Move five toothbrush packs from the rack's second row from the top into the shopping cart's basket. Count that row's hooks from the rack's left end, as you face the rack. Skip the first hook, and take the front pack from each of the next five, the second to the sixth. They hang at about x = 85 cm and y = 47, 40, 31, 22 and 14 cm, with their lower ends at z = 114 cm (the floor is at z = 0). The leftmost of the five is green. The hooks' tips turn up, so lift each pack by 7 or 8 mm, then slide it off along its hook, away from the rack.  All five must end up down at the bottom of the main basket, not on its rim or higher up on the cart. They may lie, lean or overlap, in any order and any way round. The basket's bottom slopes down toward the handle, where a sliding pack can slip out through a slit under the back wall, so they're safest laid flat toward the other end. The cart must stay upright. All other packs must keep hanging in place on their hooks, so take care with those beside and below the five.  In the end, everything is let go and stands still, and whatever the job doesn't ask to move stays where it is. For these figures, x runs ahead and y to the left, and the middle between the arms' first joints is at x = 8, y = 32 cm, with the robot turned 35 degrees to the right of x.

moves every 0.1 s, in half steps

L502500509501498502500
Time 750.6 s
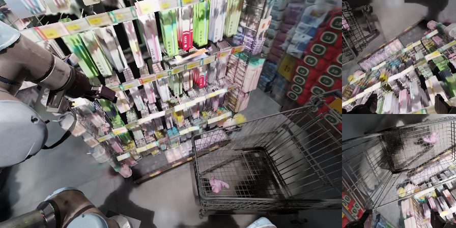C548 R602581301511588545403500525087 L428585345512589544403501524087

L508498537506494505500
L519496578514488509500
L535492626525482513500
L552488671536474515500
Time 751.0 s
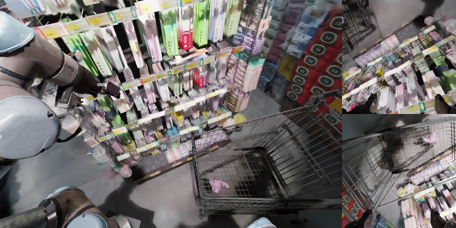C548 R602581301511588545403500525087 L430585353507587548402497520087

L572484704546468518500
L593482723556462518500
L614480727564456514500
L633478718571454511500
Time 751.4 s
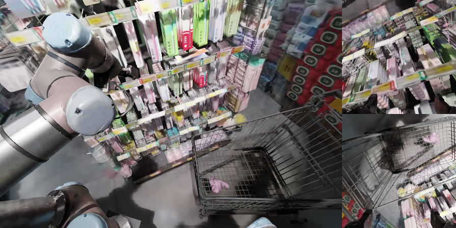C548 R602581301511588545403500525087 L440583379492575566401487503087

L644478697576454505500
L651482666578456501500
L650486632578458496500
L641492597572462493500
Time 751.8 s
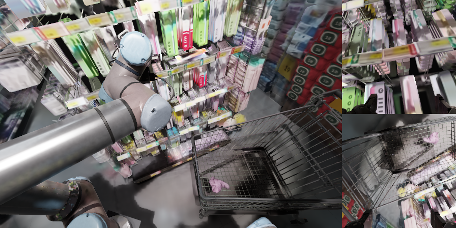C548 R602581301511589545403500525087 L457581401476550583403488480087

L625496566564468492500
L603500540554474492500
L576502520540482493500
L550502510526488495500
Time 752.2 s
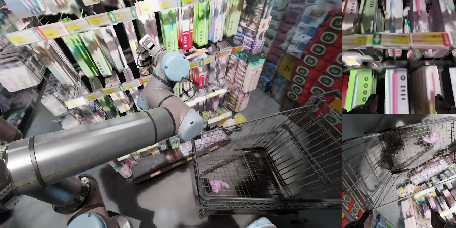C548 R602581301511589545403500525087 L470581407467531589406497467087

L530500503515494496500
L516500501509496498500
L508500501
L506500501
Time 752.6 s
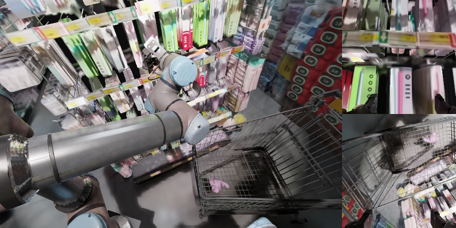C548 R602581301511589545403500525087 L472581407466527590406499465087

hold
hold
hold
hold
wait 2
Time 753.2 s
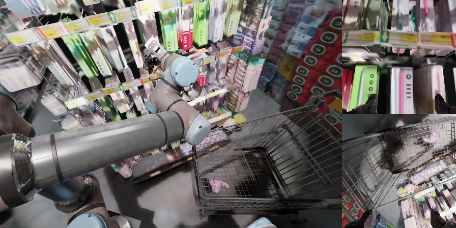C548 R602581301511589545403500525087 L473581407465526590407500464087

L494498512500504500484
L490498523498508501484
L485498534498510501484
L483498540500512503490
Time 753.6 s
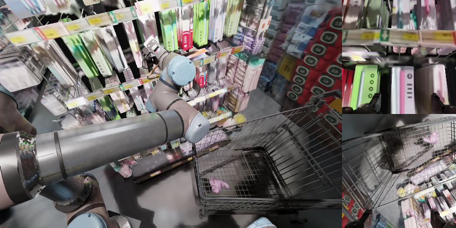C548 R602581301511589545403500525087 L472580409468527591406499467074

L483498543500514503492
L483498543500514503500
L483498543500514503500
L485498539500512503500
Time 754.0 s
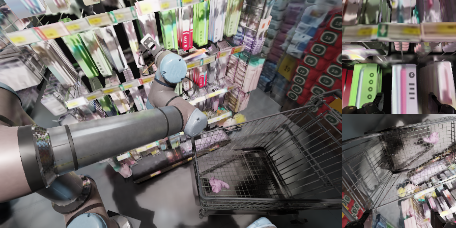C548 R602581301511589545403500525087 L470580415473527592404498472071

L487500530500508503500
L486488538
L485478546
L485472549
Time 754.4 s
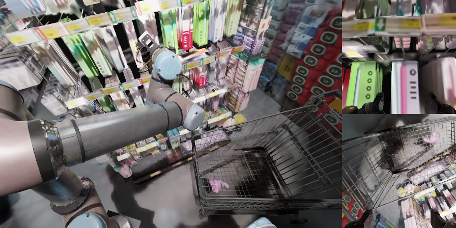C548 R602581301511589545403500525087 L469579419475526593403498475070

L485470549
L487476540
L490482533
L491488522500500500460
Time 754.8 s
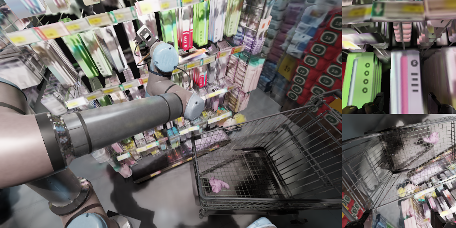C548 R602581301511589545403500525087 L468576424475526593403498475070

L495494514500500500460
L496498508500500500460
L498500504
L497500502500500500460
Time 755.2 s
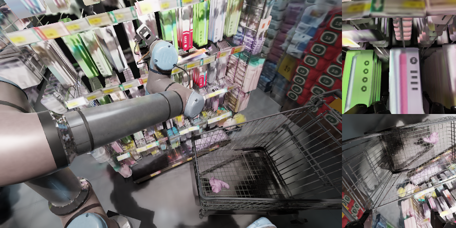C548 R602581301511589545403500525087 L467575425475526593403498475053

L498500501500500500460
L498500501500500500460
L498500501500500500460
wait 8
L502494499
L500488500
L502488493
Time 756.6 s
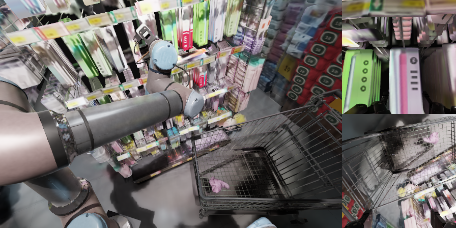C548 R602581301511589545403500525087 L467575426475526593403498475053

L504488489
L507490477
L511494469
L513496460
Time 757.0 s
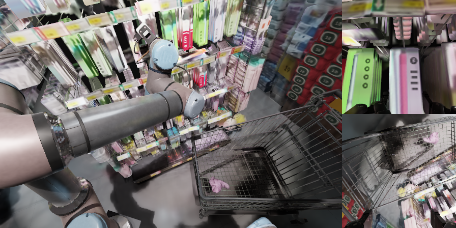C548 R602581301511589545403500525087 L468574424475526593403498475053

L515498456
L516498455
L516508458
L514514462
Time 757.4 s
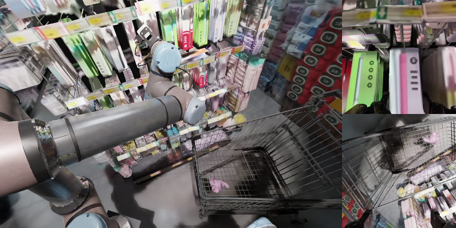C548 R602581301511589545403500525087 L470574419475526593403498475053

L512522466
L510524470
L509524473
L508522474
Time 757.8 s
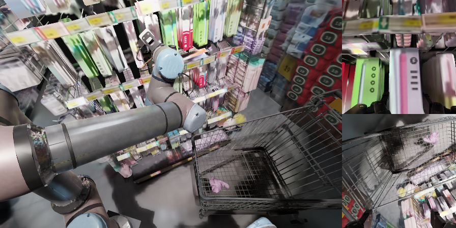C548 R602581301511589545403500525087 L471577415475526593403498475053

L507520477
L506516481
L512496466
L519478448
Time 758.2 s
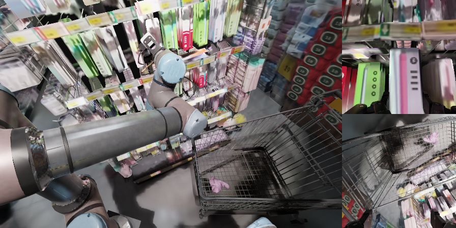C548 R602581301511589545403500525087 L472578412475526593403498475053

L517476452
L512478463
L507486477
L503492488
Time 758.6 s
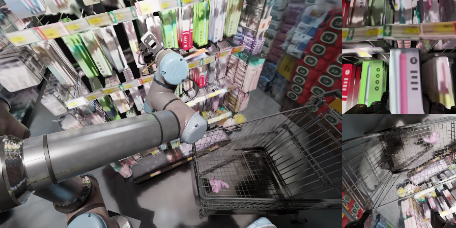C548 R602581301511589545403500525087 L474576408475526593403498475053

L501496494
L499498496
hold
hold
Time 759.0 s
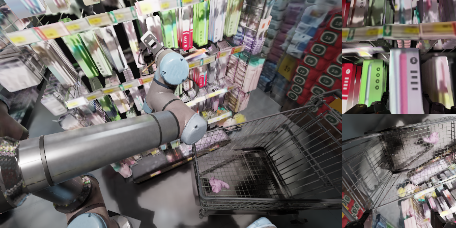C548 R602581301511589545403500525087 L474575407475526593403498475053

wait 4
L508506501497502500490
L528524504492506499490
L561550504483514498490
L598584501473522498490
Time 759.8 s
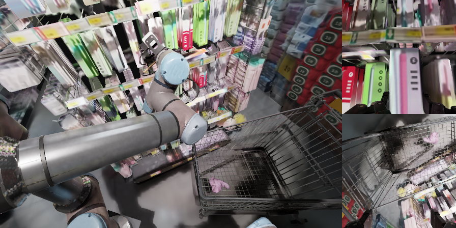C548 R602581301511589545403500525087 L477578407478529593403497477053

L635624493459530496490
L664662478446534495490
L686698454434536495490
L647662456446528495490
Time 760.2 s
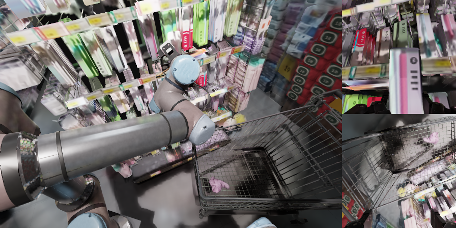C548 R602581301511589545403500525087 L495595405491548587400496491053

L651682431436526496490
L651700401426524496490
L618662413439518496490
L622684380426516498490
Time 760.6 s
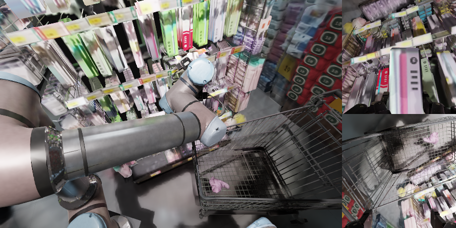C548 R602581301511589545403500525087 L512617396500569572400497503053

L616694345417510500490
L591656368433508501490
L586666335421502502490
L574662306415496507490
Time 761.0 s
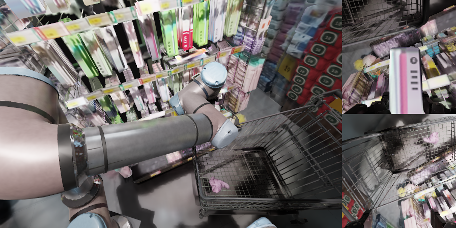C548 R602581301511589545403500525087 L524638379502588547400499507053

L556626339429496506490
L550624314423490511490
L541612299420486513490
L533602279414480520490
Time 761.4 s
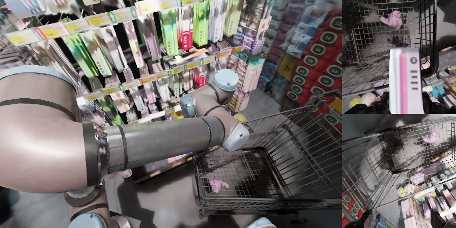C548 R602581301511589545403500525087 L531654357498599516400497505053

L528586273414476522490
L520566284421474525490
L515544308431474525490
L510528344444478522490
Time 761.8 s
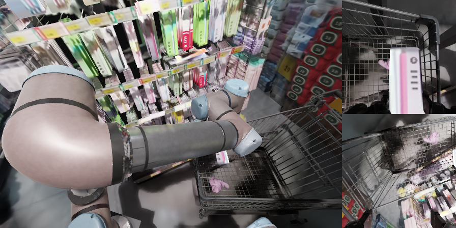C548 R602581301511589545403500525087 L533663331489598482401488497053

L507516387459482516490
L506508428473488511490
L504504459485494506490
L503502478492496503490
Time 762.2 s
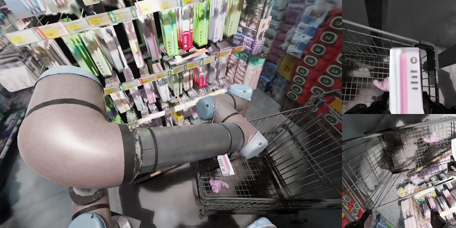C548 R602581301511589545403500525087 L534664320485594469402482493053

L502502489
L501502494
hold
hold
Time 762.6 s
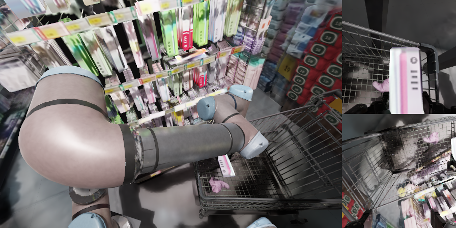C548 R602581301511589545403500525087 L534664319485593468402482493053

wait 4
L508510504
L527542509
L556590518
L587648525499502498490
L609708528
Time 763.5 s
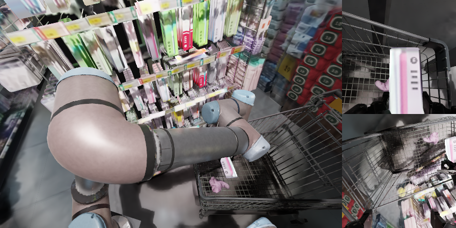C548 R602581301511589545403500525087 L540674321484593467402481493053

L590678522
L593718520498502497490
L588750516
L568706511
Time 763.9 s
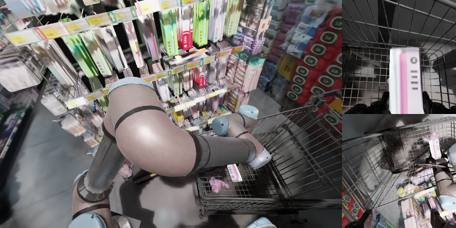C548 R602581301511588545403500525087 L551700323485593467402482494053

L563736507498500497490
L551752501
L537700499
L526706495497500500490
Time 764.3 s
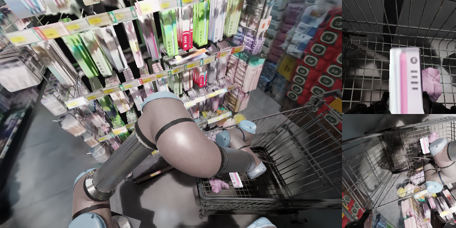C548 R602581301511588545403500525087 L557728324485593466402482494053

L517688492
L510656493
L505610494
L504568495
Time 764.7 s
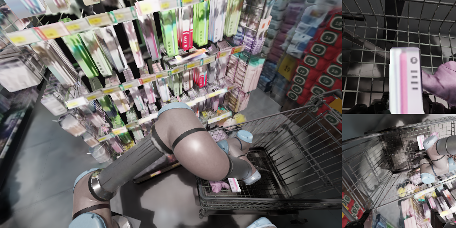C548 R602581301511588545403500525087 L559747323485592465402482494053

L503534498
L504516499
L503506500
L503502500
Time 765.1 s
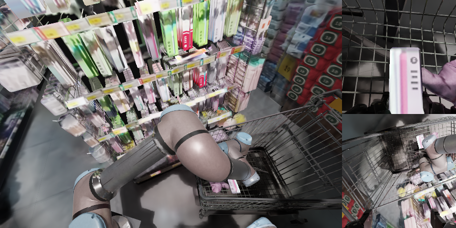C548 R602581301511588545403500525087 L559750323485592465402482494053

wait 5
L500510500
L500522500
L500528500
L500532500
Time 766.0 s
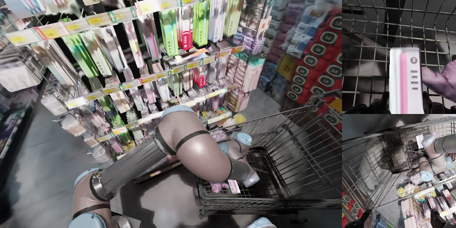C548 R602581301511588545403500525087 L559752323485593465402482494053

L500524500499500498514
L500518500499500498513
L498510501499500498513
L498506501500500500513
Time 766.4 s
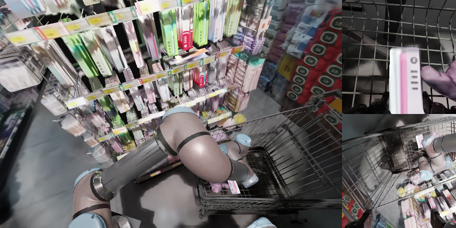C548 R602581301511588545403500525087 L559754322486592465402483494059

L498504501500500500513
hold
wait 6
L498464501
L496430501
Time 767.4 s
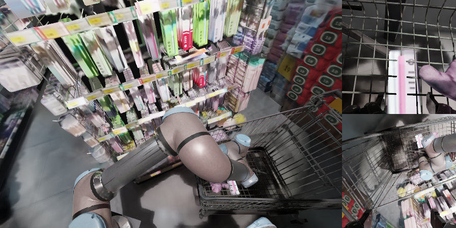C548 R602581301511588545403500525087 L559754323486592465402483494066

L481388504
L468356507
L449338509
L436326511
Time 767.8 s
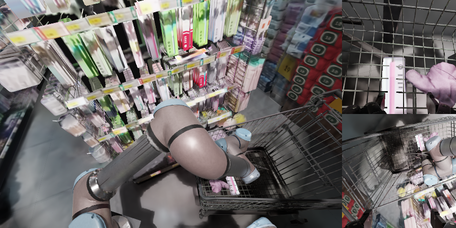C548 R602581301511588545403500525087 L556739323486592465402483494066

L446364508
L439360509
L434356510
L426340511
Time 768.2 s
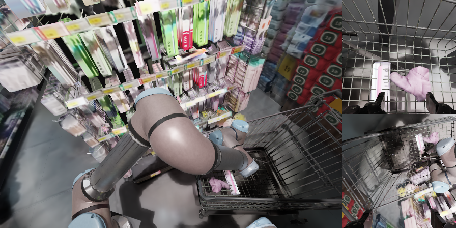C548 R602581301511588545403500525087 L548722325486592465402483494066

L442370509
L437364510
L434358512
L424344515503500500500
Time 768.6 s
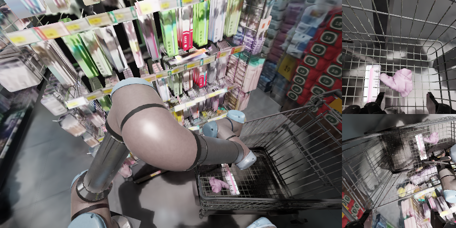C548 R602581301511588545403500525087 L541705326486592465402483494066

L440374513
L433370521509500498500
L426366528514502499500
L414356542524502499500
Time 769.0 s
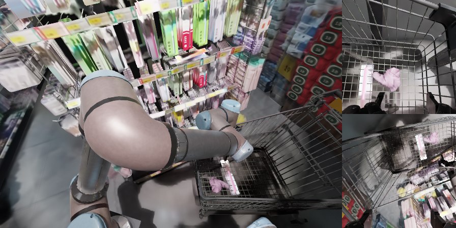C548 R602581301511588545403500525087 L533689329486594468402483494066

L404346555532502499500
L422380546527500499500
L418384557533500500500
L414386568540500500500
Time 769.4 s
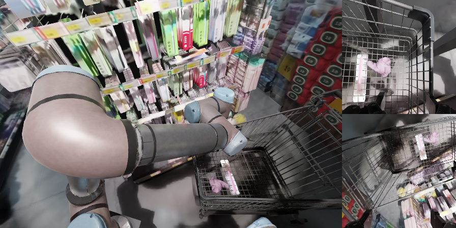C548 R602581301511588545403500525087 L522673335486597480402484493066

L403378581550500500500
L394370593557502499500
L417398573547500499500
L415396577547502499500
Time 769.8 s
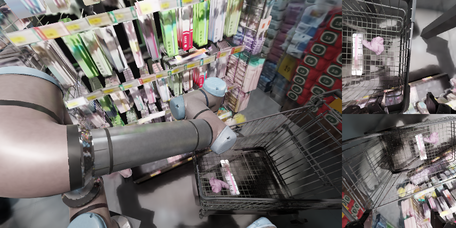C548 R602581301511588545403500525087 L512660344486599498401486491066

L412394582550500500500
L403384591557502499500
L394374598562502498500
L417400576549500498500
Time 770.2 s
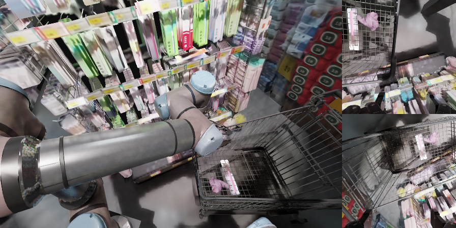C548 R602581301511588545403500525087 L500646356486596522401489488066

L414396578549500498500
L410392580550500500500
L402382589556502501500
L395374597560502500500
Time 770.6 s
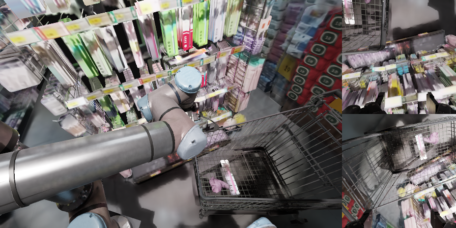C548 R602581301511588545403500525087 L490633366487590542401492486066

L417400576547502499495
L415396577550500500495
L409392579552500499495
L401382588557500499490
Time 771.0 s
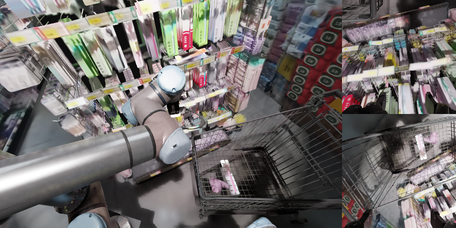C548 R602581301511588545403500525087 L479620376487578561401495486062

L391372595562500498500
L416398574547500499500
L411396575550500500500
L408392577550500500500
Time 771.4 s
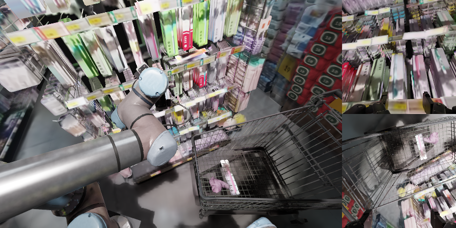C548 R602581301511589545403500525087 L468607386488563577401499485056

L400380586556502501500
L393370594560502500500
L414400572548500501500
L415402570547500499500
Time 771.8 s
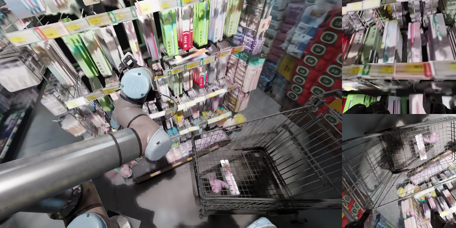C548 R602581301511589545403500525087 L458594396489546588401502487056

L416404568547500499500
L434426552536500501500
L452446536526500501500
L473468521516500501500
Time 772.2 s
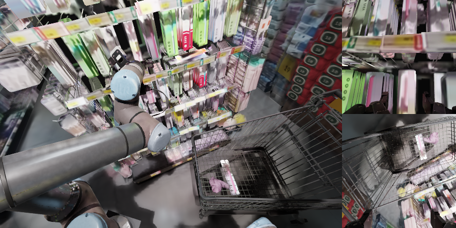C548 R602581301511589545403500525087 L449583404489529595401504487056

L486482511508500501500
L494492505
L498496501
hold
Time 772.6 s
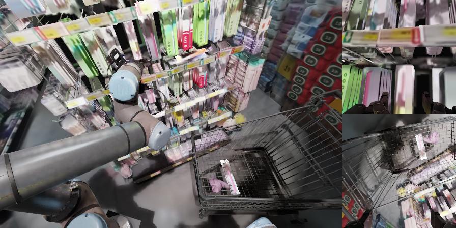C548 R602581301511589545403500525087 L448582405489526596401504487056

hold
hold
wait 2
L498502511498496501505
L497500522498494501505
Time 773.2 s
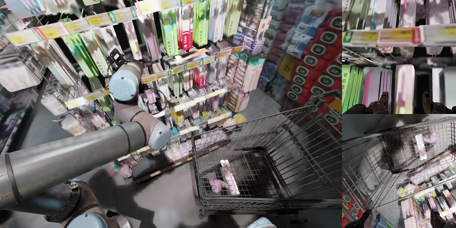C548 R602581301511589545403500525087 L448582405488527596401504487056

L497500532500490503505
L495498539500488503505
L495498539500488503500
L496498531500490503500
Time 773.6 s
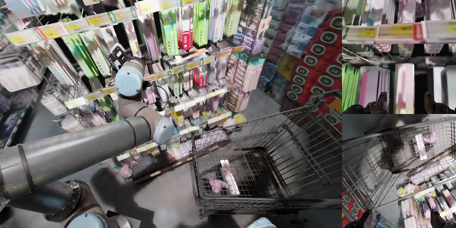C548 R602581301511589545403500525087 L448582409484527595402503483061

L493488540500494503500
L489478548
L489472551
L489470551
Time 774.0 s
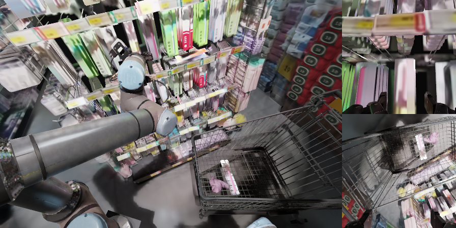C548 R602581301511589545403500525087 L447580414482527595402502481061

L491474542
L493480533
L494486522500500500460
L495492514500500500460
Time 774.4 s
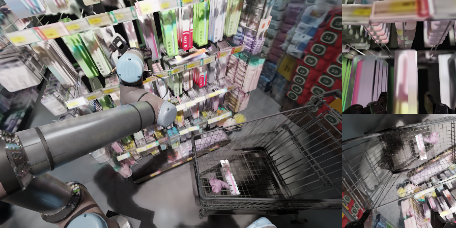C548 R602581301511589545403500525087 L446577418482527595402502481061

L497496510500500500460
L498498504
L498500504500500500460
L498500501500500500460
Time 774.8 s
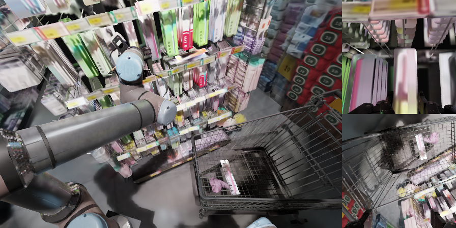C548 R602581301511589545403500525087 L446577419482527595402502481041

L498500501500500500460
L500500500500500500460
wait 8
L500494500
L500488500
L502488496
L503488490
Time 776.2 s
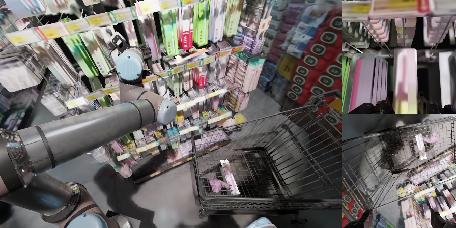C548 R602581301511589545403500525087 L446576419482527595402502481040

L507490480
L510494470
L514498462
L516498458
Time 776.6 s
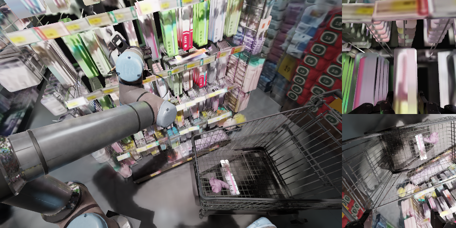C548 R602581301511589545403500525087 L447575416482527595402502481040

L515500456
L514508459
L514516462
L512522466
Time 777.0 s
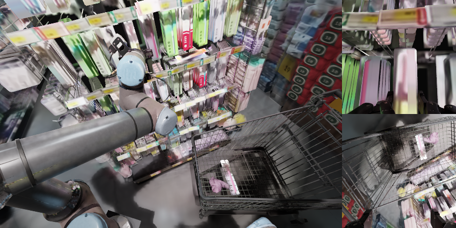C548 R602581301511589545403500525087 L449576411482527595402502481040

L510526470
L509526473
L509524476
L506522478
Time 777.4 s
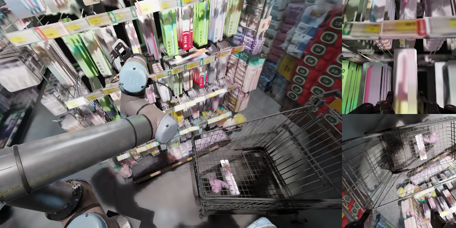C548 R602581301511589545403500525087 L450579408482527595402502481040

L507516482
L504510485
L511490469
L518474451
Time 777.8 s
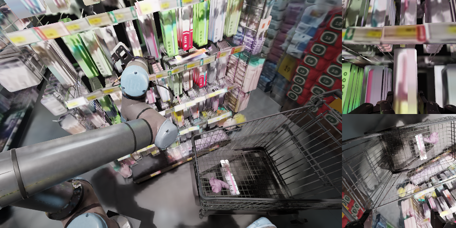C548 R602581301511589545403500525087 L451580405482527595402502481040

L516474455
L512478466
L506486478
L502494489
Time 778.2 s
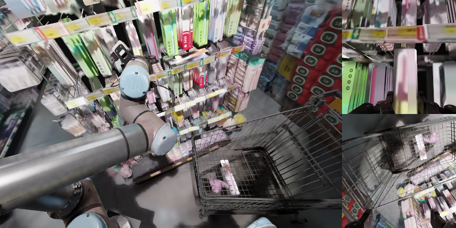C548 R602581301511589545403500525087 L453577400482527595402502481040

L501498494
hold
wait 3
L510504503
L534518509494506499490
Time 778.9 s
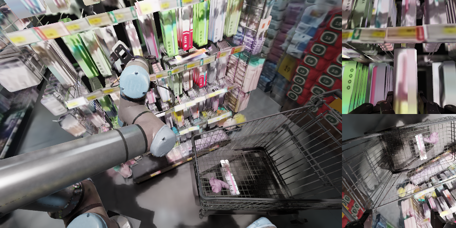C548 R602581301511589545403500525087 L453577400482527595402502481040

L574542514484514499490
L624572519473524498490
L672606518459532496490
L713642507446536495490
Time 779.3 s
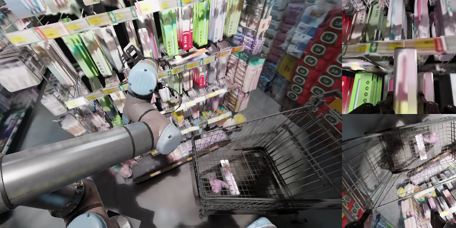C548 R602581301511589545403500525087 L466585402490536593401501489040

L674620501455530497490
L695646483445530497490
L709672457434530495490
L670642459445524497490
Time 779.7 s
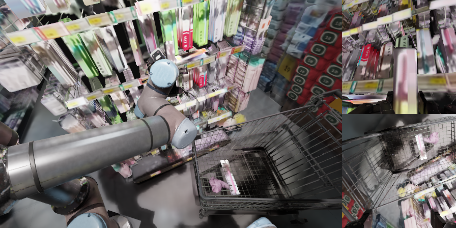C548 R602581301511589545403500525087 L490602401503556583400502502040

L685670430432524496490
L693690397422520499490
L652654410434516500490
L659674375422512504490
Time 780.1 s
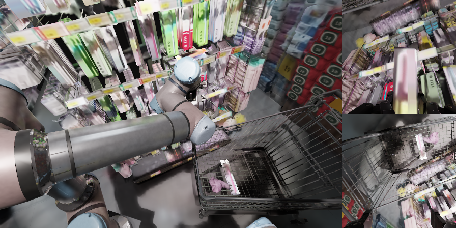C548 R602581301511589545403500525087 L509620393510575565401504510040

L652680342412506506490
L618644368429504506490
L616648335420498510490
L606644312415492517490
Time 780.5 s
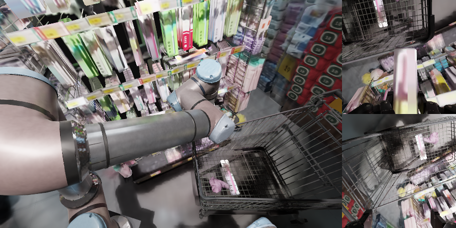C548 R602581301511589545403500525087 L526640376509592538401506511040

L581610346432492514490
L576606325426488518490
L565594315425482524490
L561586303423478528490
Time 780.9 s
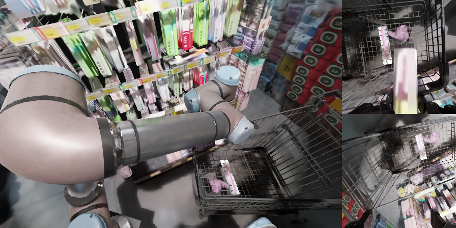C548 R602581301511589545403500525087 L537656353501600504400500505040

L554572303426476531490
L545554321433476531490
L535538351445478527490
L525524391460484520490
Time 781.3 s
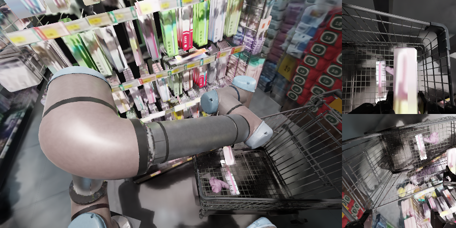C548 R602581301511589545403500525087 L542663331490596475401488497040

L517514430475490514490
L511508462486494508490
L507504480494496505490
L506504491
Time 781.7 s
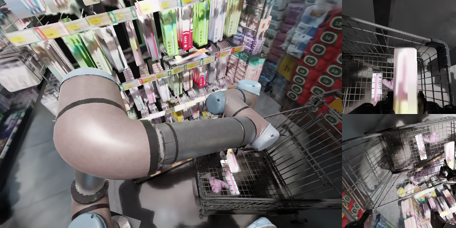C548 R602581301511589545403500525087 L544664324486593467402484495040

L504502495
L503502498
hold
hold
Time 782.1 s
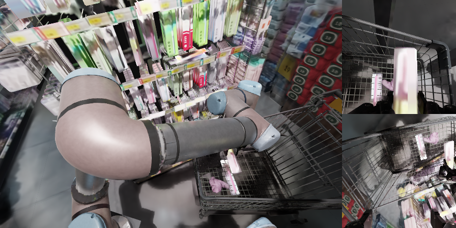C548 R602581301511589545403500525087 L544664324486593467402483494040

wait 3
L508512504
L532544509
L565592513
L600652517
L630714517
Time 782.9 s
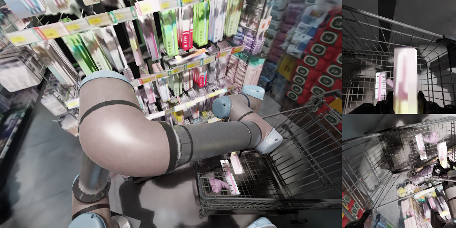C548 R602581301511589545403500525087 L551674325486593467402483494040

L607684512
L613726507
L610762499499500498490
L586716498
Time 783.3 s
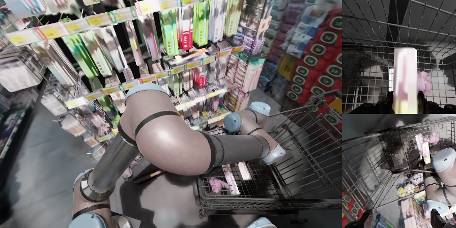C548 R602581301511589545403500525087 L565701327486593466402483494040

L581748491
L569764485
L549710485
L540716480
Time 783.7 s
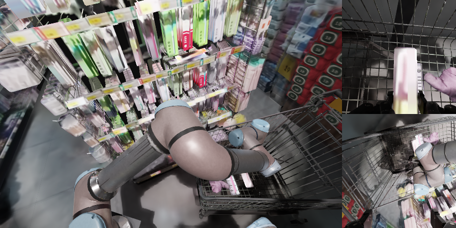C548 R602581301511589545403500525087 L574729325487593466402484494040

L529696478
L520664480
L512618486
L506572491
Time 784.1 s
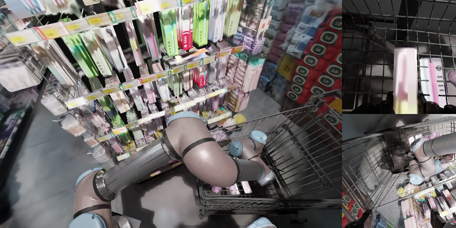C548 R602581301511589545403500525087 L577749323487593466402484494040

L502538496
L500518497
L502508499
L500504500
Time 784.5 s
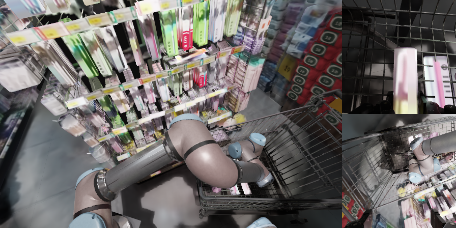C548 R602581301511589545403500525087 L577753323487593466402484494040

hold
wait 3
L500510500
L500520500
L500528500
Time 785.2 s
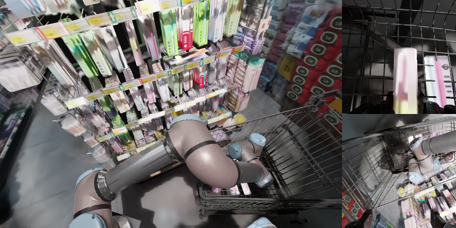C548 R602581301511589545403500525087 L577754323487593466402484494040

L500530500
L500524500500500500514
L500516500500500500513
L500510500500500500513
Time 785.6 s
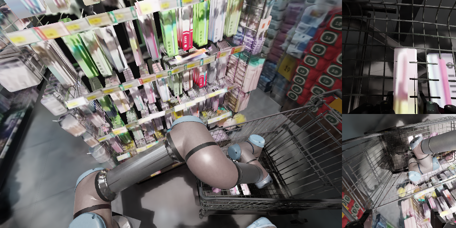C548 R602581301511589545403500525087 L577757323487593466401484494040

L500504500500500500513
L500502500500500500513
hold
hold
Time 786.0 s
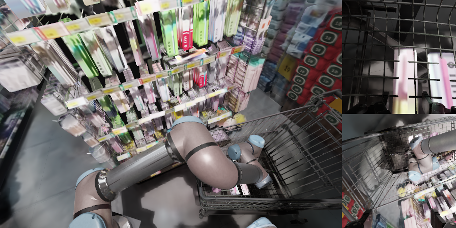C548 R602581301511589545403500525087 L577758323487593466402484494053

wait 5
L497464500
L494430499
L477394503
L459368506
L436352508
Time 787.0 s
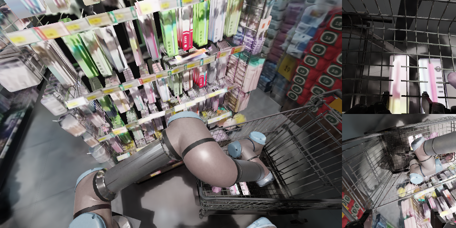C548 R602581301511589545403500525087 L576749322487593466402484494053

L418342514
L431378512
L424374512
L418370512
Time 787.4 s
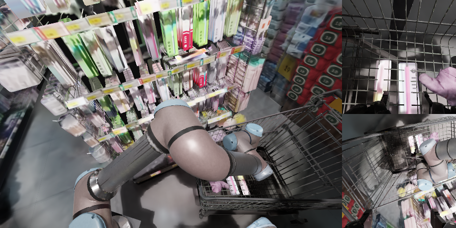C548 R602581301511588545403500525087 L566730324487593466402484494053

L408358514
L399346516
L421380512
L415378517504500502500
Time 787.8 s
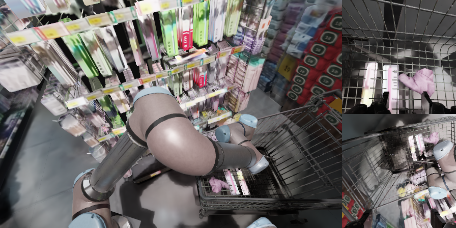C548 R602581301511588545403500525087 L556714325487593466402484494053

L411374522507498502500
L400364533514498505500
L391356542518496507500
L414388535515496506500
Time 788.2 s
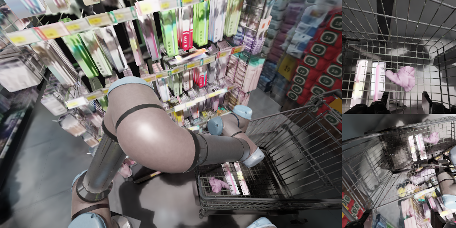C548 R602581301511588545403500525087 L545698329485594470402482493053

L408390544522494509500
L404392552527492509500
L392384567534490512500
L382378577541490514500
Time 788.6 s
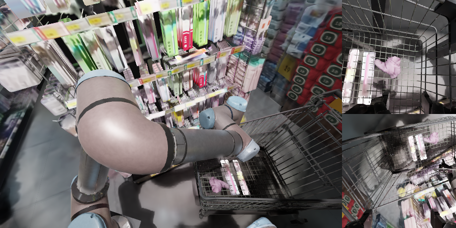C548 R602581301511588545403500525087 L533685335482596480403480488053

L407404563534492512505
L404404565537490512505
L400400570540490513505
L391390578544488515507
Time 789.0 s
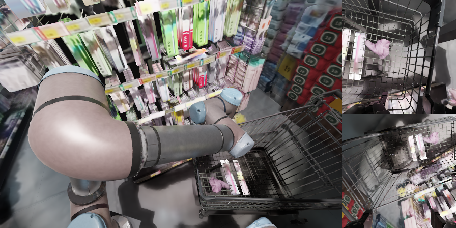C548 R602581301511588545403500525087 L522672343478597494405477481057

L381380585548488517500
L405406567538490514500
L404404568538490514500
L400400570541490514500
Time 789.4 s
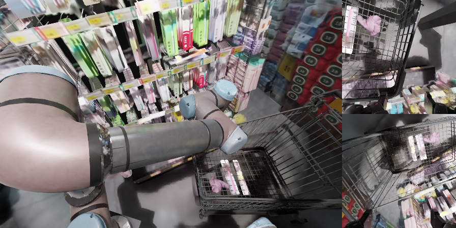C548 R602581301511588545403500525087 L509660352472595510407475472060

L391390578544488515500
L383380584548488517500
L407406566537490512500
L404404568538490514500
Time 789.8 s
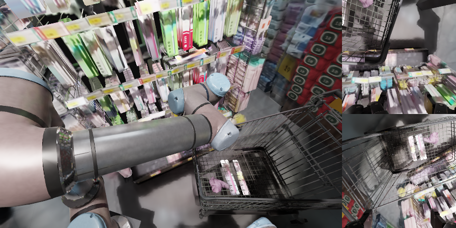C548 R602581301511588545403500525087 L497647361465590525410475464060

L400400570539490515500
L391388578544488515506
L381378585548486517506
L407404566537490512507
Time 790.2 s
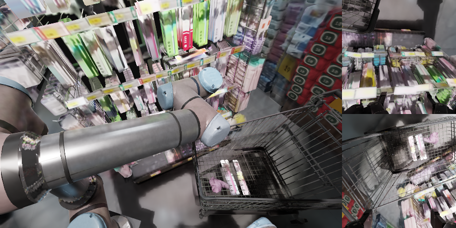C548 R602581301511588545403500525087 L485634370458582539413477456062

L404402568538490514507
L399398569539490515500
L390388576545488516500
L380378583548488517500
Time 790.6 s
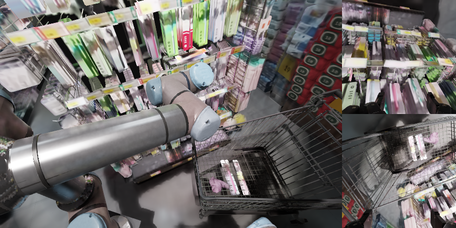C548 R602581301511588545403500525087 L473622378452572550417480448067

L406404564538490514500
L404402565538490514500
L402400566538490514500
L391388575544488515500
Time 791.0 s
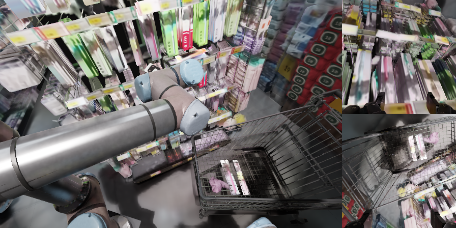C548 R602581301511588545403500525087 L461610387446560559420484442067

L383378581548488517500
L407404563538490514506
L404400565538490514506
L401398568539490515506
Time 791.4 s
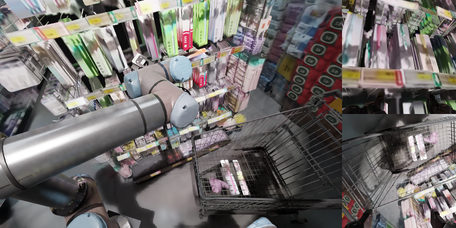C548 R602581301511589545403500525087 L449597395440546565424490436069

L394392573542488516507
L390386573544488515500
L414412555534490512500
L441442537523494507500
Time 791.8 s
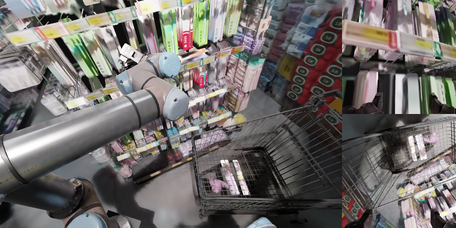C548 R602581301511589545403500525087 L437584404435531569427498432073

L466468521512496506500
L483484510505498504500
L491494504
L495498504
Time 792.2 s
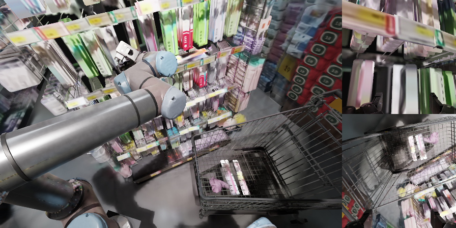C548 R602581301511589545403500525087 L434581405433527569428499431074

hold
hold
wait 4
L492500506
L484500515
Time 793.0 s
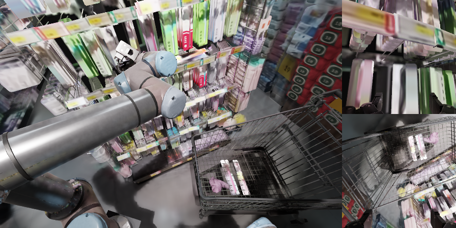C548 R602581301511589545403500525087 L433581406433527569428499431074

L475500524
L469502529
L467504530
L468504527
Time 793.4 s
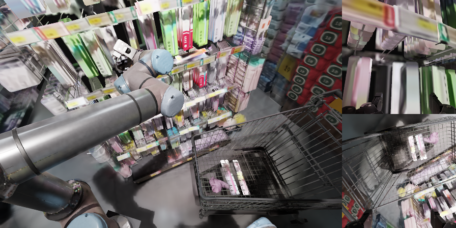C548 R602581301511589545403500525087 L430581409433527569428499431074

L473504523502500499500
L467492530
L462480536
L461474537
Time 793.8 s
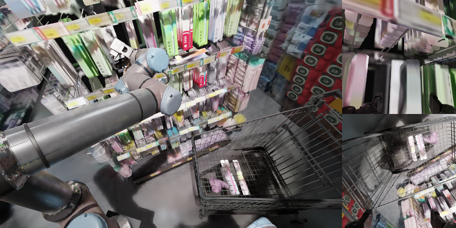C548 R602581301511589545403500525087 L427581412433527569428499431074

L462470536
L470474530
L475480524
L484486515500500500460
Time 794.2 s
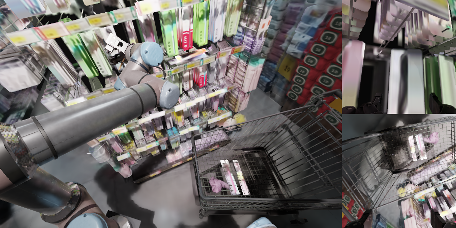C548 R602581301511589545403500525087 L423577417433527570428500431074

L490492510500500500460
L494496505500500500460
L497498502
L498500501500500500460
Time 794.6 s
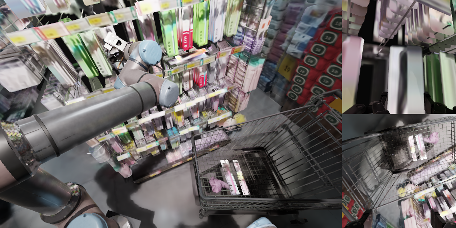C548 R602581301511589545403500525087 L422577417433527570428500431057

L498500501500500500460
L500500500500500500460
L500500500500500500460
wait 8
L500494500
L500488500
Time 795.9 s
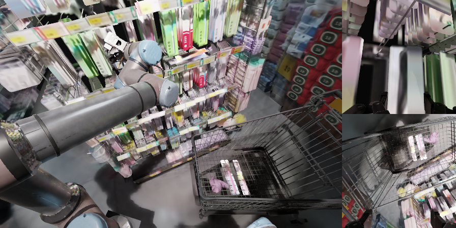C548 R602581301511589545403500525087 L422577418433527569428499431057

L502488496
L503488490
L507490480
L511492469
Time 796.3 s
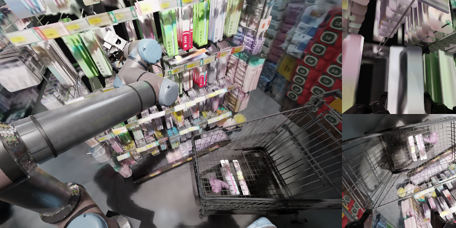C548 R602581301511589545403500525087 L422575417433527569428500431057

L514496462
L516498455
L516500455
L516506458
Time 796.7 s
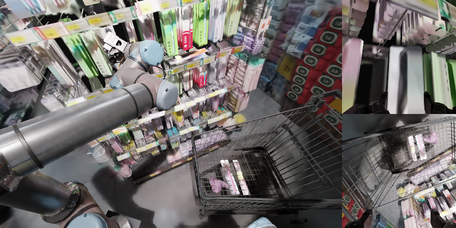C548 R602581301511589545403500525087 L424575412433527569428500431057

L514514459
L513520460
L514526462
L514528462
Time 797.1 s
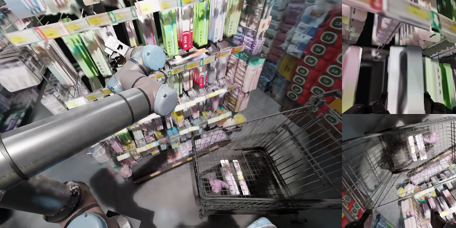C548 R602581301511589545403500525087 L426577407433527569428500431057

L514530462
L511524469
L512516466
L512510466
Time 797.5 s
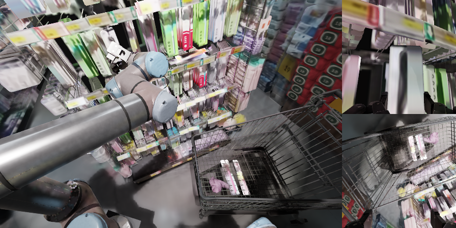C548 R602581301511589545403500525087 L427580403433527569428500431057

L512504463
L512502463
L513500465
L512500466
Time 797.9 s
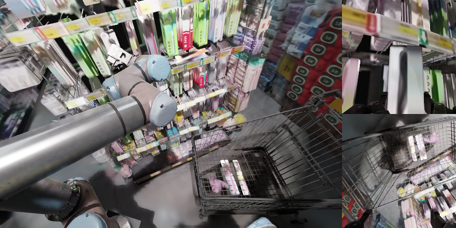C548 R602581301511589545403500525087 L429580399433527569428500431057

L511500469
L509500476
L515486461
L520470447
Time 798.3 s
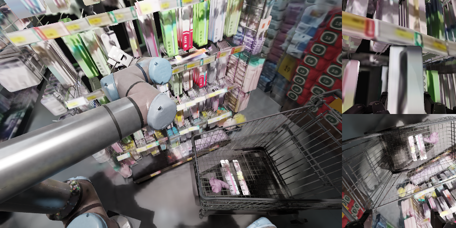C548 R602581301511589545403500525087 L430580395433527569428499431057

L518470451
L512476463
L507484477
L503492488
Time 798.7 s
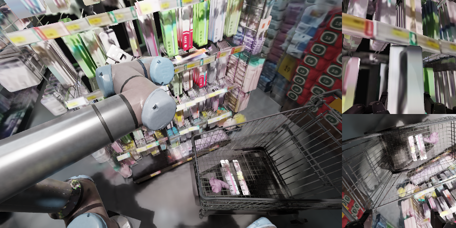C548 R602581301511589545403500525087 L432577390433527569428499431057

L501496494
hold
hold
hold
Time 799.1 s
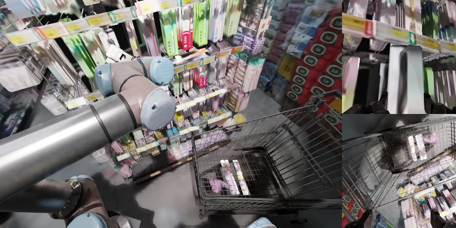C548 R602581301511589545403500525087 L432577390433527570428500431057

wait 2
L504506499497500500490
L513520498493500498490
L528544494485500494490
L547574489477500490490
L570604482468500484490
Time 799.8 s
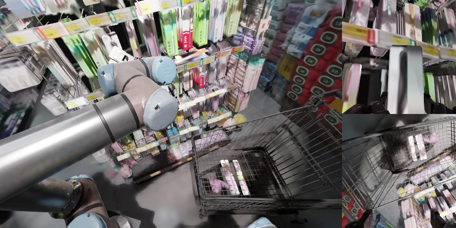C548 R602581301511589545403500525087 L435581389434532568428498431057

L591634471457500480490
L614660459449502476490
L635680443441504472490
L656696424434506470490
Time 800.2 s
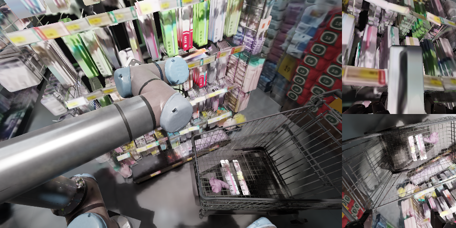C548 R602581301511589545403500525087 L447599385438551560427491432057

L626654437447506477490
L639660422443506475490
L653666404439508473490
L678680380430510468490
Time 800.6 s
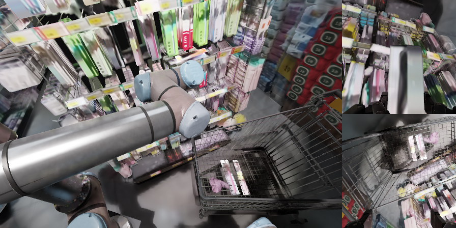C548 R602581301511589545403500525087 L464619375447571546424484437057

L645644400443510475490
L659646382438512472490
L670642366435514471490
L635612390449510476490
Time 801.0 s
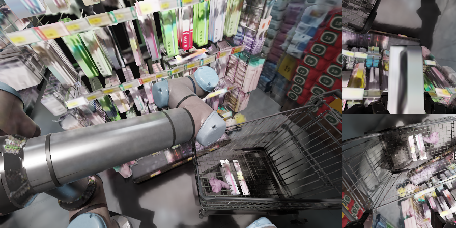C548 R602581301511589545403500525087 L484638361458586528419478446057

L649614372442512473490
L658612358441514472490
L671614338434516470490
L637588369448512474490
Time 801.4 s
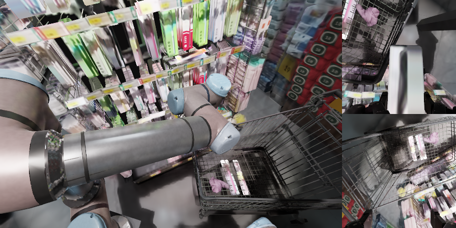C548 R602581301511589545403500525087 L503651345470595508413476457057

L636580362448514474490
L631570361448514474490
L630564357448514474490
L624558359451514475490
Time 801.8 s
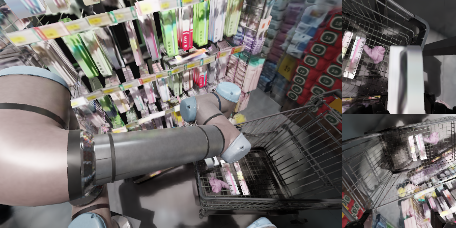C548 R602581301511589545403500525087 L519660328481597488408478467057

L609546372455512477490
L590536394463510481490
L565526423472506486490
L541516449482504493490
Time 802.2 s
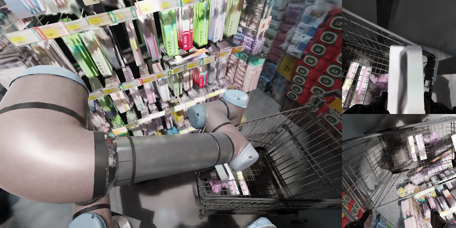C548 R602581301511589545403500525087 L530665315488596473405481474057

L523510470489502496490
L511506484
L505504494
L502504496
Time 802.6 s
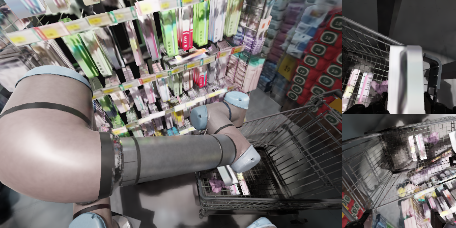C548 R602581301511589545403500525087 L532665312490595470405482475057

hold
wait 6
L506510505
L527538512
L558582524
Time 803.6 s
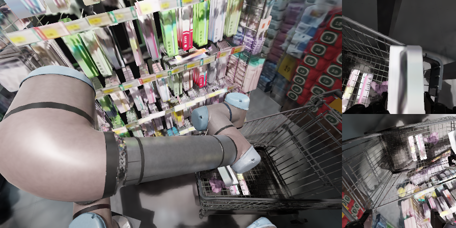C548 R602581301511589545403500525087 L533667313489595469405481476057

L592634536499500498490
L617692545498500497490
L629744551495498496490
L600704540
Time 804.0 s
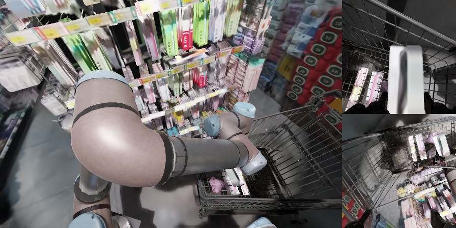C548 R602581301511589545403500525087 L546688317490594468405482476057

L593732540
L581754534496498498490
L559706525
L550726523496500498490
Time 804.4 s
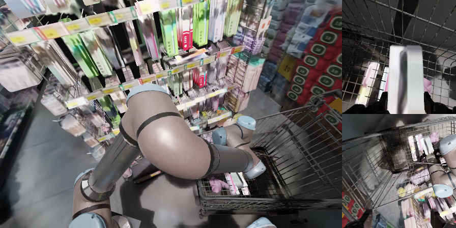C548 R602581301511589545403500525087 L556715321491594467405482475057

L538726517
L527718512498500497490
L516680508
L509624506
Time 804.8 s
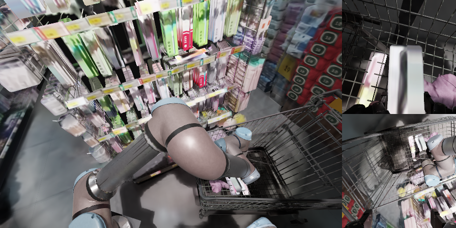C548 R602581301511589545403500525087 L560738323491594466405482476057

L502574503
L502538503
L501518502
L501508502
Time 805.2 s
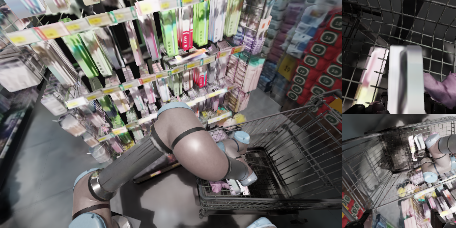C548 R602581301511589545403500525087 L560747323492594466405483476057

L501504502
hold
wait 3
L500510500
L500520500
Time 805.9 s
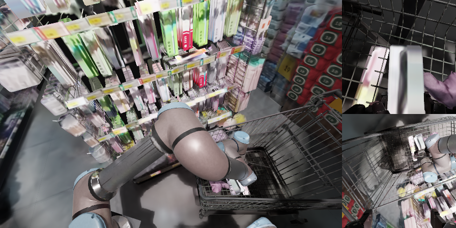C548 R602581301511589545403500525087 L560748323492594466405483475057

L500528500
L500530500
L500524500500500500514
L500516500500500500513
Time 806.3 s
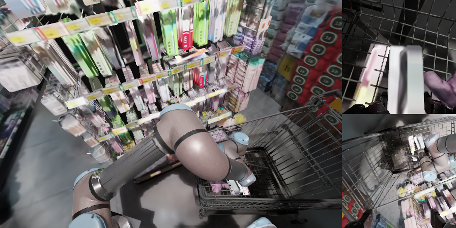C548 R602581301511589545403500525087 L560751323492594466405483475057

L500510500500500500513
L500504500500500500513
L500502500500500500513
hold
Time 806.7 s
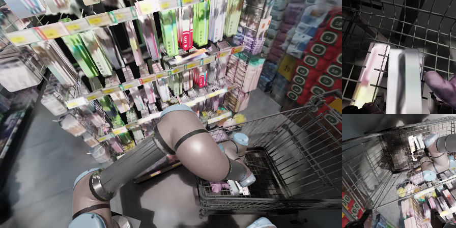C548 R602581301511589545403500525087 L560752323492594466405483475070

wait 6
L497464500
L496430501
L484392502
L471364505
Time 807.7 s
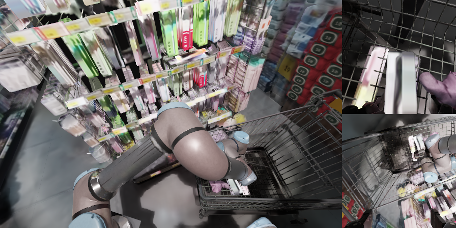C548 R602581301511589545403500525087 L560745323492594466405483475070

L455346507
L442334509
L431326512
L444366509
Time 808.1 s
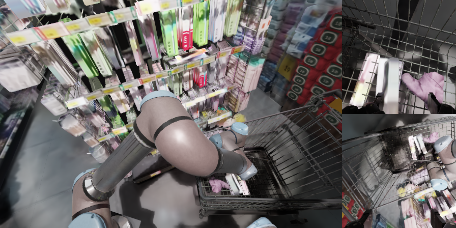C548 R602581301511589545403500525087 L553726324492594465405483475070

L440362510
L437360510
L431346512
L422336516503500500500
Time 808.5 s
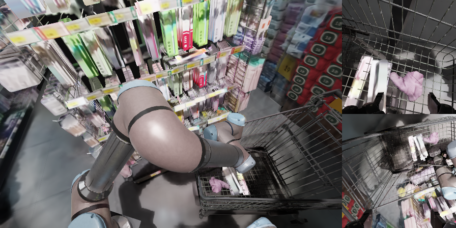C548 R602581301511589545403500525087 L546709325492594465405483475070

L438372514
L432372516506500501500
L423372524512500503500
L407364530518500504500
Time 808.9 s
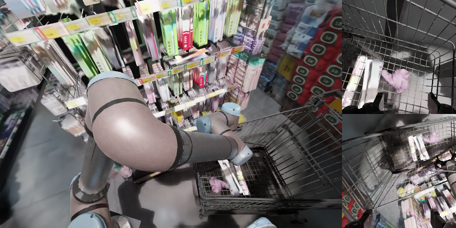C548 R602581301511589545403500525087 L538693328492594468405483475070

L391360542526500505500
L413392534522500506500
L405394540528500507500
L397398546532500509500
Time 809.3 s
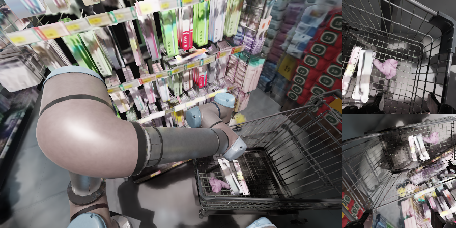C548 R602581301511589545403500525087 L526678332489597477405483473070

L381392555540502510500
L369388562546502511500
L397414550536502508500
L394412553539502508500
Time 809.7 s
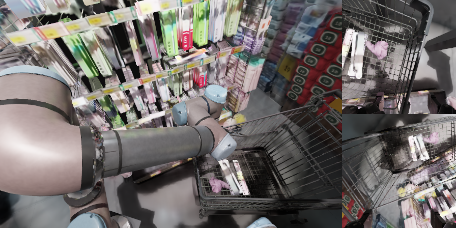C548 R602581301511589545403500525087 L512666339486599494405484472070

L388408555539500508500
L376398561544500509500
L367390566548500511500
L394414553537500509500
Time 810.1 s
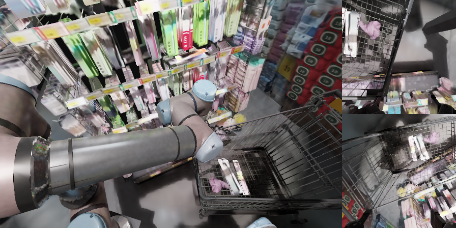C548 R602581301511589545403500525087 L498654346482598511406486469070

L391412552540502510500
L388408555540502510500
L376398561546502511500
L367390566548502511500
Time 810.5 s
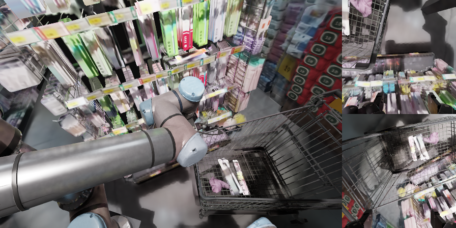C548 R602581301511589545403500525087 L485643352478594528406488468070

L396412551537500509500
L391410552539500508500
L388408555540500510500
L376398559543502510500
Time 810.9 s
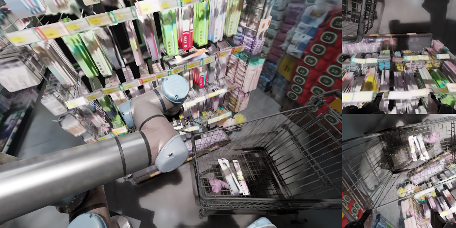C548 R602581301511589545403500525087 L471632359475587543406489466070

L366390564548502511500
L395412550537502509500
L391410552540502510500
L390406553540500510500
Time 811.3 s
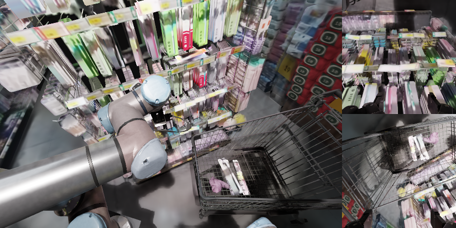C548 R602581301511589545403500525087 L457620366472577558407492465070

L379396559546500511500
L367388563548500511495
L395412550537500509495
L390408551539502508495
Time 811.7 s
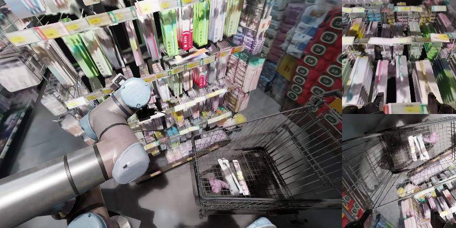C548 R602581301511589545403500525087 L443608373469564571407494465068

L386404551540502510490
L375396557546502511500
L366386561548500511500
L394412545537500509500
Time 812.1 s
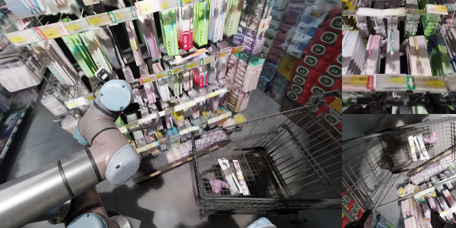C548 R602581301511589545403500525087 L430596380468549581406497465061

L389408546537500509504
L392410547537500509500
L385404550540500510500
L409426539533500507500
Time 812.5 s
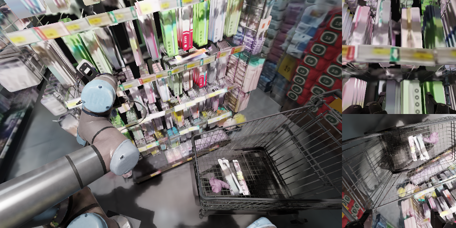C548 R602581301511589545403500525087 L417585386467535588406499465064

L435448527523500507500
L461472515514500505500
L480486507507500502500
L491494504
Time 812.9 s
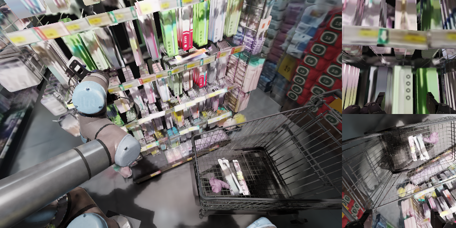C548 R602581301511589545403500525087 L411580388466527590406500465066

L497498502
hold
hold
hold
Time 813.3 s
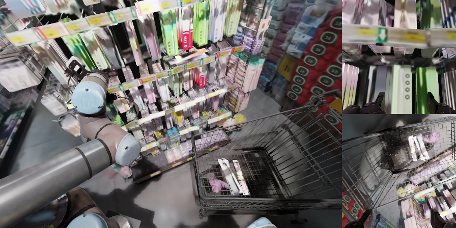C548 R602581301511589545403500525087 L410580389466527590406500465066

hold
L497500510
L494500522
L490502533
L487502540498502501500
L488502537
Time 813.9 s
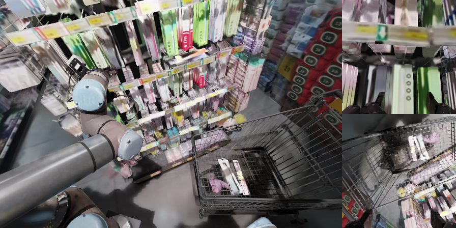C548 R602581301511589545403500525087 L409580392466527590406500465066

L486502538
L487500540
L486500541
L486500541497502500500
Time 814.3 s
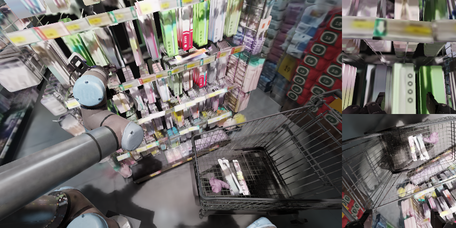C548 R602581301511589545403500525087 L408581396467527590406499466066

L486500538
L489500528
L487490535
L484478545
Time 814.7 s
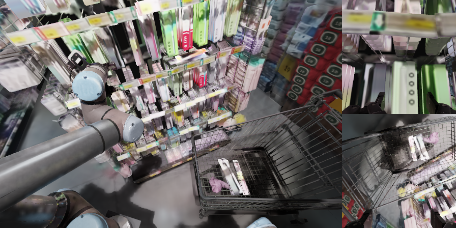C548 R602581301511589545403500525087 L406581400467528590406499466066

L483472548
L482470549
L485476539
L489480531
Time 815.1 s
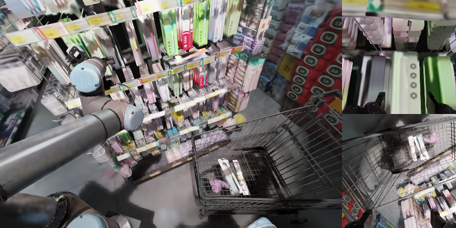C548 R602581301511589545403500525087 L404577406468529590406499466066

L493488520500500500460
L494492512500500500460
L498496507500500500460
hold
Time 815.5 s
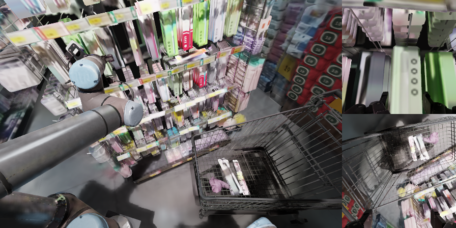C548 R602581301511589545403500525087 L404576408468529590406499466052

L498500501500500500460
L500500500500500500460
L500500500500500500460
L500500500500500500460
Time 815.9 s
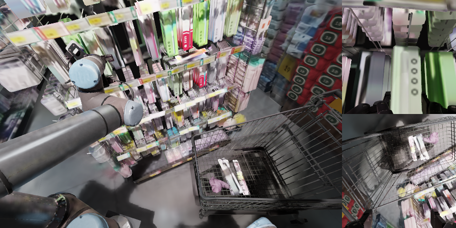C548 R602581301511589545403500525087 L404576408468529590406499466047

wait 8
L500494500
L500488500
L501488494
L503488490
L507490480
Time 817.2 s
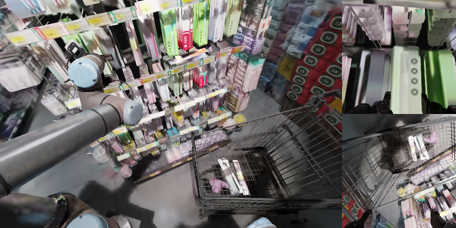C548 R602581301511589545403500525087 L404575408468529590406499466047

L511494469
L515498461
L516500455
L516500455
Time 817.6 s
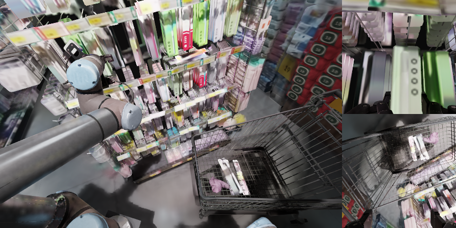C548 R602581301511589545403500525087 L405574404468529590406499466047

L516510458
L515518461
L515526464
L513530465
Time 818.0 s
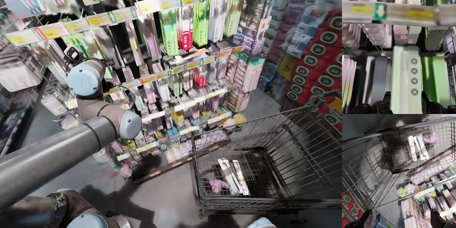C548 R602581301511589545403500525087 L407576399468529590406499466047

L512532466
L509528473
L510520470
L510512470
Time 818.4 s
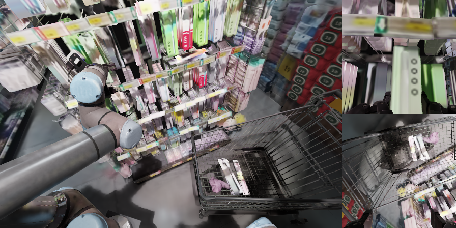C548 R602581301511589545403500525087 L408579396468529590406499466047

L511506469
L511504469
L511502472
L507500477
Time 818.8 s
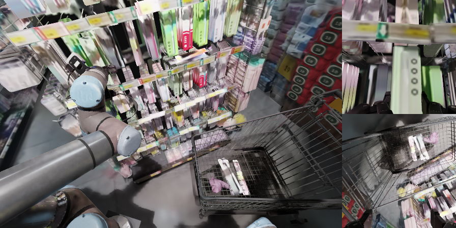C548 R602581301511589545403500525087 L410580392468529590406499466047

L514486462
L520472447
L518474454
L513478465
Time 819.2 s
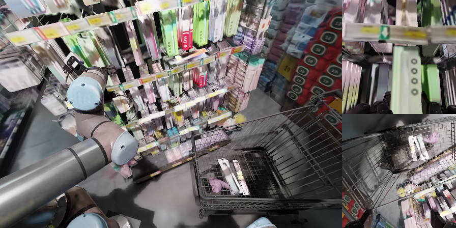C548 R602581301511589545403500525087 L412577388468529590406499466047

L507488477
L503494488
L502498493
hold
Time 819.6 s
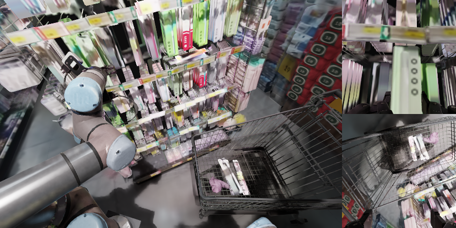C548 R602581301511589545403500525087 L412576386468529590406499466047

hold
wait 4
L508504504500502500490
L535518513495508496490
L578540526487516492490
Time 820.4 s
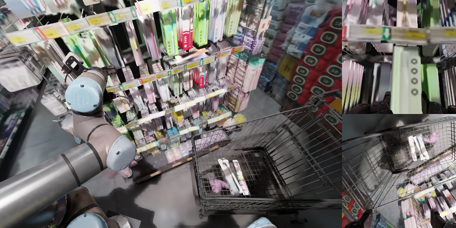C548 R602581301511589545403500525087 L414577386469529590405500467047

L630568539478526487490
L683598547467536483490
L734632544455544477490
L694612531463536481490
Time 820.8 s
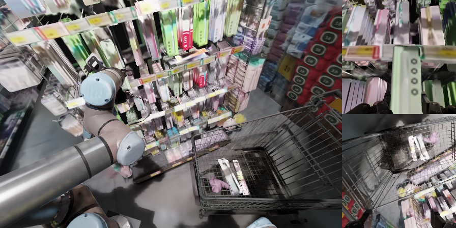C548 R602581301511589545403500525087 L433587391483542589402503480047

L725636515452538476490
L752662492442540473490
L706634487451532479490
L737662458437534477490
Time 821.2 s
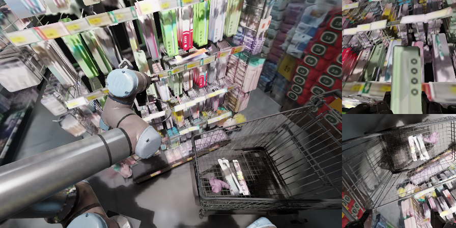C548 R602581301511589545403500525087 L460605392502560580401510495047

L674622461452524483490
L708652430437526480490
L735676392421524479490
L693646404434520482490
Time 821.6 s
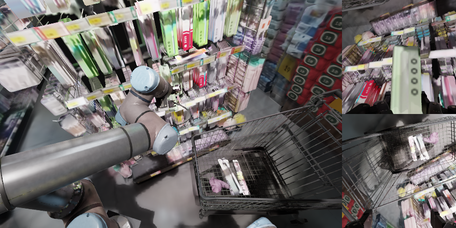C548 R602581301511589545403500525087 L485623385515578561402518502047

L710666366420518483490
L650620394440512490490
L668636358427510490490
L676646322415506494490
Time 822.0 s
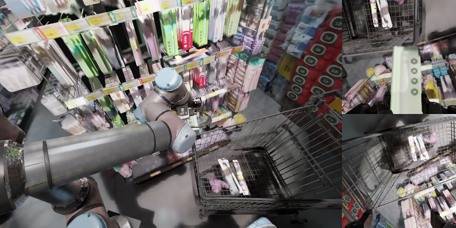C548 R602581301511589545403500525087 L507640370523591535403524502047

L642618350429504496490
L646622319420500500490
L639614302414496505490
L606588339432496506490
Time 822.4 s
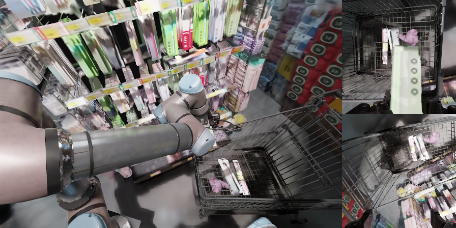C548 R602581301511589545403500525087 L525655349524597503403524495047

L606584325427494510490
L596574322427492513490
L592566320426490516490
L584556329430488518490
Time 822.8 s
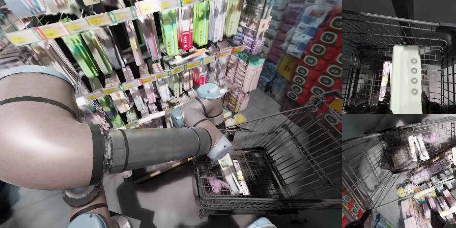C548 R602581301511589545403500525087 L537665328520595474402517485047

L567544354440490517490
L548530391455492514490
L531518429470494510490
L518510461483496508490
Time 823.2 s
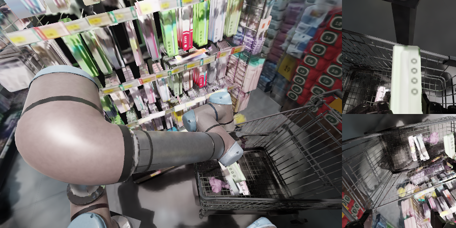C548 R602581301511589545403500525087 L543669313516588456402507479047

L510504480492498503490
L506502491
L504500495
hold
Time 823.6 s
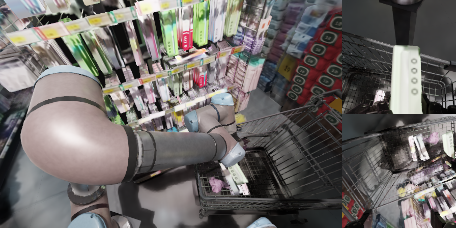C548 R602581301511589545403500525087 L544670311515588454402505479047

hold
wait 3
L509508506
L534530515501502504490
L570562530503504508490
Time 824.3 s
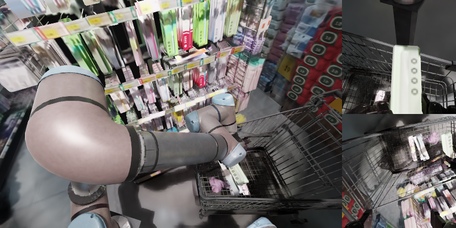C548 R602581301511589545403500525087 L546671312515588454402505479047

L611606544507508512490
L644656554508512517490
L667706559510514520490
L632674545508512517490
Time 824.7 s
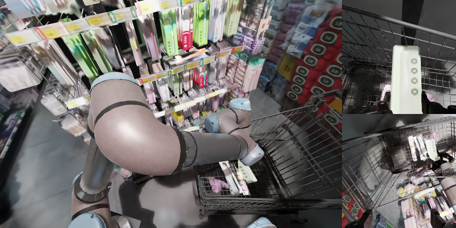C548 R602581301511589545403500525087 L562687318507590456402500483047

L634706541509512518490
L628736533510514520490
L599694525509512516490
L594722519510512517490
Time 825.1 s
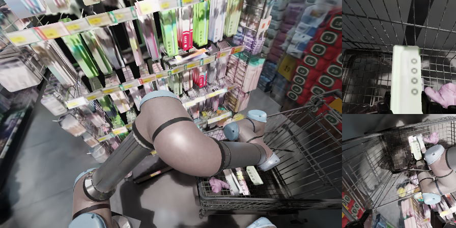C548 R602581301511589545403500525087 L577712322499591460401493488047

L581734511510514517490
L569744505510514517490
L554730502509512516490
L536684498507510512490
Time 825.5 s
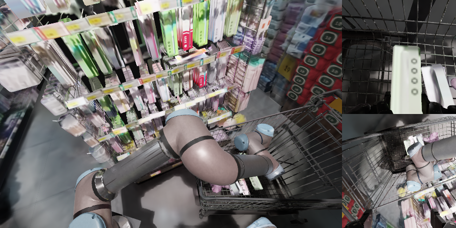C548 R602581301511589545403500525087 L586739323490593464401487492047

L520624497504506509490
L509574498504504505490
L504538499
L500518500
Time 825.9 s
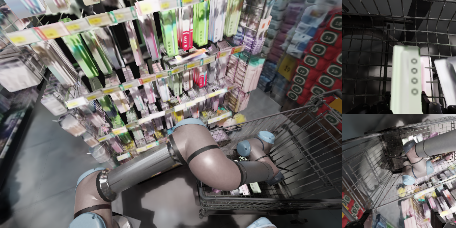C548 R602581301511589545403500525087 L588751323487593465401484494047

L500508500
L500504500
hold
hold
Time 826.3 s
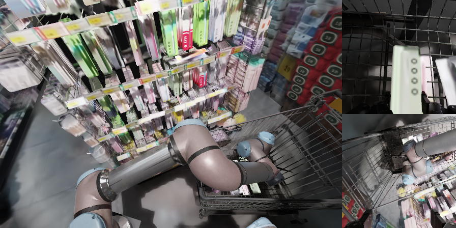C548 R602581301511589545403500525087 L588752323487593466401484494047

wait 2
L500510500
L500520500
L500528500
L500530500
L500524500500500500514
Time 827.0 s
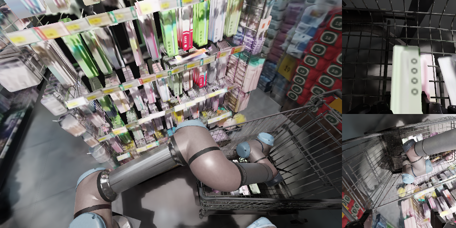C548 R602581301511589545403500525087 L588755323487593466401484494047

L500516500500500500513
L500510500500500500513
L500504500500500500513
L500502500500500500513
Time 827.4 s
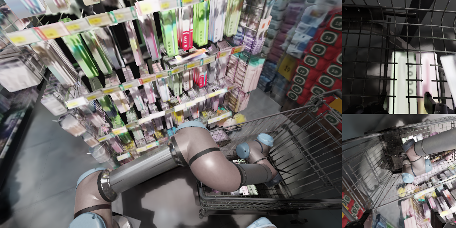C548 R602581301511589545403500525087 L588756323487593466401484494060

hold
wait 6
L496464501
L494430502
L472396503
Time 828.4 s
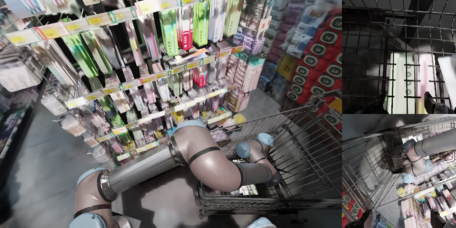C548 R602581301511589545403500525087 L587753323487593466401484494060

L455372507
L424360510
L404352512
L420386510
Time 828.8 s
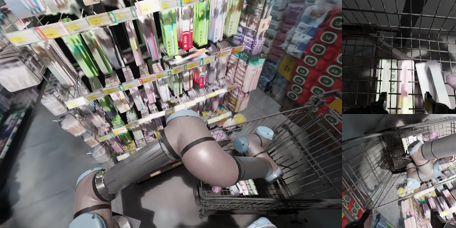C548 R602581301511589545403500525087 L580737323487593466401484495060

L411384512
L406382511
L394370513
L385360514
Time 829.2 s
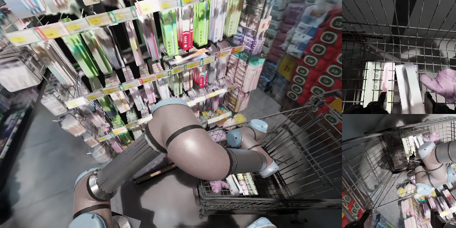C548 R602581301511589545403500525087 L569723325487593466401484495060

L408390512
L406388511
L403384511
L391372515
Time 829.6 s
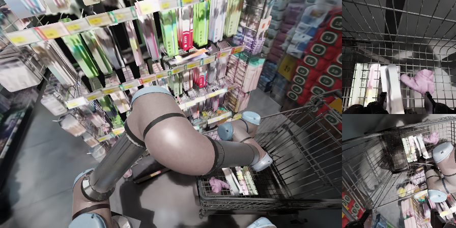C548 R602581301511589545403500525087 L557709326487593466401484495060

L382360517503500500500
L405392514
L400392518507500502500
L394392523511500502500
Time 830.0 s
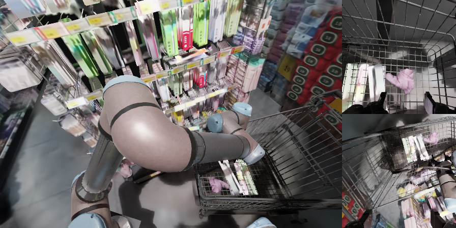C548 R602581301511589545403500525087 L545695328486593467402484494060

L381384532517498502500
L369378539522498503500
L394406533520498503500
L389410539525498503500
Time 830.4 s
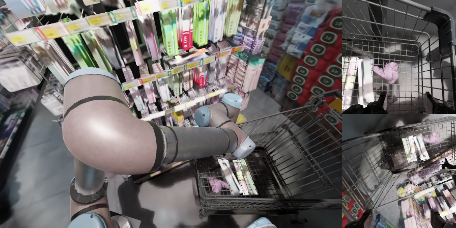C548 R602581301511589545403500525087 L531681332485596474402483493060

L385410544529498505500
L373404554536496505500
L360398561542496506500
L389420549534496505500
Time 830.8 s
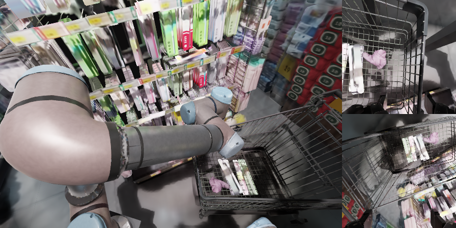C548 R602581301511589545403500525087 L517670337484598488402482489060

L386420551535496506500
L383416554536496505500
L370408561540496507500
L358400565545496506500
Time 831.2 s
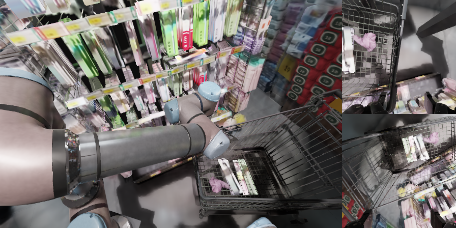C548 R602581301511589545403500525087 L505661343482598500403482486060

L387420550536498505500
L386418551536498505500
L381416552538498507500
L369408559540496507500
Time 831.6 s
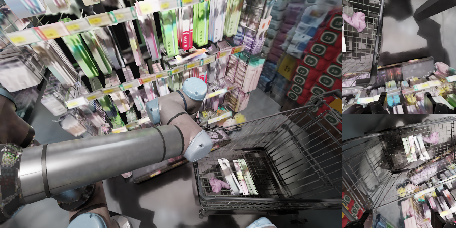C548 R602581301511589545403500525087 L488650350479596518403482481060

L357400563545496506500
L389422549535496506500
L385418550536496505500
L381416552536498505500
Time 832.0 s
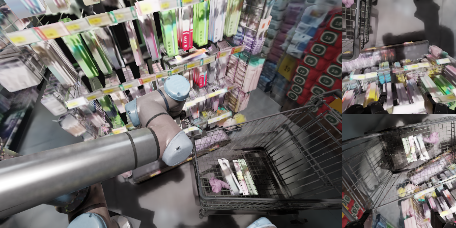C548 R602581301511589545403500525087 L474639357476591533404483477060

L371406558540498507500
L360398563545496506500
L389420549535498506504
L385418550536496505500
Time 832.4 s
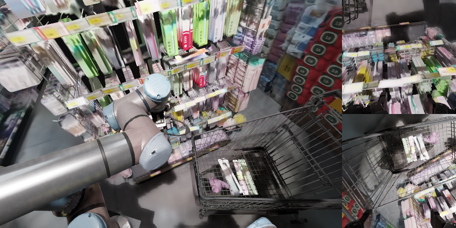C548 R602581301511589545403500525087 L459628364474584548405485473060

L381414552538496507500
L368406557542496506505
L359398562545496506500
L388420547535498506500
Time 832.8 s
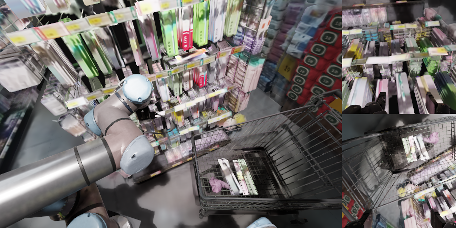C548 R602581301511589545403500525087 L444617371471574561405488470064

L383418548535496506500
L380414551538496507500
L368406555540496507500
L357398560545496506500
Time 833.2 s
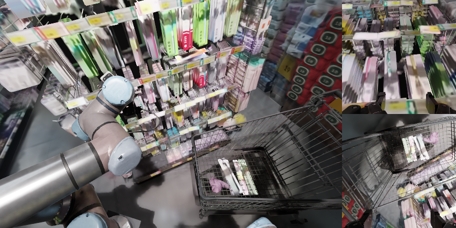C548 R602581301511589545403500525087 L432609376469565570406490468065

L387418546535496506500
L384416545535496506500
L379414546538496507500
L367404553540496507500
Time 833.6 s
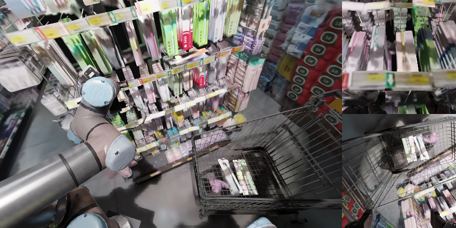C548 R602581301511589545403500525087 L418598383467552578407493465065

L356398559544496509500
L385418547535496506500
L388422545535496506500
L390420543535498506500
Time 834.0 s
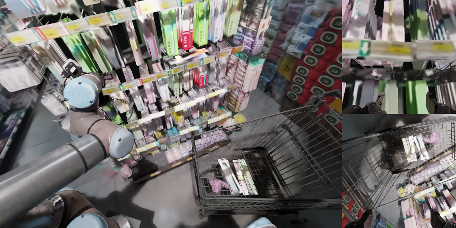C548 R602581301511589545403500525087 L401586390464536586407497463065

L415438534526498505500
L440456523518498504500
L464474512512498503500
L482486506507500502500
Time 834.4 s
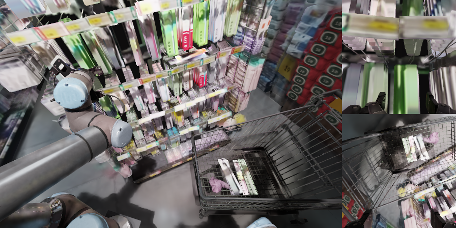C548 R602581301511589545403500525087 L393580393463528589408499462065

L491492504
L495496504
hold
hold
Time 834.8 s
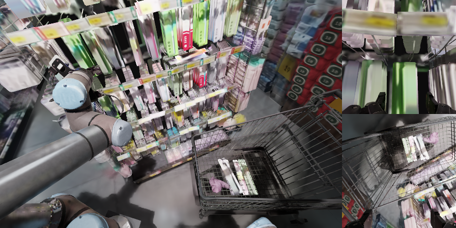C548 R602581301511589545403500525087 L392579393463526589408499462065

hold
hold
hold
L497502510499498498505
L490502520499496498505
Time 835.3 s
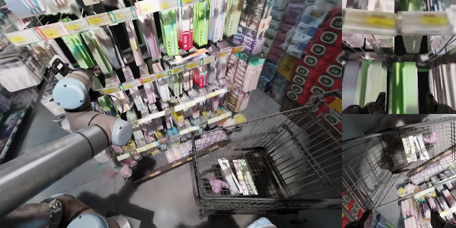C548 R602581301511589545403500525087 L392579394463526589408499462065

L486502531499496498505
L481502537499494498505
L480502540
L480500540
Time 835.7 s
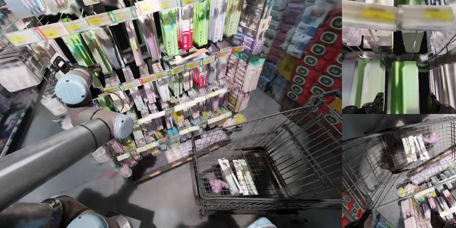C548 R602581301511589545403500525087 L390580398461527588408499460070

L482500539499496498500
L486500531
L482488539
L478478547
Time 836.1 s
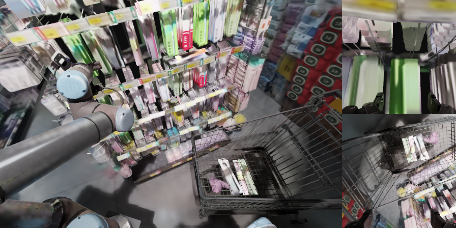C548 R602581301511589545403500525087 L388579402460528588409500459070

L476472548
L476470548
L481476537
L486482528
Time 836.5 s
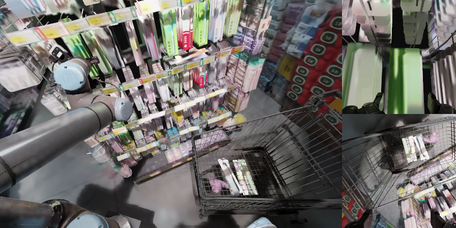C548 R602581301511589545403500525087 L385576408460528587409500458070

L492488519
L496494511
L498498507500498500460
L500500503500498500460
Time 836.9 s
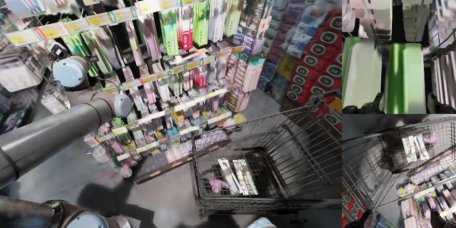C548 R602581301511589545403500525087 L384575409460528587409500458070

L500500500500498500460
hold
L500500500500500500460
L500500500500500500460
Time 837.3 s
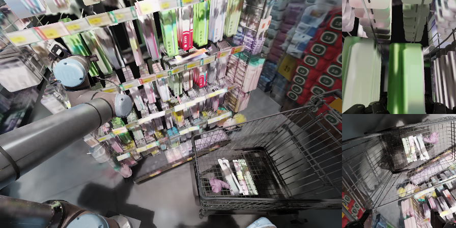C548 R602581301511589545403500525087 L384575410459528587409500458057

L500500500500500500460
L501500502500500500460
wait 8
L500496500
L500490500
L500490497
L501490494
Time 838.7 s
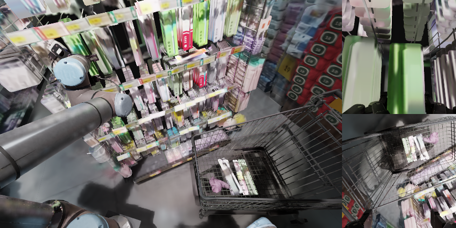C548 R602581301511589545403500525087 L384574410459528587409500458057

L501490492
L501492492
L501494492
L500496493
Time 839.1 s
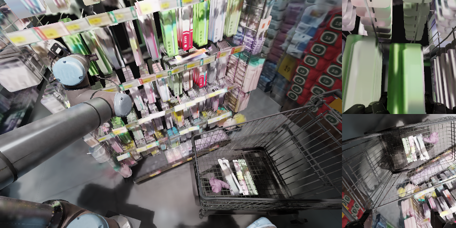C548 R602581301511589545403500525087 L385574409459528587409500458057

L499498496
L499498496
L498498497
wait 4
L500498497
L502496493
L504496492
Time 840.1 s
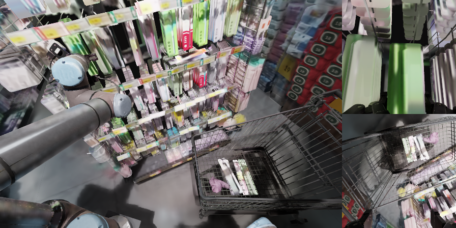C548 R602581301511589545403500525087 L384573408459528587409500458057

L506498491
L507500490
L507502490
L506502488
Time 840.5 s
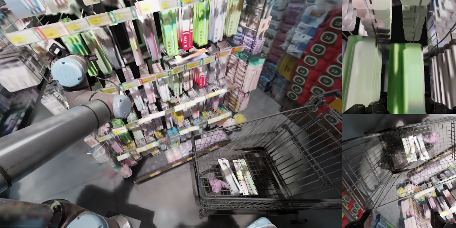C548 R602581301511589545403500525087 L385573407459528587409500457057

L506502488
L506500488
L506500488
L506500491
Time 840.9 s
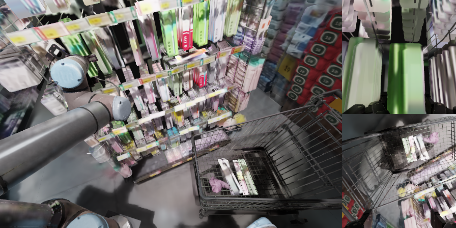C548 R602581301511589545403500525087 L385573405459528587409500457057

L506500491
L507500492
L507500492
L505500494
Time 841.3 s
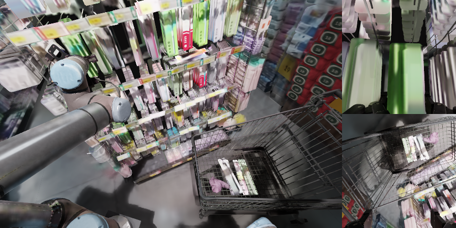C548 R602581301511589545403500525087 L386573404459528587409500457057

L505500494
L505500494
L505500494
L505500494
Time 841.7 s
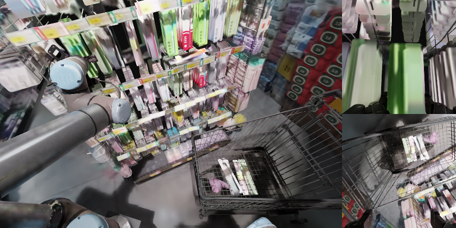C548 R602581301511589545403500525087 L386573403459528587409500457057

L505500494
L504502492
L504502492
L504502492
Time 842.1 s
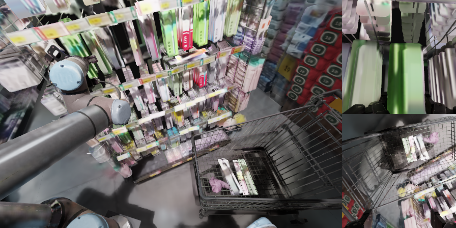C548 R602581301511589545403500525087 L387573402459528587409500457057

L505502494
L504500495
L503500498
hold
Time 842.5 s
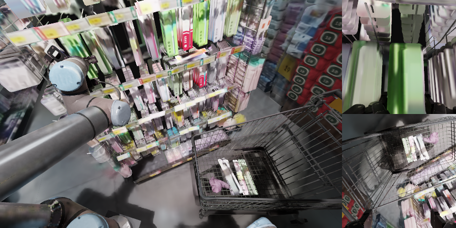C548 R602581301511589545403500525087 L387573402459528587409500458057

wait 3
L506508491
L508512481
L511518472
L513520465
L514522462
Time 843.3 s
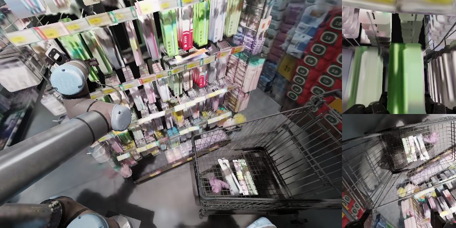C548 R602581301511589545403500525087 L388574399459528587409500458057

L514524459
L514524459
L514524459
L511518469
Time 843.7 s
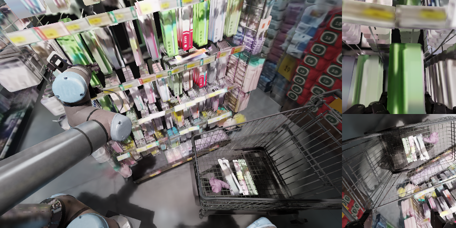C548 R602581301511589545403500525087 L390577394459528587409500458057

L511512469
L512506466
L513504465
L512502463
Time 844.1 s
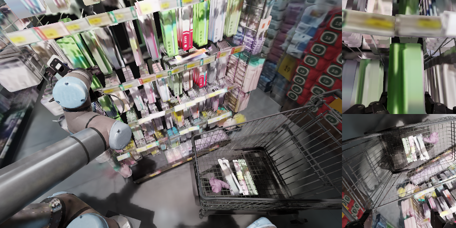C548 R602581301511589545403500525087 L392578390459528587409500458057

L513500465
L513500468
L510500470
L509500476
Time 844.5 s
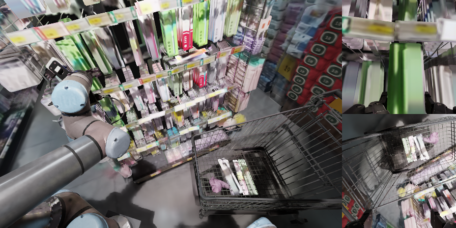C548 R602581301511589545403500525087 L393578386459528587409500458057

L514486462
L520472447
L517474452
L512478463
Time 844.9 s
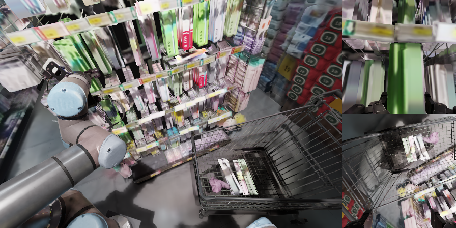C548 R602581301511589545403500525087 L395576381459528587409500458057

L506488478
L504494489
L502498496
hold
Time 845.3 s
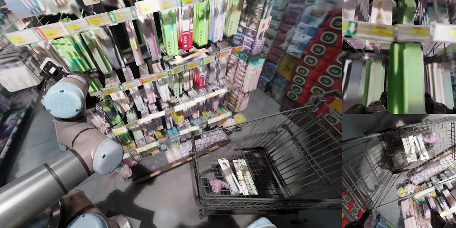C548 R602581301511589545403500525087 L396575379459528587409500458057

hold
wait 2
L508504504499504498490
L535518516495510496490
L575540533490518490490
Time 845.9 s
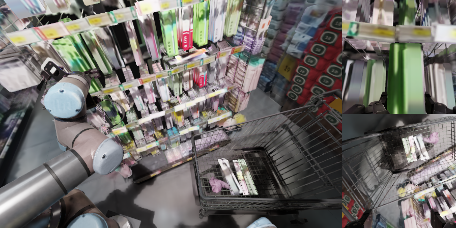C548 R602581301511589545403500525087 L396575379460528587409500458057

L629568551482528483490
L684598561472538476490
L737632561461548469490
L698610546468538474490
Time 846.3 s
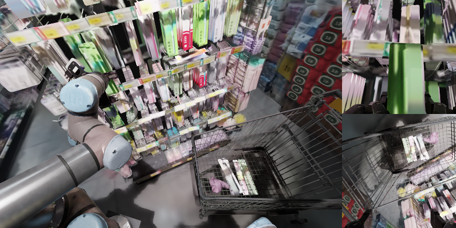C548 R602581301511589545403500525087 L417586386476540588404505472057

L730634532459542469490
L761660510448544464490
L714632501455536471490
L749660474443538468490
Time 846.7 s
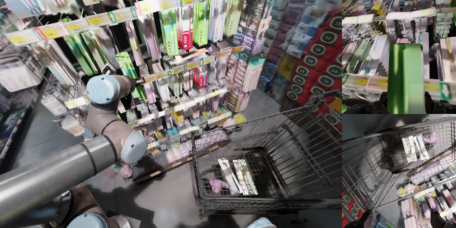C548 R602581301511589545403500525087 L445603389498558582402514488057

L685620473456528475490
L723648444441530472490
L668612450454522479490
L709644415438526474490
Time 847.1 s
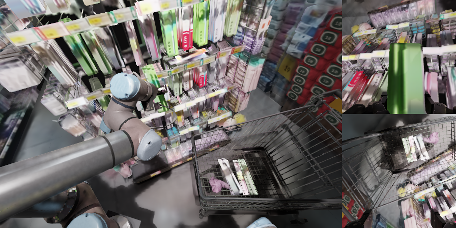C548 R602581301511589545403500525087 L469620384514573567403523496057

L660610429451518482490
L695640390434520480490
L716658349419520479490
L677630369432516484490
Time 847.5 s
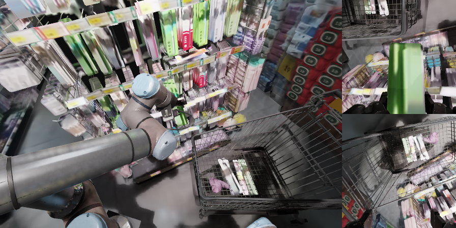C548 R602581301511589545403500525087 L492636372526586544405530497057

L689640332421514485490
L633600371440508490490
L644608338430506493490
L646610312419504496490
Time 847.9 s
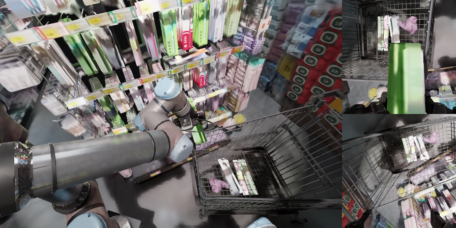C548 R602581301511589545403500525087 L511651354532593516406534492057

L616586345433504498490
L616584325427502503490
L605576320426500506490
L601570315424498510490
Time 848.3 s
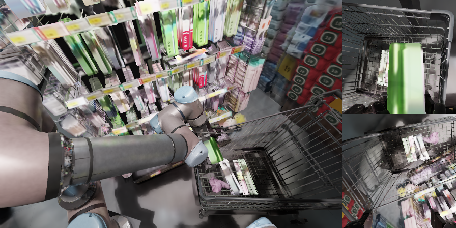C548 R602581301511589545403500525087 L524660336532594491406531484057

L590562324428496512490
L572548350440496513490
L553532387456496511490
L533520427470498507490
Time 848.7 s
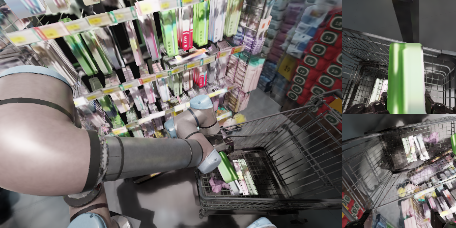C548 R602581301511589545403500525087 L535668314528589463405519475057

L519510458484498505490
L510506477491498502490
L506502491
L504500495
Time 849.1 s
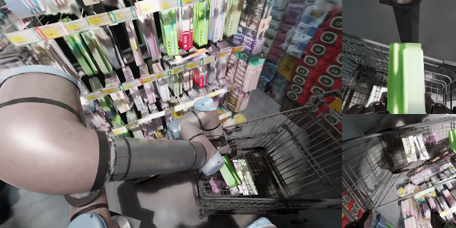C548 R602581301511589545403500525087 L536669311527587459405517473057

hold
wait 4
L506506505
L527522512501504504490
L557544525502506509490
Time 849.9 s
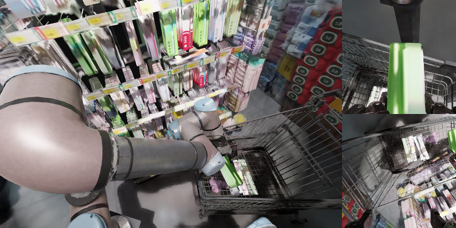C548 R602581301511589545403500525087 L538670311527587459405516473057

L592576538504508515490
L623612550504510519490
L646650557505514524490
L662688558508516527490
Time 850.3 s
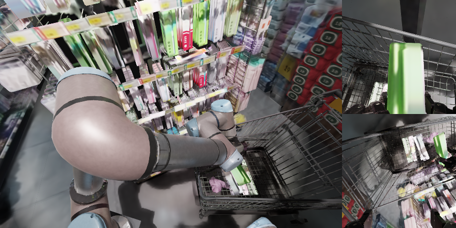C548 R602581301511589545403500525087 L551682316519589459403510477057

L627656545507514522490
L626682540508514524490
L620704532507516525490
L619736528508518527490
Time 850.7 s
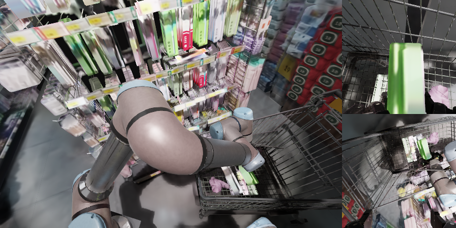C548 R602581301511589545403500525087 L565700321508592461402501483057

L590692520506514521490
L580702512507514522490
L564702504506514521490
L553702500506514521490
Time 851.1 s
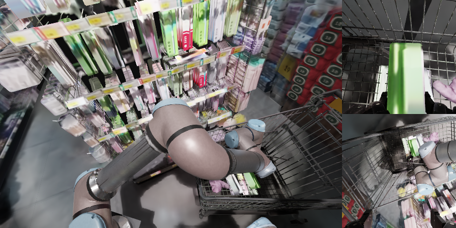C548 R602581301511589545403500525087 L578729323496593463401491489057

L540686497506514518490
L528646497505510514490
L516598498503508510490
L509558498502504506490
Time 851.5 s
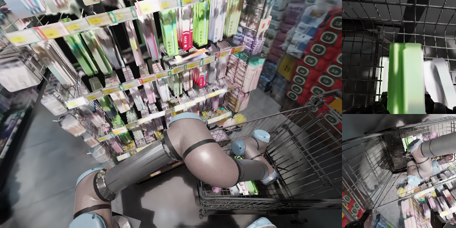C548 R602581301511589545403500525087 L581746323489593465401485493057

L503530500
L501514502
L501506502
hold
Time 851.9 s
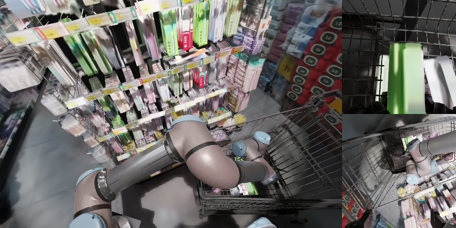C548 R602581301511589545403500525087 L582750323487593465401484494057

hold
hold
L500510500
L500520500
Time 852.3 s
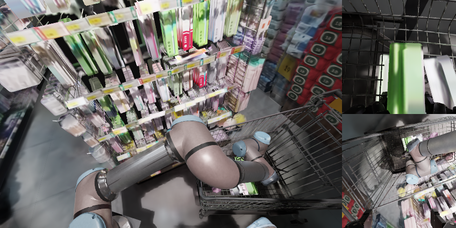C548 R602581301511589545403500525087 L582751323487593466401484494057

L500526500
L500530500
L500522500500500500514
L500516500500500500513
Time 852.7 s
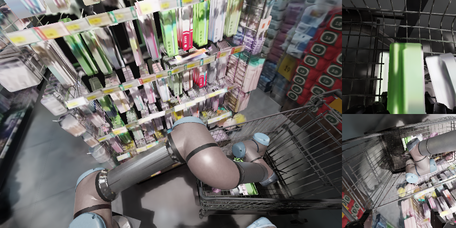C548 R602581301511589545403500525087 L582754323487593466402484494057

L500508500500500500513
L500504500500500500513
L500502500500500500513
hold
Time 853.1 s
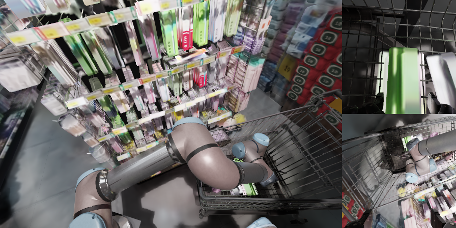C548 R602581301511589545403500525087 L582755323486593466402484494070

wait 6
L500466500
L497432500
L484392499
L476362501
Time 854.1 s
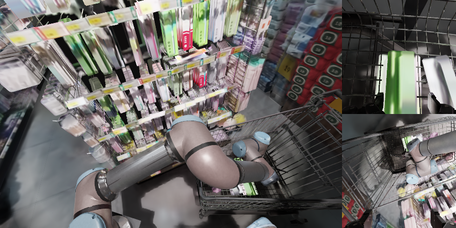C548 R602581301511589545403500525087 L581749322486593466402483494070

L457344503
L442332503
L451368505
L447364503
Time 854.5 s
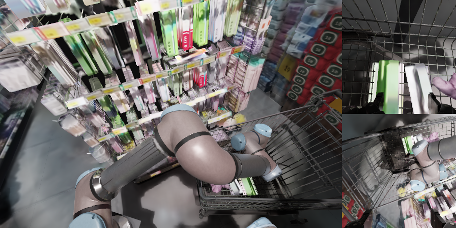C548 R602581301511589545403500525087 L577732323486593466402483495070

L442360503
L435346504
L430334503
L444370502
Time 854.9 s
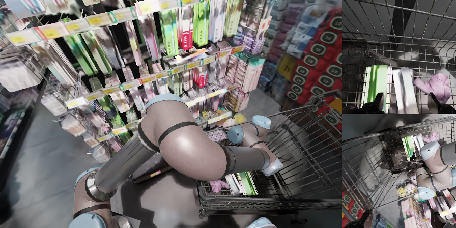C548 R602581301511589545403500525087 L569714323486593466402483495070

L442366503
L440362503
L434346505
L429332506
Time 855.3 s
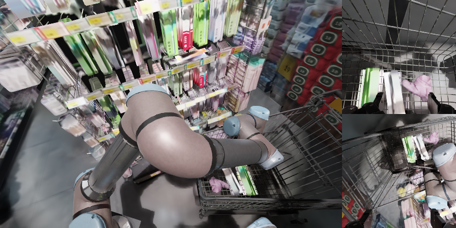C548 R602581301511589545403500525087 L562697323486593466402483495070

L444368505
L441366512
L438362517
L432350529500500500506
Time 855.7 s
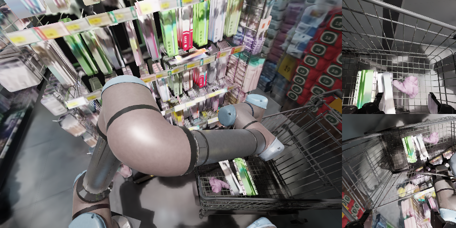C548 R602581301511589545403500525087 L555680324486593466402483495070

L426340538500500500506
L441374532500500500512
L441372542502500499512
L440370550502500499508
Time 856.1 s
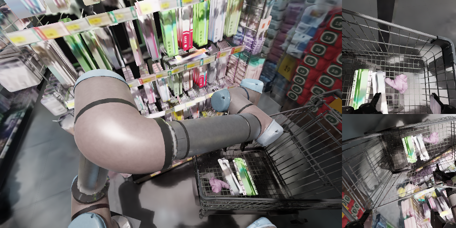C548 R602581301511589545403500525087 L547664328486593466402483495078

L437364560502500499511
L434358565500500500507
L449390551500500500505
L464424535500500500505
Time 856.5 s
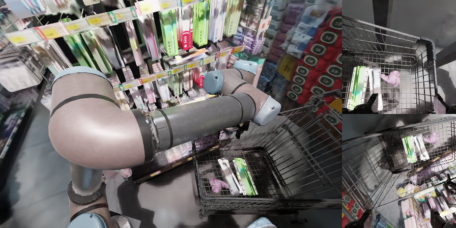C548 R602581301511589545403500525087 L540649335486593466402483495086

L479454521
L488474511
L495486506
L496490505
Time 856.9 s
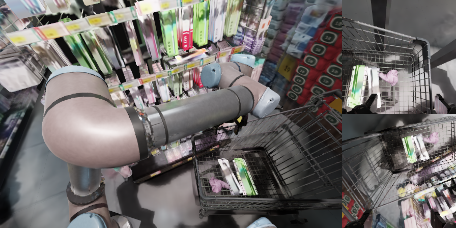C548 R602581301511589545403500525087 L538645337486593466402483495087

L498494504
hold
hold
hold
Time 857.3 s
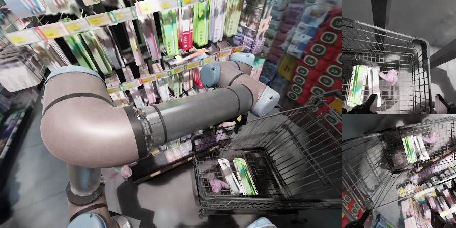C548 R602581301511589545403500525087 L538644337486593466402483495087

hold
hold
hold
hold
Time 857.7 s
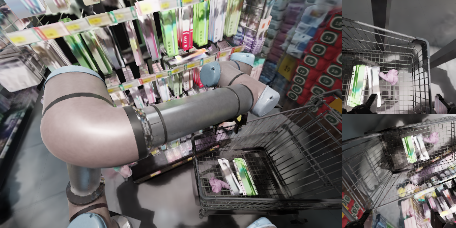C548 R602581301511589545403500525087 L538644337486593466402484495087

hold
hold
hold
hold
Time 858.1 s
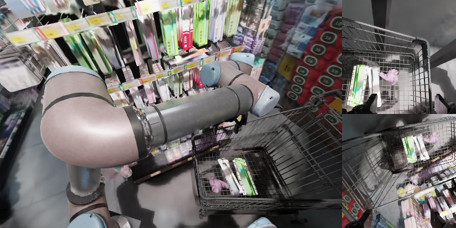C548 R602581301511589545403500525087 L538644337486593466401484495087

hold
hold
hold
hold
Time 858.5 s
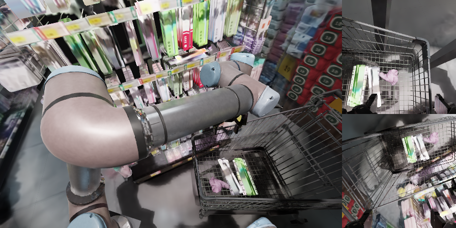C548 R602581301511589545403500525087 L538644337486593466402484495087

done
